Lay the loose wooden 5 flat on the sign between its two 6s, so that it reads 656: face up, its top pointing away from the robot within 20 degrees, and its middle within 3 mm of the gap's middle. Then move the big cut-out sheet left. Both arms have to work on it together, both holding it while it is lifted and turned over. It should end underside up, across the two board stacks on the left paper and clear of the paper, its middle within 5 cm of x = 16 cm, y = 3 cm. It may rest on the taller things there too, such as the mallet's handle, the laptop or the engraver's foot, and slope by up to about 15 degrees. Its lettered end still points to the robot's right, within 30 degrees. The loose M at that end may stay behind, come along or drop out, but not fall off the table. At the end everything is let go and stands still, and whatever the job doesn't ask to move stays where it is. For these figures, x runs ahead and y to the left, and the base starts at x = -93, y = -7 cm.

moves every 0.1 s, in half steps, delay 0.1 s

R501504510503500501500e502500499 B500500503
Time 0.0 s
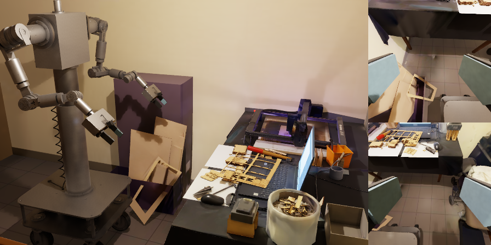C520 R420665635572566478470501405082e307630664 L464684828568570479470500405082e356633867 E500543

R500520540508496504500e501500504
R502530577513492508500e506498506
R499542612520490515500e513498506
R492550642521488518500e516496510
R479556661523488524500e519496513
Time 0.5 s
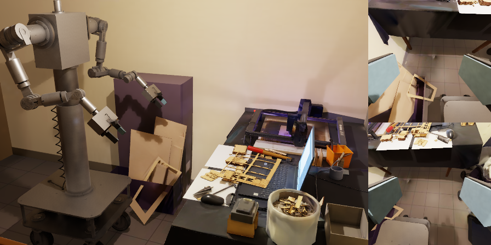C520 R421672659567574493476513404082e310629666 L464684828568570479470500405082e356633867 E500543

R459562671522486529500e521496514
R438562672519486532500e520494517
R417566664514488537500e523494520
R400564651509490539500e524494522
R384560628502490539500e520494523
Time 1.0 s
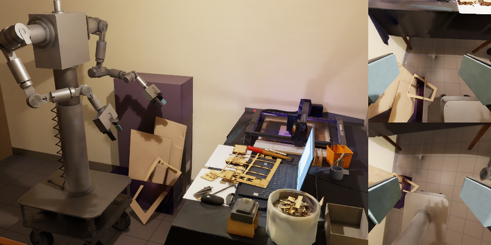C520 R403689705538591513479522405082e316627670 L464684828568570479470500405082e356633867 E500543

R378556603496492539500e518494522
R379550580493494536500e518494522
R386542556488494529500e513496519
R398534535485494526500e510496518
R416526521488496521500e508498516
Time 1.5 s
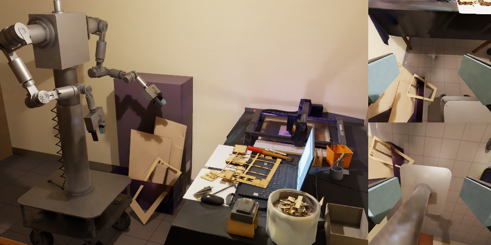C520 R371701725507600506480507402082e321626675 L464684828568570479470500405082e356633867 E500543

R439520512490498514500e504498511
R463512504494498508500e500500506
R486506502e497502503
R492506502
R494504500
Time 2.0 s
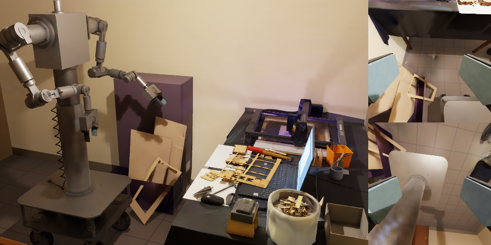C520 R364703726500600501481501402082e323625677 L464684828568570479470500405082e356633867 E500543

R494504500
R494506502
R494504502
R496502501
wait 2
L499500498e502500499
L499504490495498504500e506500498
L496508480490494508500e509500495
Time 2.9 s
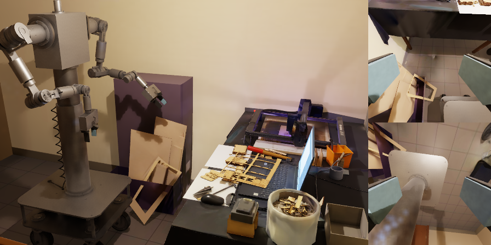C520 R363703726500600501481501402082e322625677 L464684828567571478471498404082e357633867 E500543

L494508470487490511500e514500491
L491510461482488514500e517500488
L491512453478488518500e521500487
L486514446477486520500e527500485
L485512440476482523500e529498484
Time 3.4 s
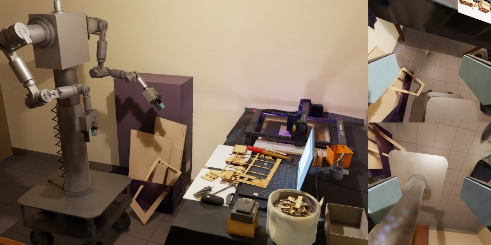C520 R363703726500600501481501402082e322625677 L462687819560575473483480404082e361633865 E500543

L481512435475480527500e532498481
L478512432476480529500e535496478
L473510431476478531500e535494478
L471508432479478532500e537494477
L467504433481478533500e539492477
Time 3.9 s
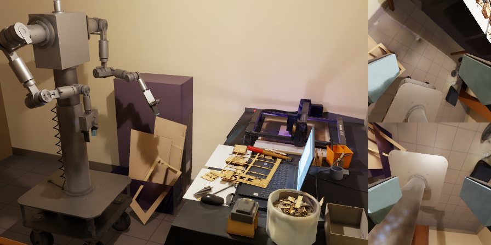C520 R363703726500600501481501402082e322625677 L455691801544583465512457411082e369632859 E500543

L464502434484476535500e539490477
L463502438487474536500e538488475
L462500443490474535500e538488475
L460496450494474533500e536486476
L460494456498474532500e536486476
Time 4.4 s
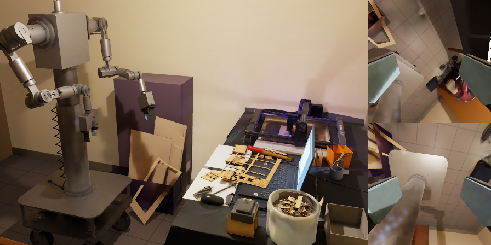C520 R363703726500600501481501402082e322625677 L444693784523590462549456425082e380629853 E500543

L462494462500476532500e536484476
L462494468503476528500e533484479
L465492476506476525500e531484479
L467492481508478525500e529482480
L470492487509478522500e527482481
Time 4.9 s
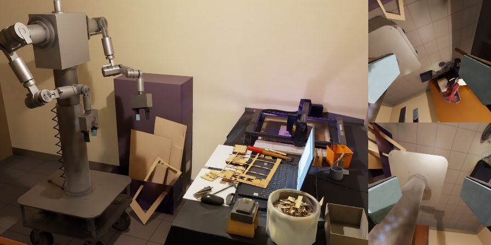C520 R363703726500600501481501402082e322625677 L432691775502595469579479442082e389624846 E500543

L476490491510478518500e524484484
L479492494509482516500e520486485
L480494496509484514500e519486487
L485492499509486510500e516488491
L490494501508490506500e512490492
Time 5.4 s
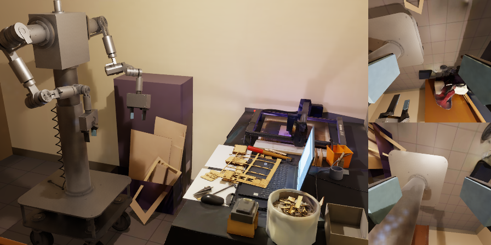C520 R363703726500600501481501402082e322625677 L426689773493597476589495455082e394620842 E500543

L492496501506492504500e506494494
L496498499503496503500e503496497
Le502498499
hold
hold
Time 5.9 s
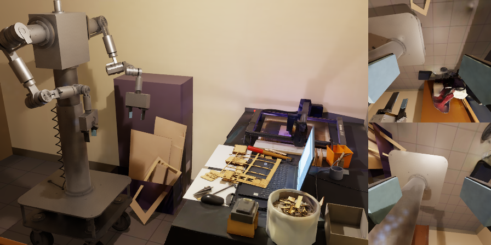C520 R363703726500600501481501402082e323625677 L424689773491597479591499459082e397619841 E500543

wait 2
B505500501
B510500502
B515500503
B518500503
B519500503
B519500503
B519500503
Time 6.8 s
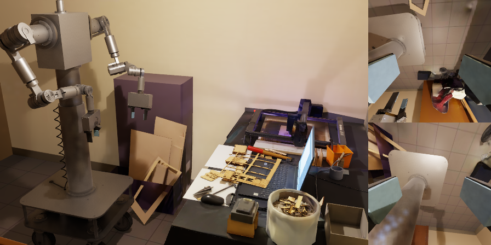C520 R368703725500600501482501402082e328625676 L429689772491597479592499460082e401619840 E500543

B519500503
B519500504
B518500504
B518500504
B518500503
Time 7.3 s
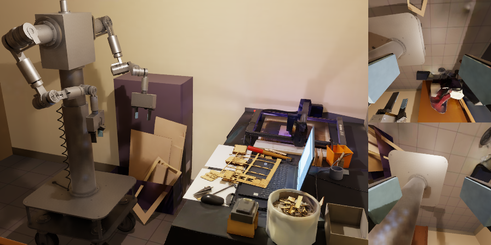C520 R375703723500600501482501402082e335625674 L435689771492597479592499461082e406619839 E500543

B519500503
B519500503
B519501504
B519501504
B519501504
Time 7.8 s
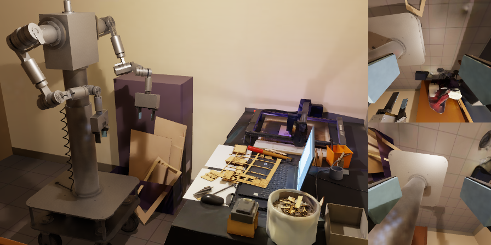C520 R380703722500600501483501401082e341625672 L440689770492597479592499461082e411619837 E500543

B519501503
B519501503
B518501503
B518501503
B518500503
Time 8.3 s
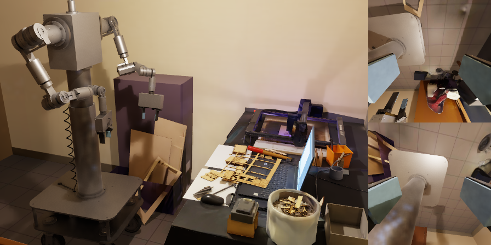C520 R386703721500600501484501401082e347625671 L446689770492597479592499462082e416619836 E500543

B519500504
B519500504
B519501504
B519501503
B519501503
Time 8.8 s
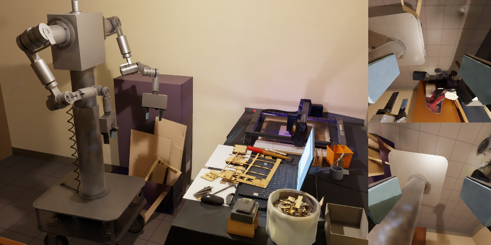C520 R393703719500600501485501401082e355625669 L452689769492597479593499463082e422619835 E500543

B519501503
B519501504
B519501504
B518501504
B518501503
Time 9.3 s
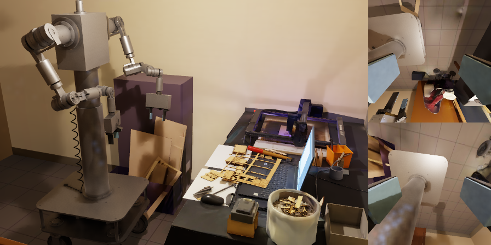C520 R399703718500600501486501401082e361625667 L458689768492597479593499463082e427619834 E500543

B518501503
B519500503
B519500504
B519500504
B519501503
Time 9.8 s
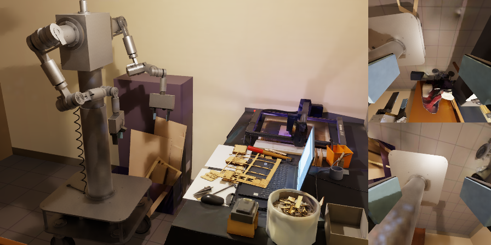C520 R406703717500600501486501401082e368625666 L464689767492597479593499464082e432619833 E500543

B519501503
B519501503
B519501504
B519501504
B519501504
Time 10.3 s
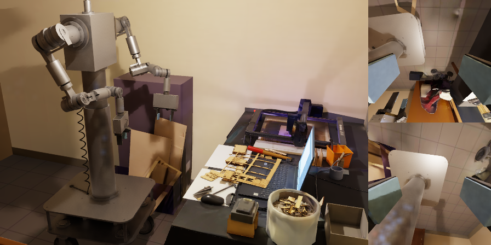C520 R412703716500600501487501401082e375625664 L470689766493597479594499465082e438619832 E500543

B518501503
B518501503
B518501503
B519501504
B519500504
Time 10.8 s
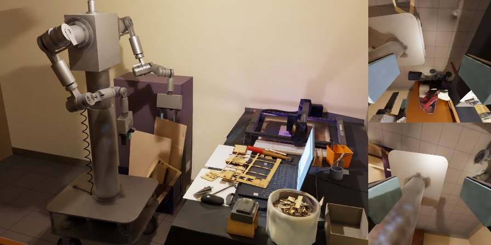C520 R418703715500600501488501401082e381625663 L475689766493597479594499466082e442619831 E500543

B519500504
B519500503
B519501503
B519501503
B519501503
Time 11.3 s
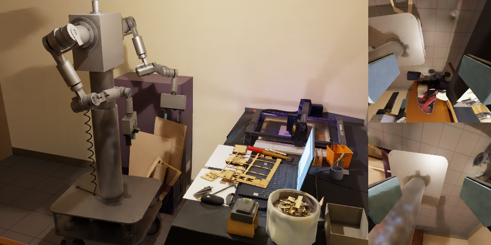C520 R424703713500600501489501401082e388625662 L481689765493597478594499467082e448619830 E500543

B519501504
B519501504
B518501504
B518501503
B518501503
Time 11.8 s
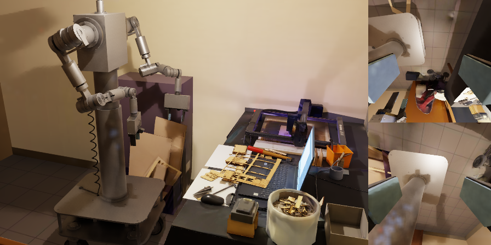C520 R430703713500600501490501401082e394625660 L487689765493597478595499467082e453619830 E500543

B519501503
B519501504
B519500504
B519500504
B519500503
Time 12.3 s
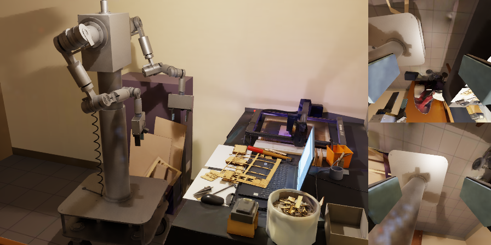C520 R437703712500600501491501400082e402625659 L493689764493597478595499468082e459619829 E500543

B519501503
B519501503
B519501504
B519501504
B519501503
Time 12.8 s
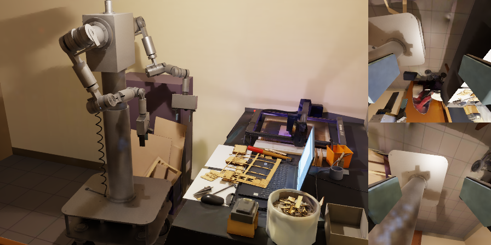C520 R443703711500600501491501400082e408625658 L499689764493597478595499469082e464619828 E500543

B518501503
B518501503
B518501503
B519501504
B519500504
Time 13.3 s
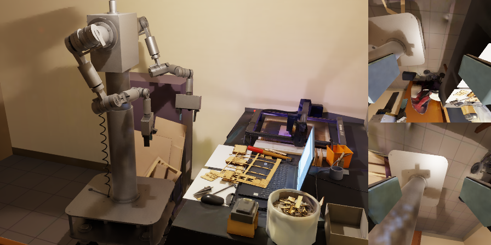C520 R450703710500600501492501400082e415625657 L505689764494597478595499470082e470619828 E500543

B519500504
B519500503
B519501503
B519501503
B519501503
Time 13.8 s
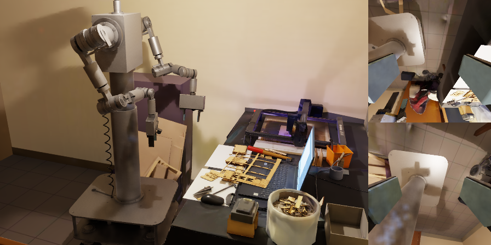C520 R456703709500600501493501400082e421625656 L510689763494597478596499471082e475619827 E500543

B519501504
B519501504
B519501504
B518501503
B518501503
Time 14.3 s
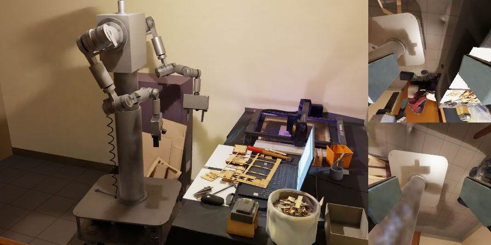C520 R462703708500600501494501400082e428625655 L516689763494597478596499471082e480619826 E500543

B518500503
B519500504
B519500504
B519501503
B519501503
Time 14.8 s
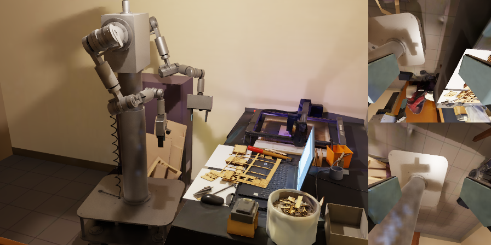C520 R468703708500600501495501400082e435625654 L522689763494597478596499472082e485619826 E500543

B519501503
B519501504
B519501504
B519501503
B519501503
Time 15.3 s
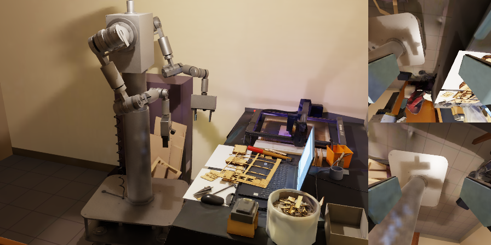C520 R475703707500600501495501400082e442625653 L528689763494597478596499473082e491619825 E500543

B519500504
B519500504
B518500503
B518501503
B518501503
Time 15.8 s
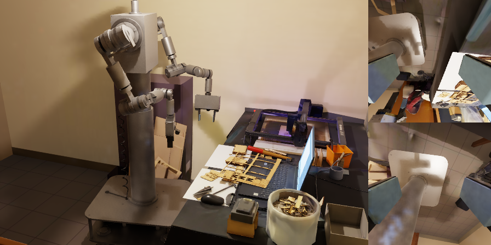C520 R481703706500600501496501400082e449625652 L534689762495597478596499474082e496619825 E500543

B519501504
B519501504
B519501504
B519501503
B519501503
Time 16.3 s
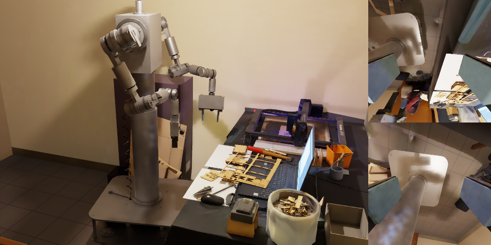C520 R487703706500600501497501400082e455625651 L540689762495597478597499475082e501619825 E500543

B519500503
B519500503
B519500504
B519501504
B519501504
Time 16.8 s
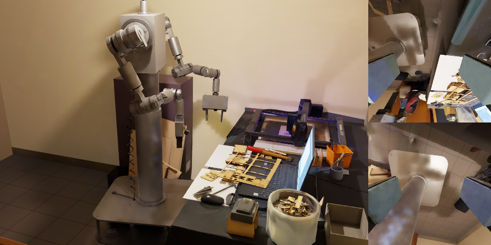C520 R494703705500600501498501400082e462625650 L546689762495597478597499475082e507619824 E500543

B519501503
B519501503
B519501503
B518501504
B518500504
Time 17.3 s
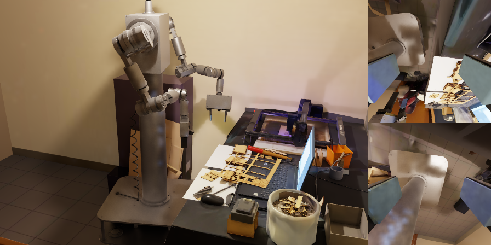C520 R500703705500600501499501400082e469625650 L552689762495597478597499476082e512619824 E500543

B518500504
B519500503
B519501503
B519501503
B519501504
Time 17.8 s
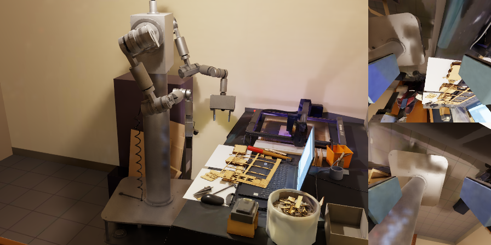C520 R507703705500600501500501400082e476625649 L558689762495597478597499477082e518619824 E500543

B519501504
B519501503
B519501503
B519500503
B519500503
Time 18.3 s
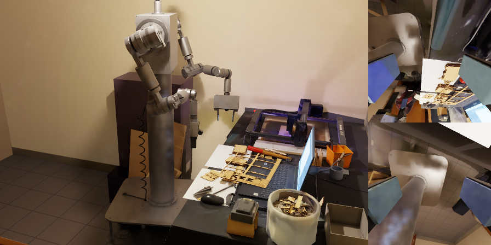C520 R513703704500600501500501400082e483625649 L564689762495597478597499478082e523619823 E500543

B519500504
B519501504
B519501504
B519501503
B519501503
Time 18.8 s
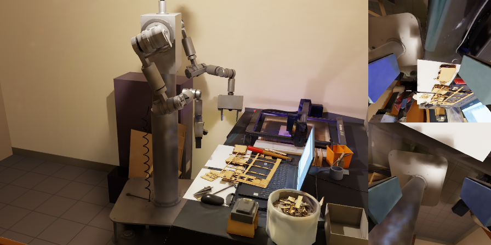C520 R519703704500600501501501400082e490625648 L570689763496597478598499479082e528619823 E500543

B518500503
B518500503
B518500504
B519501504
B519501504
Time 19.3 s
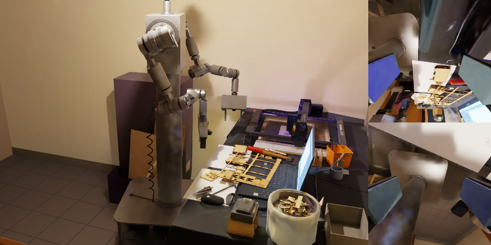C520 R526703704500600501502501400082e496625648 L575689763496597478598499479082e534619823 E500543

B519501503
B519501503
B519501503
B519501503
B519500504
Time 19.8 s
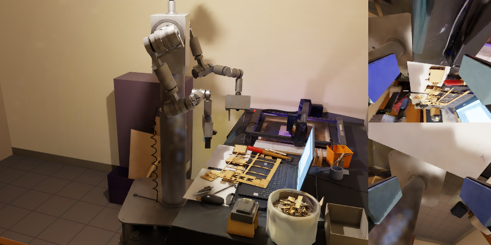C520 R533703704500600501503501400082e504625647 L582689763496597478598499480082e540619823 E500543

B519500504
B519500504
B519501503
B519501503
B519501503
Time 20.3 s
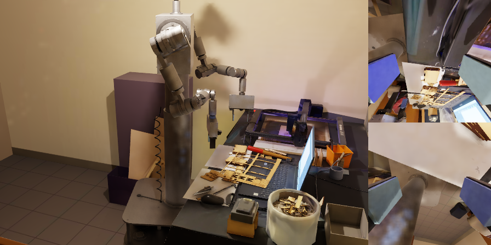C520 R539703704500600501504501400082e510625647 L587689763496597478598499481082e545619823 E500543

B519501504
B519500504
B519500504
B518500503
B518501503
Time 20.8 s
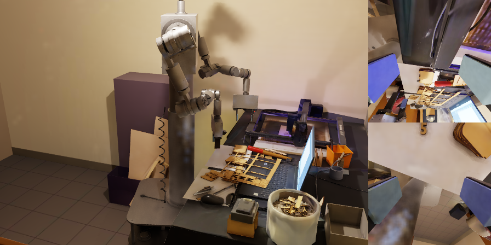C520 R546703704500600501505501400082e518625647 L594689764496597478598499482082e551619823 E500543

B518501503
B519501503
B519501504
B519501504
B519501504
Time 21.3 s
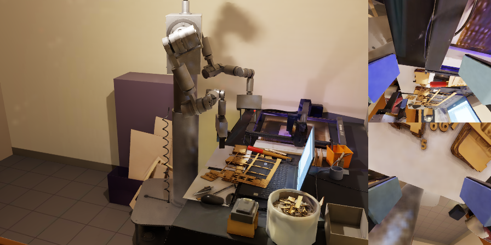C520 R552703704500600501506501400082e524625646 L600689764497597478599499483082e556619823 E500543

B514500502
B509500501
hold
hold
hold
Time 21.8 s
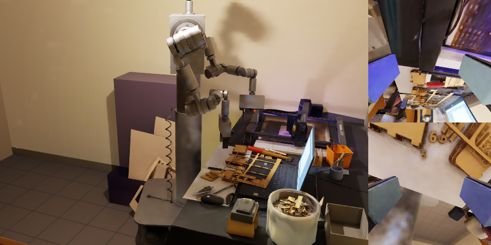C520 R555703704500600501506501400082e528625646 L603689764497597478599499483082e559619823 E500543

hold
R506510504500498500460
R510520505500498500460
R508522507498498500460
R510520507498498500472
R510518507500498500484
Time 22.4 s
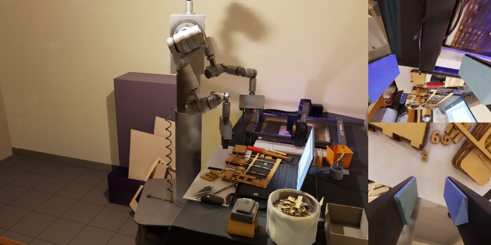C520 R557707705500600500507500400031e529625649 L603689764497597478599499483082e559619823 E500543

R508516505500498498494
R506512504
R506510504e516492503
R506510504500498500500e518492503
R508510501
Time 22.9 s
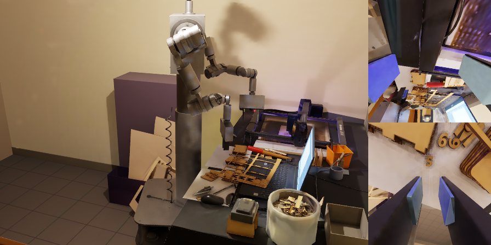C520 R559711707500600500508500400021e531624651 L603689764497597478599499483082e559619823 E500543

R504510504
R504508504500498500500
R504508504
R504508502
R502506502
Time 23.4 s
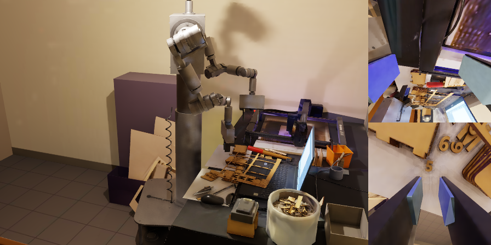C520 R560714707500600500510500400021e533623653 L603689764497597478599499483082e559619823 E500543

R502506504
R504504504500498500500e516492503
R502504502e516492501
R506504500
R504504500
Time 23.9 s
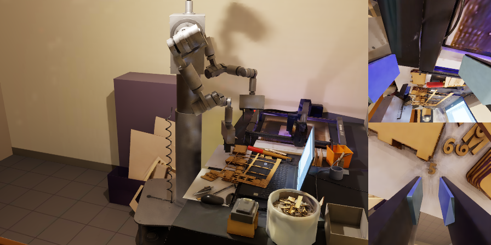C520 R561715708500600500511500401021e534622654 L603689764497597478599499483082e559619823 E500543

R502504500
R502504502
R502504502
R502504502
R502504502500498500500
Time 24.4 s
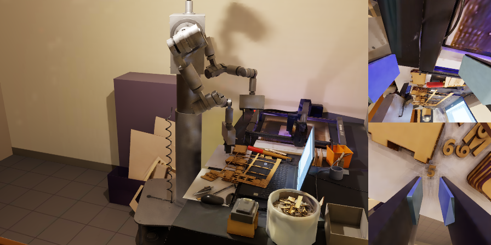C520 R562716708500600500510500401021e535621655 L603689764497597478599499483082e559619823 E500543

R502504502e514492503
R502506502e514492503
R504502498
hold
hold
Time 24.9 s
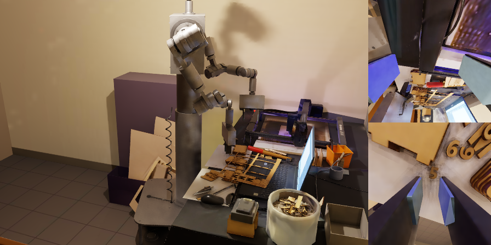C520 R562717709500600500512500401021e536620656 L603689764497597478599499483082e559619823 E500543

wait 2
R502502500
R502504500
R502504500
R504504500
R504504500500498502500
R504504500
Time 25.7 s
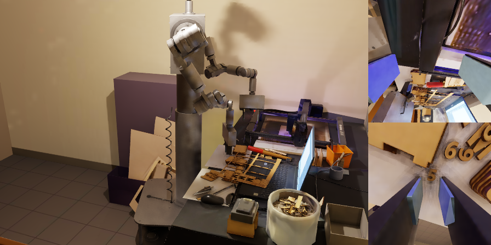C520 R563718708500600500512500401021e537620656 L603689764497597478599499483082e559619823 E500543

R504504500
R504504500
R504504500e514492501
R504504500e514492501
R506502498
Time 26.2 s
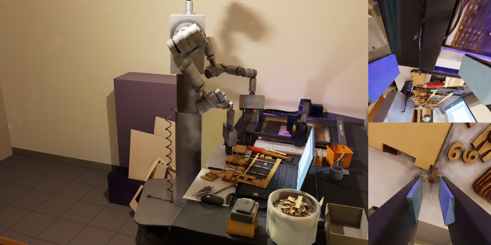C520 R564719708499600500512500401021e538619657 L603689764497597478599499483082e559619823 E500543

R502504500
R500504500
R500502500
R500504500
R500504500
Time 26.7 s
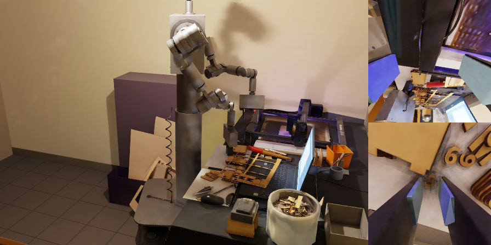C520 R564720708500600500512500401021e539619657 L603689764497597478599499483082e559619823 E500543

R500504500
R500504500
R500504500e510494501
Re512492501
R502502500
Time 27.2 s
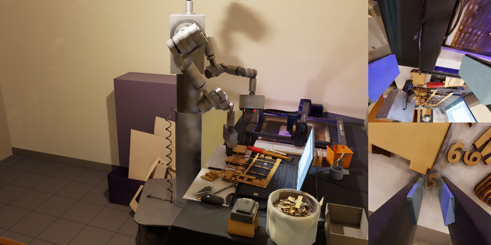C520 R564721708499600500512500401021e539618658 L603689764497597478599499483082e559619823 E500543

R502504500
R500500500
R500500500
hold
hold
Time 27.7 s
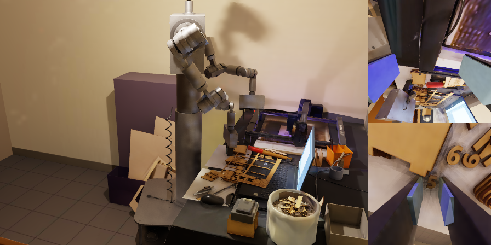C520 R564721708500600500512500401021e540618658 L603689764497597478599499483082e559619823 E500543

R500500500500500500495
R500500500500500500495
R500500500500500500493
R500500500500500500493
R500500500500500500494
R500500500500500500495
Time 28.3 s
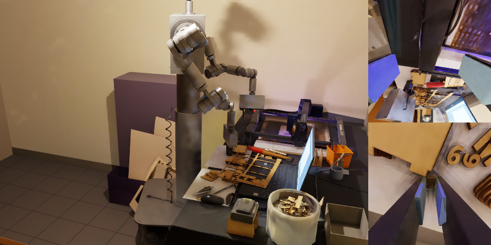C520 R564721708500600500512500401011e540618658 L603689764497597478599499483082e559619823 E500543

R500500500500500500495
R500500500500500500495
R500500500500500500495
R496496500500500500506
R492490501
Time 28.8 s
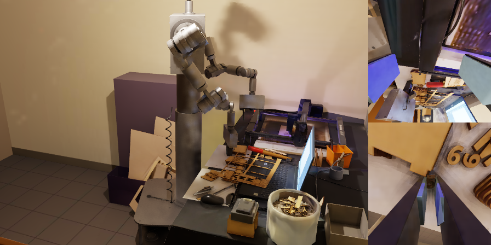C520 R564720708500600500512500401010e540618657 L603689764497597478599499483082e559619823 E500543

R488474503
R486460503
R476444508
R467432510
R480462507
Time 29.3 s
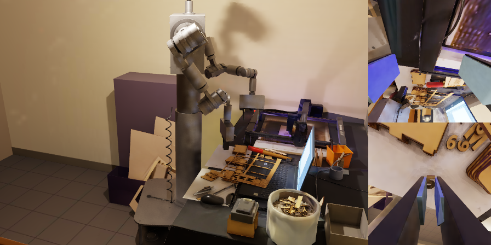C520 R558710710499600500513500401010e541618652 L603689764497597478599499483082e559619823 E500543

R498494502
hold
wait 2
B501496495
B502492489
B502488484
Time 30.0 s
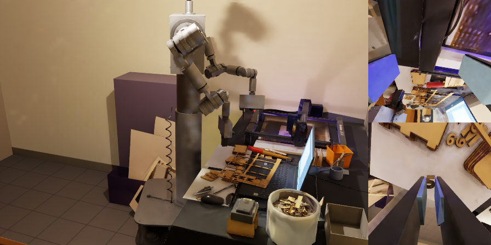C520 R557707710499600500513500401010e541618650 L603689764497597478599499483082e559619822 E500543

B502485482
B502484480
B502484480
B502484480
B501484480
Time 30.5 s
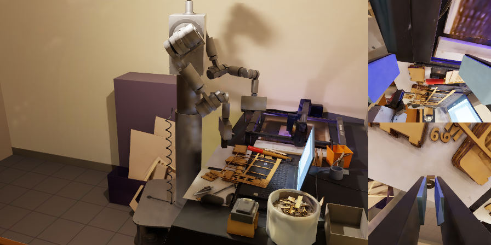C520 R555707702499600500508500400010e537618644 L604689754496597478598499478082e563619815 E500543

B501484480
B501484480
B502484480
B502484480
B502484479
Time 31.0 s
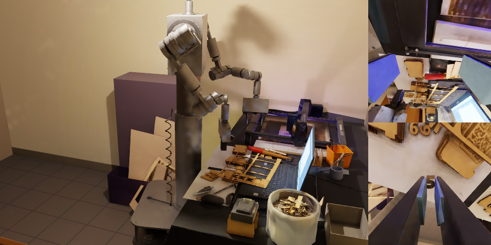C520 R554707694499600500503500400010e533618637 L605689744495597478596499474082e567619806 E500543

B502484479
B502484479
B502484480
B502484480
B502485480
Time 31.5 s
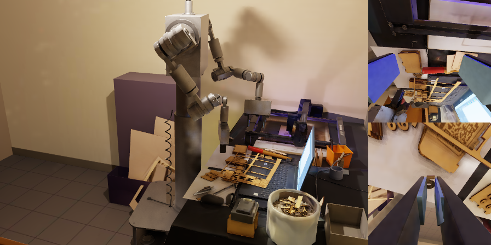C520 R552707687499600500499500400010e528618631 L605689735494597478595499469082e570619799 E500543

B502485480
B502485480
B502484480
B502484480
B501484479
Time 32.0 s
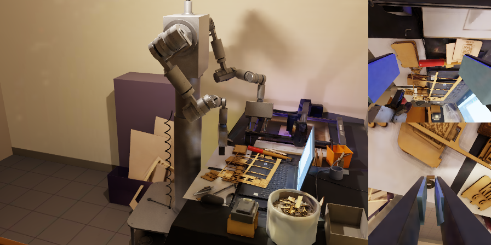C520 R550707680499600500494500400010e523618625 L605689725493597479594499465082e573619790 E500543

B501484479
B501484480
B502484480
B502484480
B502484480
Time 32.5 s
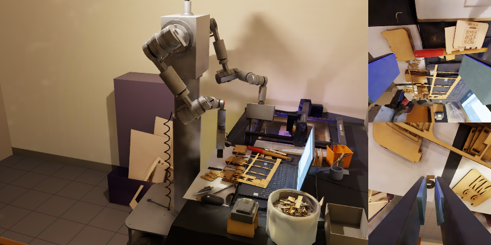C520 R546707672499600500488500401010e517618618 L604689713491597479592499460082e576619781 E500543

B502484479
B502484479
B502485480
B502485480
B502489485
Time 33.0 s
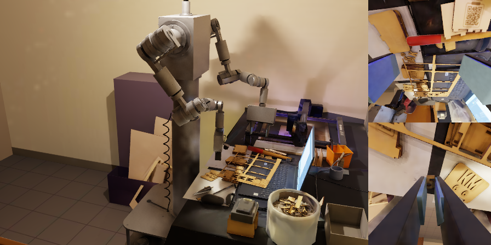C520 R543707665499600500484500401010e512618613 L603689704490597479590499456082e578619773 E500543

B502493491
hold
hold
hold
hold
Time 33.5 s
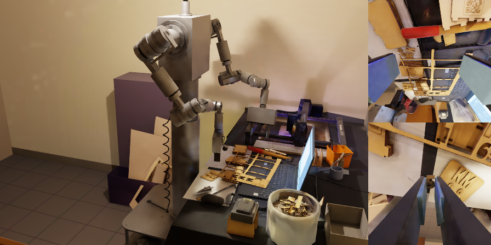C520 R542707662499600500482500402010e508619608 L603689700490597480589499454082e579619769 E500543

R489510487500510500500e487508488
R469530459500530500500e460522464
R449544436500544500500e438528447
R455534445500536500500e447522456
R477514475500514500500e476508482
R494504496
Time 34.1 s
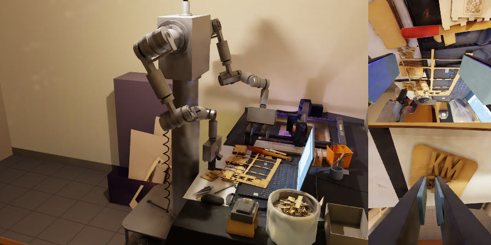C520 R534714650500600500456500410010e499623601 L603689700490597480589499454082e579619769 E500543

hold
hold
hold
R498502501 L500500500500500500460
R496504500 L500500500500500500460
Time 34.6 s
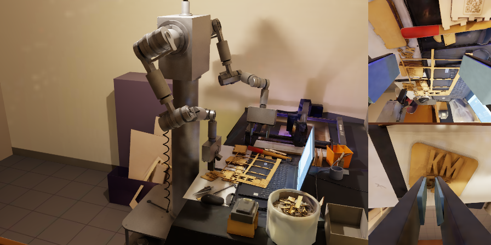C520 R534714651501600501456501410010e499623601 L603689700490597480589499454074e579619769 E500543

R496504500 L501500502500500500460
R497504499 L500500500500500500477
R497506497 L500500500500500500490
R495504498 Le511496506
R496504500499500503500 Le512496508
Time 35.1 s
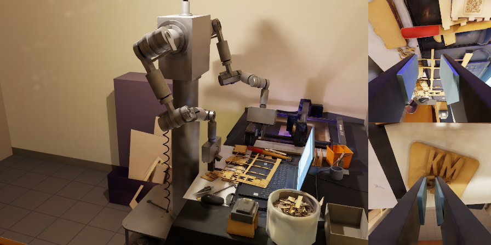C520 R534715650501600501456501410010e498623601 L602689699489597480589500454027e579619769 E500543

R496504500
R497504499
R497504499
R497504499
R496504500
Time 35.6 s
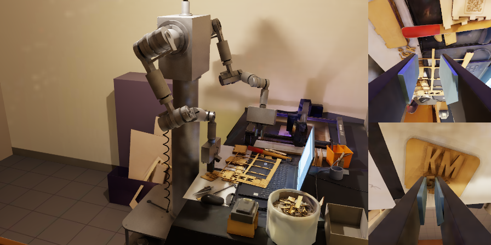C520 R533716650500600500456500410010e498623601 L602689699490597480589500454027e580618769 E500543

R496504500
R496504500
R497502499
hold
hold
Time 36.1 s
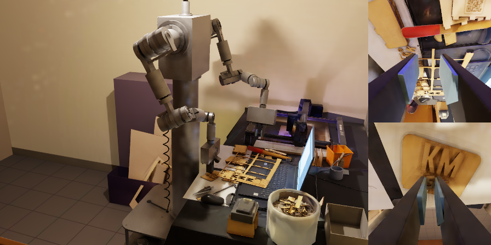C520 R532717650500600500456500410010e498624601 L602689699490597480589500454027e580618769 E500543

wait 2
R498502501
R496504500
R496504500
R497504499
R497504499
R497504499
R496504500502498499500
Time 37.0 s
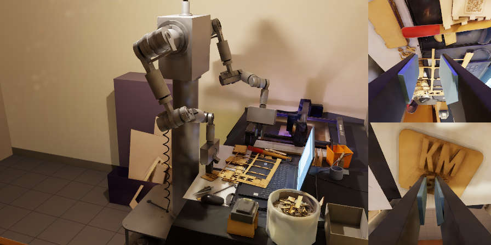C520 R531718650500600500456500410010e497624601 L602689699490597480589500454027e580618769 E500543

R495504498
R495504498
R496504500
R496504500
hold
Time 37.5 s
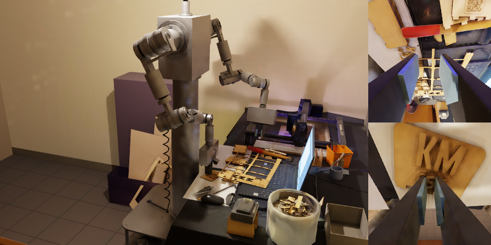C520 R530719649500600501457501410010e496624600 L602689699490597480589500454027e580618769 E500543

hold
hold
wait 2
R499500498500500500514
R499500498500500500509
hold
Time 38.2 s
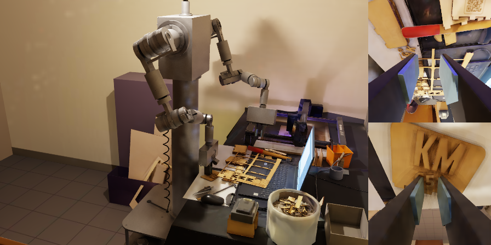C520 R530719649500600501457501410020e496624600 L602689699490597480589500454027e580618769 E500543

hold
hold
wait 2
R500476500
R500450500
R501444476512508497516
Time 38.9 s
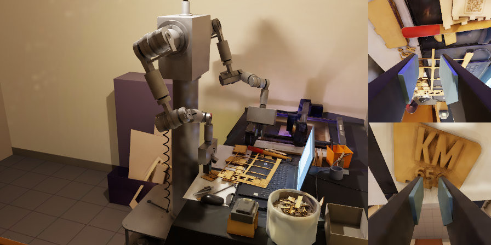C520 R529714650500600501457501410019e493623594 L602689699490597480589500454027e580618769 E500543

R503442452526518496516
R499442438528520495505
R499442438526520496500
R498444439526520496500
R499444438528518495500
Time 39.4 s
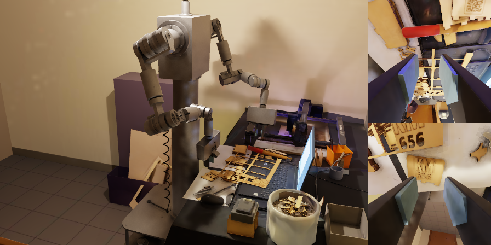C520 R530699637506597524444523420035e483619574 L602689700490597480589500454027e580618769 E500543

R499442436526520496500
R499442436526520496500
R499470464514510497500
R500496485
hold
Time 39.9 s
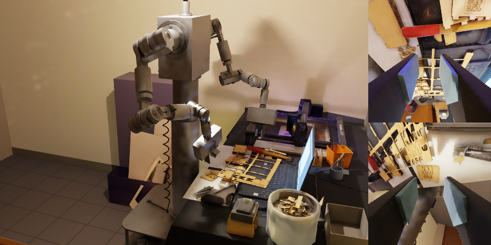C520 R530687625514590542435540436035e470609557 L602689699490597480589500454027e580618769 E500543

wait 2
Re502500499
R500500500501504502500e502500499
R503502501501506502500e503500501
R506504500501508502500e503500501
R508506499501514504500e504500499
R510506498503516503500e504498499
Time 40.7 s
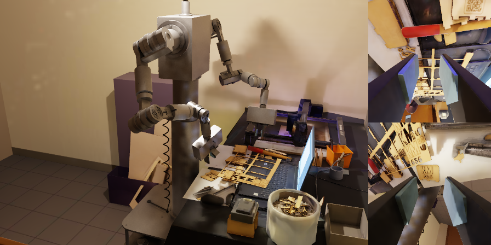C520 R530687625515590542430539441035e470609557 L602689699490597480589500454027e580618769 E500543

R510506498504516505500e504498499
R510508498502520506500e506500500
R514510499502522506500e506500500
R514512499505524507500e508498499
R516510498507526506500e507498497
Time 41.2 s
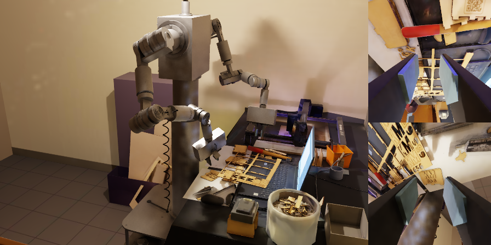C520 R534690625519589542418538457035e471608557 L602689699490597480589500454027e580618769 E500543

R516510496505528507500e506498500
R516512496506530509500e508498499
R516512498507530508500e510498498
R518512497507532508500e510498498
R518512497510532509500e510498498
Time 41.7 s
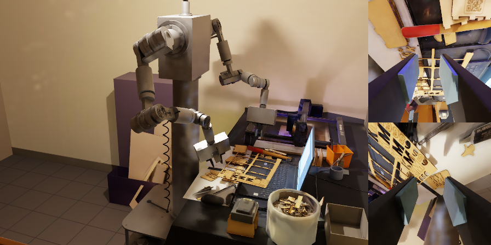C520 R538692624524588542408534482035e473608557 L602689699490597480589500454027e580618769 E500543

R518512497510532509500e510498498
R519512495510534509500e510498498
R518512497512536508500e510498498
R518512497513536510500e510498498
R516512496513534512500e511498500
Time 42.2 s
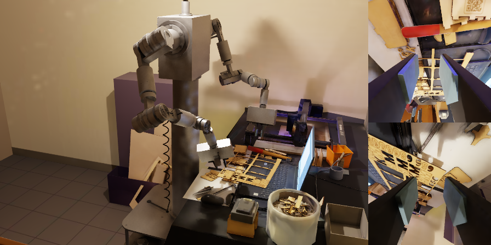C520 R544696623531585542405524521035e476607557 L602689699490597480589500454027e580618769 E500543

R517510495514534509500e510496498
R516510496514534509500e510496498
R514510497515534511500e513496499
R514510497518534512500e513496499
R513510495518534512500e511496500
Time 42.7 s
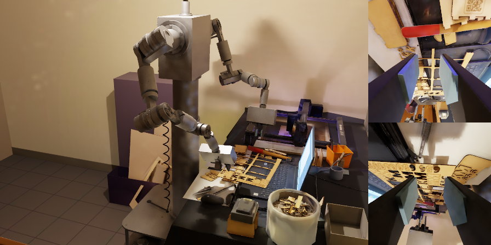C520 R548698623536582544415511551035e479607557 L602689699490597480589500454027e580618769 E500543

R511510496518534512500e511496500
R510510498518532514500e511496500
R509508496518530514500e511496500
R507506497518530514500e510496498
R506508498519530516500e510496498
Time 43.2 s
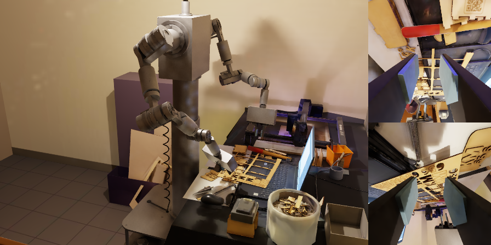C520 R551701622540579546435489575035e482606556 L602689699490597480589500454027e580618769 E500543

R504508499521528515500e511496500
R501506497519528516500e510496498
R501506497520526518500e510496498
R499506498519524516500e513496499
R499506496517524517500e508498499
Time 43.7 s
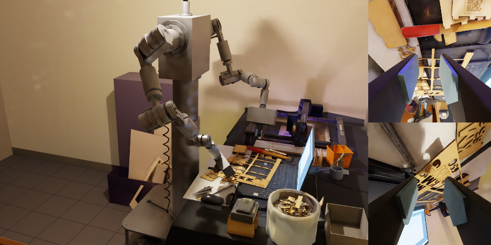C520 R552702622541576551463463585035e485604556 L602689699490597480589500454027e580618769 E500543

R497506499518524519500e510496498
R497504497518522519500e508496499
R495504498518520519500e506496500
R492506497515520518500e504498500
R492504497515518518500e506498500
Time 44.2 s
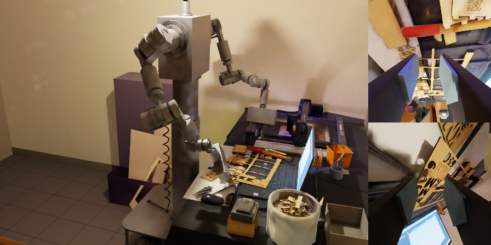C520 R551704622539574555487445582035e487604556 L602688699490597480589500454027e580618769 E500543

R493502498515518518500e508496499
R491504495514516518500e506498500
R490504497514514518500e506498500
R492504497510514515500e506498500
R493502498510514515500e504498499
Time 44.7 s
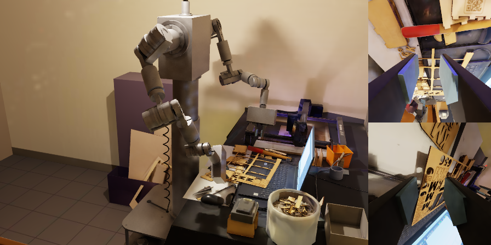C520 R548705621536572560512433573035e489603556 L602688699490597480589500454027e580618769 E500543

R492502497510512515500e504498499
R492502497508510514500e504498500
R492502497507508512500e504498499
R494502496506508510500e504498499
R495502498506508509500e504498499
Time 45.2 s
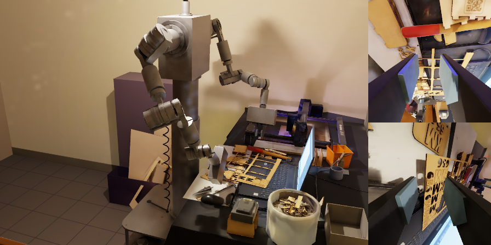C520 R546705621533571562526430567035e490602556 L602688699490597480589500454027e580618769 E500543

R496500500505504507500e502498499
R497500499502502506500e502498499
Re502498499
Re500500500
hold
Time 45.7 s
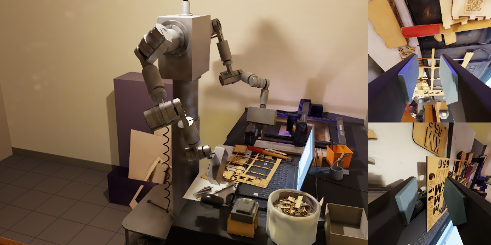C520 R545705621531571563531430564035e490602556 L602688699490597480589500454027e580618769 E500543

hold
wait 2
L500508496e499500496
L502532484498498501500e495496483
L501556476e494494468
L499568475501498502500e492490458
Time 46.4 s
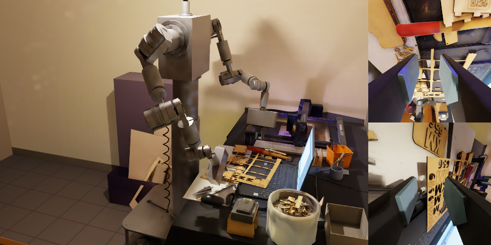C520 R545705621531571563531430564035e490602556 L602694697489597479589500454027e580618767 E500543

L498568479e491488456
L495556487502498499500e492490464
L495534493e495494481
L497512499e499498492
L500502500
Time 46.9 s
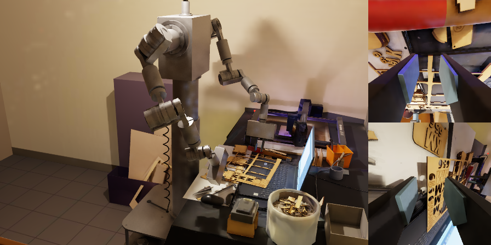C520 R545705621531571563531430564035e490602556 L602708693490597480590500456027e578616758 E500543

hold
hold
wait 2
R500508506 L499502498
R503514514500502500500 L499506498
R504514516 L499506498500502500500
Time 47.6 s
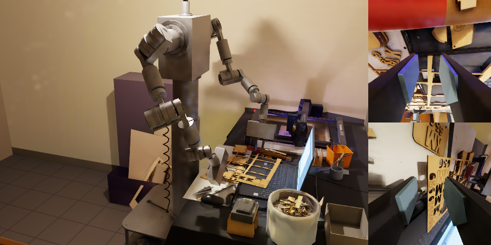C520 R546706621531571563531430564035e491603557 L602708693490597480590500456027e578615758 E500543

R504514516 L499506496
R503512514500502500500 L499504498
R503510512 L499504498e510496503
R502510510 L499504498499502498500e509494501
R502508510 L502504499
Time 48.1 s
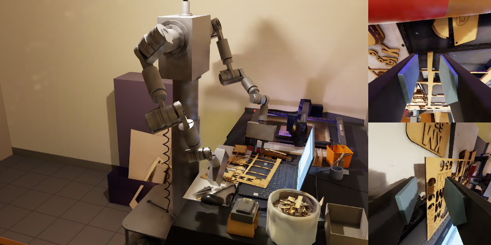C520 R547710625532571562532430563035e491606560 L602709692490597479589500454027e579614756 E500543

R502508510 L502504499
R503508507 L499504498
R501504504
R501504504 L499504498
R502506506 L499506498
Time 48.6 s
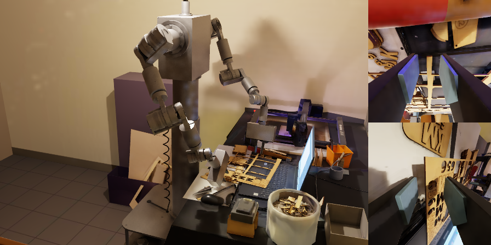C520 R548711626532571562532430563035e492608562 L602710692490597480589499454027e579614756 E500543

R502504506 L499506498
R502504506 L499506498
R501504504 L499506498
R501504504 L499506498
R501504504 L499506498
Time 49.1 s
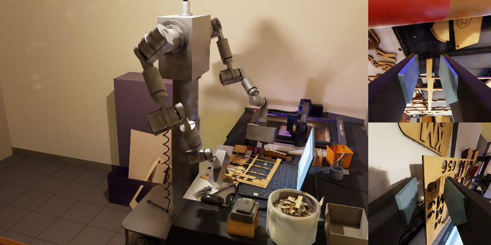C520 R548713627532571562532430563035e493609564 L602712692490597480589499454027e579613755 E500543

R501504504 L499504498
R501504504 L499504498
R501504504 L500506500
hold
R499502503500502500495 L499502498
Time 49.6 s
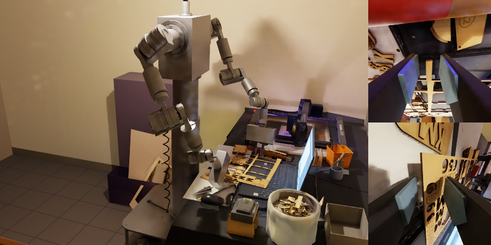C520 R549713628533571562532430563035e493610565 L601714692490597480589499454027e579612753 E500543

R501502502500502500495 L499504496
R501502504500500500495 L499506498
R501504504 L500504500
R501504504 L500504500
R501502502500500500495 L499502498500500500495
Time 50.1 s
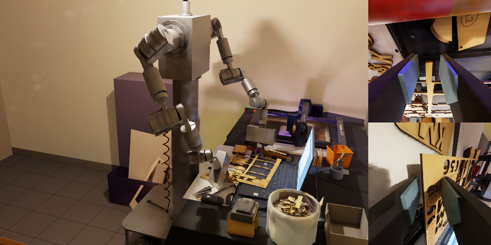C520 R549714629533571562533430563028e493611566 L601715692490597480589499454027e579612752 E500543

R500500500500500500495 L499500498500500500495
R500500500500500500494 L500500500498500501493
L500500500500500500493
L498502501500500500493
L501502502500500500493
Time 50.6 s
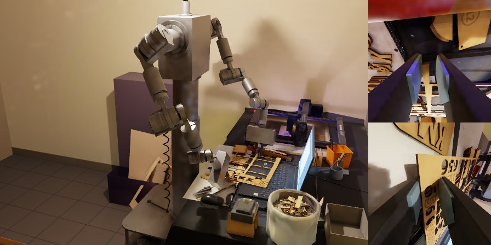C520 R549714629533571562533430563021e493611566 L601714691490597479589499454015e579611751 E500543

L500500500500500500494
hold
hold
hold
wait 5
R500466500507500495493 L500466500500500500495
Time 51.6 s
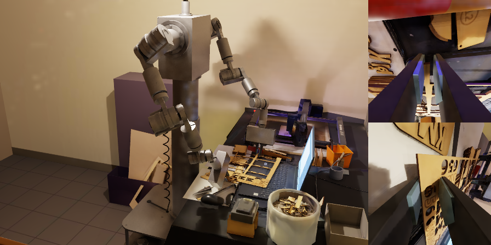C520 R549714629533571562533430563021e493610565 L602714691490597479589499454010e579612752 E500543

R498432501512500493493 L500432500500500500495
R500436496518500491488 L500438500500500500495
R500448494522500489489 L502452499
R498458494522500489490 L502456499
R499460496523500489490 L500460500
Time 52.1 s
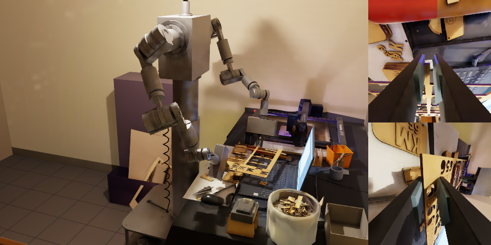C520 R549700629538557573526418551015e488607560 L602700691490597479589499454010e580615760 E500543

R499460498526502485491 L500460500
R499460498530502484492 L502460499
R497464499531500486493 L500462500
R497466499529498486494 L500462500
R496462501530498484494 L498460501498500501491
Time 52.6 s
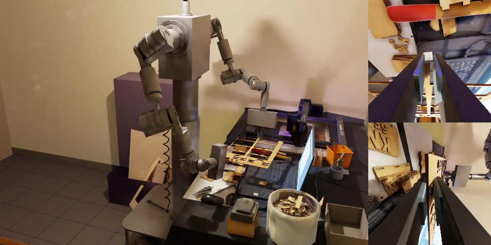C520 R549686629545525586512403522007e485613566 L601688691490597479589499455010e582616765 E500543

R495462504532500483495 L496458501
R492454512526498485495 L491448510483498507491
R488446520520496486500 L484438515468498511491
R490464513507498484500 L486458519467500502490
R493490509493498481500e492488475 L489476515467500494490
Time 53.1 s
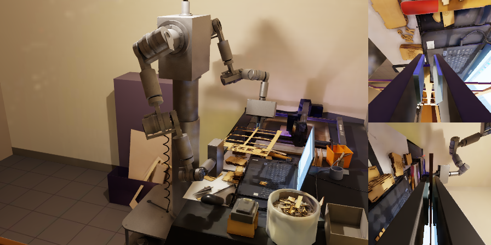C520 R547675631545500589496400502003e486620576 L599676693486592464589496455010e581619775 E500543

R497496508490498480498 L487484516465500492490
R496500510491498482498 L488488518465502494490
R497502508491498482498 L488490518467502494490
R497504510491498482498 L489492515468504491490e451518567
R499506509491498482498 L487496516469506493490
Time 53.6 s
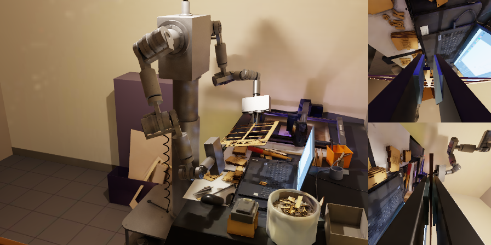C520 R546674634543499590477403510002e486619574 L596671696492576436587475458010e571626796 E500543

R499506509492500484498 L489496515469506493490
R499508509492500484498 L491498516471506492490
R501510508491498482498 L489498515473508491490
R502512510491498482498 L490498517473508491490
R502512510491498482498 L491500516470508490490
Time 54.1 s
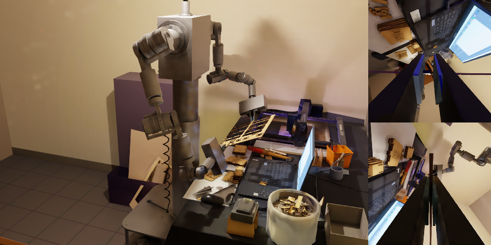C520 R546676636542499591459411518002e486621578 L593669699492554416581455463010e563626811 E500543

R502514510491498482498 L492502518472510489490
R504514511493498481498e505524541 L492502518474512489490
R505516513490498480498 L491502516473512487490
R506518509490498480498 L493504516473512487490
R506516509492498480498 L495502515475512486490
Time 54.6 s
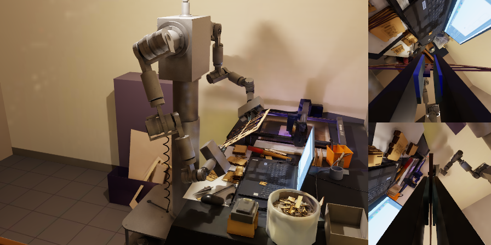C520 R547679639540500592442423525002e488626587 L591669704486531406571436469010e562626817 E500543

R509518507491498478498 L497504514474512484490
R510516509489498478498 L496504517474514482490
R510516509489498477498e506514498 L497504519475514480490
R513516510490498474498e507516495 L496502517477512479490
R516516507490500474498 L496504517478512477490
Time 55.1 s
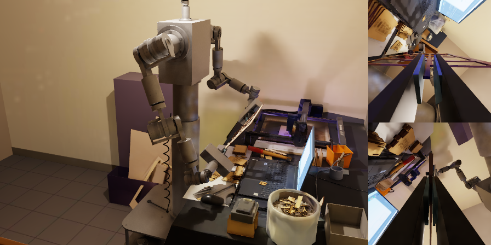C520 R548683642538500592425441531002e489630589 L588669708476511403554419478010e561632811 E500543

R514514509490498476498 L496504517480512478490
R516512509490498476498 L500500515483510479490
R512510504494500485498 L500504511490506487490
R510504503495498487498 L501502508493504488490
R512506504493498481498 L498504512492506484490
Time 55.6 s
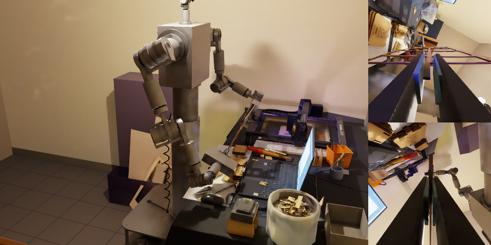C520 R552686644537500593414463534002e492634590 L587670713467501406533407487010e564636808 E500543

R513506506493500483498 L497500510492506486491
R510506505495500487498 L499502509493504488491
R510504503496500489498 L500502506494502490491
R510504503496500489498 L498502507496500489491
R510504503496500489498 L498500507496500489491
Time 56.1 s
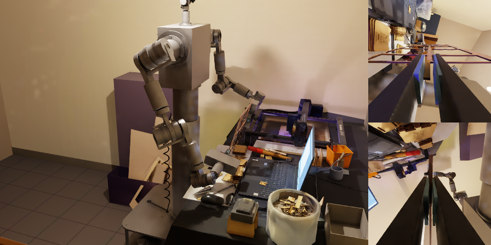C520 R555687645537501593410477536002e495635591 L587670715465500406521402493010e565637807 E500543

R507504502496498491498 L498502507496502491491
R507504502497498493498 L500502506497502493491
R507504502497500493498 L500502504497500493491
R504502500498500494498 L499500503498500494491
R505502502498500494498 L500502504498500494491
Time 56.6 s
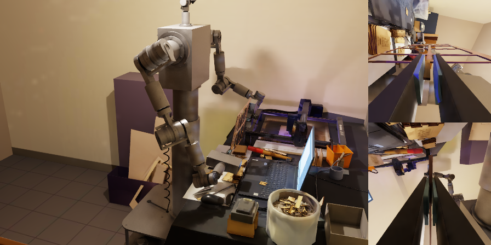C520 R556687646536501593408486536002e497635590 L587670716464499407512401496010e565638808 E500543

R505502502498500494498 L500502504498500494491
R504502500499500496498 L499500503497500497491
R506502500498500494498 L499502503499500496491
R506502500e518492502 L500502504498500494491
R506502500498500494498e519492503 L500500504498500494491
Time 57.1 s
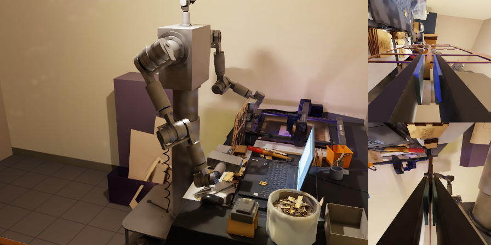C520 R557688646536501593407491536002e498634591 L587670717464499407508400498010e564638808 E500543

R506502500498500494498e518494508 L500502504498500494491
R504502500500500496498e517496510 L500502504498500494491
R505502502500500494498e517496510 L499500503498500494491
R503504503496498495498 L499502503
R505500502498500494498 L500502504499500496491e499500498
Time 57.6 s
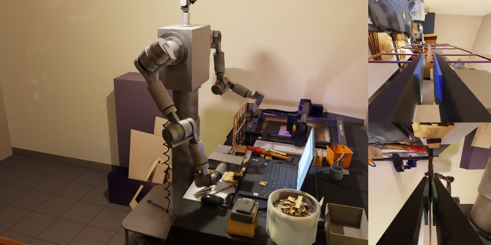C520 R559688646537501593407497537003e502634591 L587670718464499407502400501010e564639808 E500543

R503502501
hold
hold
hold
hold
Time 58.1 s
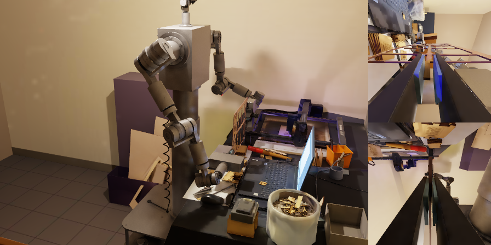C520 R559688647537501593407499537003e502634592 L587670718464499407500400501010e564639808 E500543

R513500501495502487507 L503502507494500485507
R526502505490504474500 L503504514489500472500
R519502503493502481500 L504502509493500481500
R515500505492502480500 L506504510492504480500
R523496508488504470500 L508502514487506468500
R514498507493502483500 L507500508493502481500
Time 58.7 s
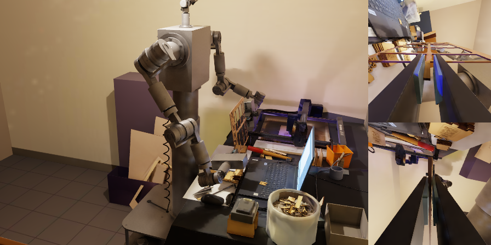C520 R564687648540500592410522539003e503635594 L588670721462498408479403510010e565639808 E500543

R513496506494502485500 L507500506495506483500
R519494505490504474500 L509502512493512472500
R520492507489504472500e514492503 L513500512493514471500
R518490508490504474500e515492505 L513500510494516468500
R520486503492504473500e507502517 L512500508496518469500
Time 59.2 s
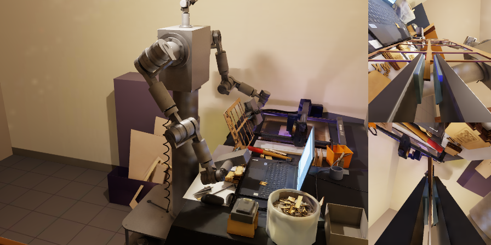C520 R570685649543499591421548538003e503635596 L590670724452504412456413521010e574636805 E500543

R516490507490502476500e500508526 L510500509497518471500
R514488507491502478500 L510500509497518471500
R510488509489502477500 L510502509499518470500
R509488507489504477500 L511500506501518470500
R507488508491504478500 L509500507503520469500
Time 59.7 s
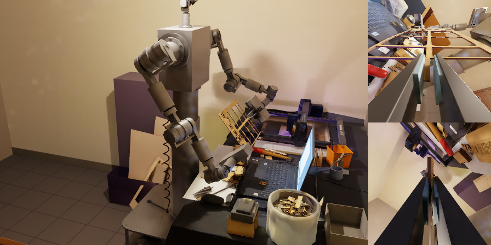C520 R574682651545498589436569534004e501638602 L593670726440518422438428530010e582631803 E500543

R507488506489502478500 L510500509503520469500
R509486505489502478500 L512502508505518470500
R507488506489504478500 L509502507505518470500
R505488507489504478500 L509502507505518468500
R505490507489502478500 L509506507506516467500
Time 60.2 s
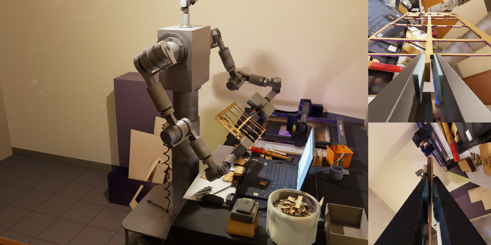C520 R576678652547498588451583528003e497640608 L595670728436538433427444539011e587628803 E500543

R505492507490502480500 L509508505506516467500
R502494506490504480500 L509512505509516468500
R502498506490504480500 L509514505509514468500
R502500506491502482500 L509516505509512468500
R501500504491502482500 L507518506510512470500
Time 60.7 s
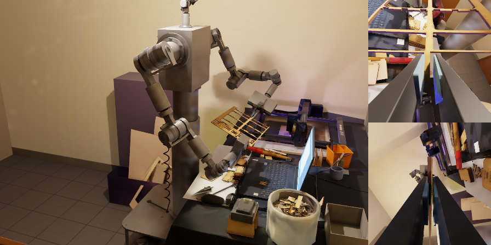C520 R577677653549497587470593520003e495641611 L598673729443562446418465545010e588627805 E500543

R501504504490502480500 L506520504509512468500e489510500
R500508504490502480500 L506524504510510466500e486512501
R500510504489502483500 L504526500509508468500
R500510504489500483500 L503528503509508468500
R500512504491500482500 L503528501508506471500
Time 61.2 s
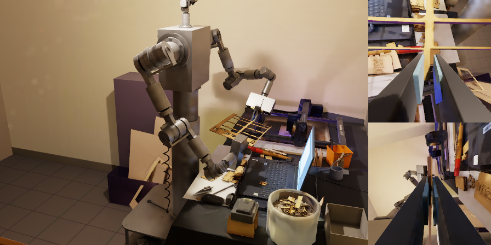C520 R577678654551497586489599510003e495641611 L600679731462582458415485550010e585629807 E500543

R501514502492500484500 L501528502507504474500
R501512502494500490500 L501524502505502481500
R501512502493500492500 L498524501504502483500
R501516502490500491500 L500526500505500481500
R500518500489498489500 L498528501505500481500
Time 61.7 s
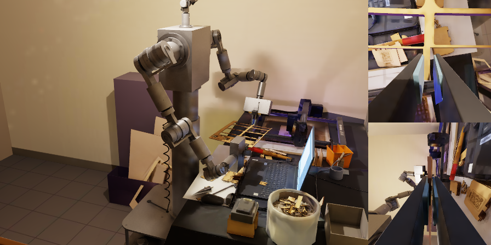C520 R577682654551498586502600501003e498639608 L601686731481591464414502551010e580632808 E500543

R500512500493498494500 L498520501503500486500
R502514499490500502500 L496520501503500492500
R503524501485498506500 L496526501506498493500
R501528504483498507500e488506513 L494528502506498493500
R503520501485498506500 L496522501505498496500
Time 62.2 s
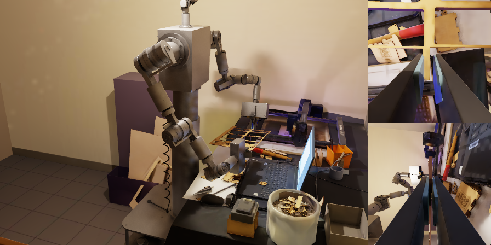C520 R578686654550507586503599490003e498640609 L601692731492595468413509549010e575636808 E500543

R503520501482498509500 L494524502504498499500
R504528500477498511500 L494526502503498497500
R503524501480498510507 L495522504
R504522500478498511500 L495522504502498499500e496500506
R506526500473498513500 L494526502
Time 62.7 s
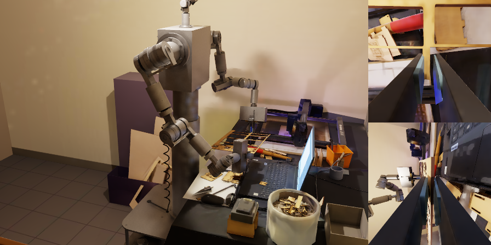C520 R580693654546531583492595470007e494641613 L599699732494596471411509546010e571638807 E500543

R503518501481498507507 L497518503500500500500
R503516501483498507500 L495516504500498500500
R506520500478496511500 L495520504
R507516502481496507507 L494518502500498500500
R505514502483498507500 L496516501
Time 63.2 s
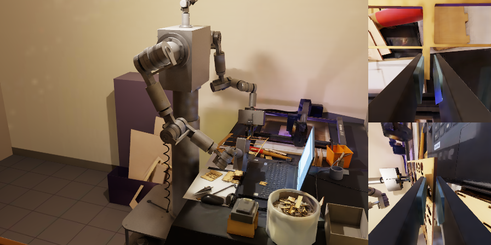C520 R581699654541550576484586452011e494642615 L598704733495596472410508543010e569638808 E500543

R504516500481498507500 L496516501499498498500
R504514500483498507507 L495516504
R504512500487498505500 L495512504500498500500
R504510500491496504500 L496510501
R505510502493496503500 L496512501500498500500
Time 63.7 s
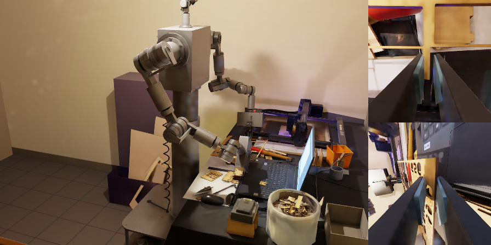C520 R582702654536562569480578441013e495641616 L597708734496596471409508540010e566639809 E500543

R505510502494498502500 L496510501
R503510501496498501507 L498510501
R503508501496498501500 L498510501500500500500
R503508501496498501500 L496508501
R503508501496498501500 L498506501499500498500
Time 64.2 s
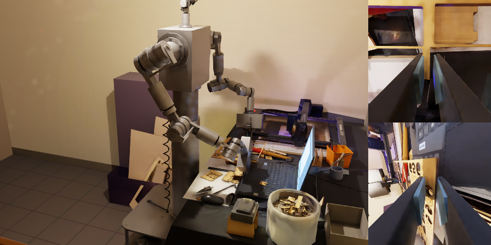C520 R583704654534566567479575437013e498640616 L596710734496596472408508539010e565640809 E500543

R503506501496498501500 L499506503
R503506501496498501500 L498506501500500500500
R503506501 L498506501
R503504501498498501500 L498506501
R501506502496498501500 L498506501
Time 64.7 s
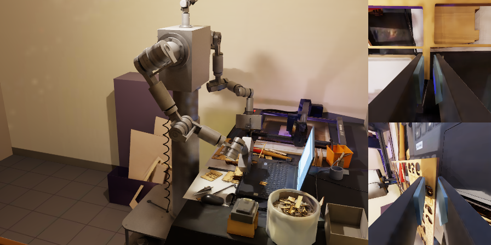C520 R584706654532568566479573435014e500639616 L596711734497596472408508537010e564640809 E500543

R503506501 L498504501500500500500
R502504499498498501500 L500504500
R500504500 L500506500
R501506502496498500500 L498506501499500498500
R501506502 L498506501
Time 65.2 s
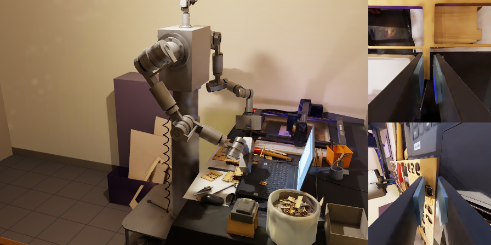C520 R584707654531570564479571433014e501639615 L595713734497596471407508536010e563641809 E500543

R503506501498498501500 L498506501
R502506499 L500504500
hold
hold
hold
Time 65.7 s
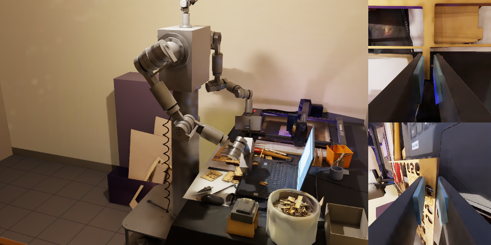C520 R585708654530571564479570432014e502638615 L595713735497596471407508535010e562641809 E500543

hold
R499502496498500501514 L498504501
R496500491498500501507 L497508499
R495500487 L497510497
R494502485 L497508497
R493498483 L497504499500496500514
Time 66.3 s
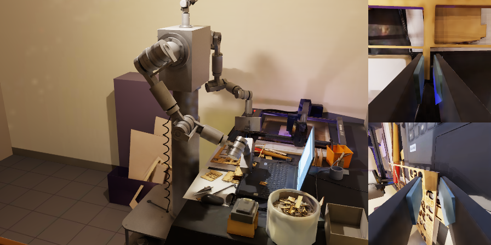C520 R584708651530572562480569430022e501639614 L594715735498596472408509537010e562641809 E500543

R491494482 L500502500500496500514
R491460478 L502468510501498502506
R490428476 L502434521
R491418478 L504416526
R495412481 L505408528
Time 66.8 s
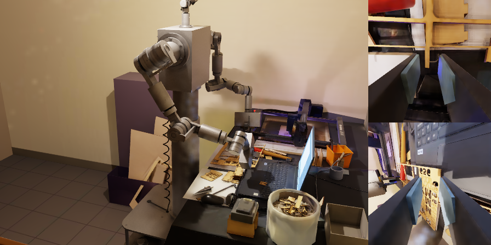C520 R582697646530572563480569431022e498640612 L594706737497596472407508536024e563640811 E500543

R498452490 L504448516e525482525
R501492497 L503490503e513490512
hold
hold
hold
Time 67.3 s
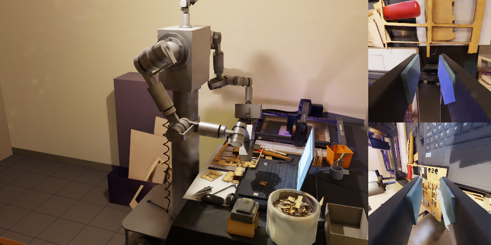C520 R582688644531572563480569431022e497640611 L595696740498596472407508536024e566637816 E500543

hold
hold
hold
hold
hold
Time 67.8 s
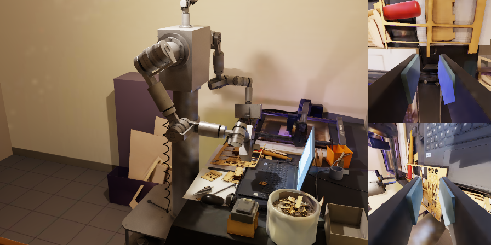C520 R582688644531572563480569431022e497640611 L595696740498596472407508536024e566637816 E500543

hold
hold
hold
hold
hold
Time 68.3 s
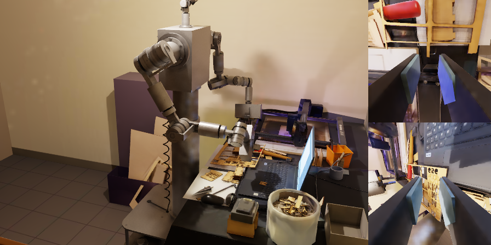C520 R582688644531572563480569431022e497640611 L595696740498596472407508536024e566637816 E500543

done
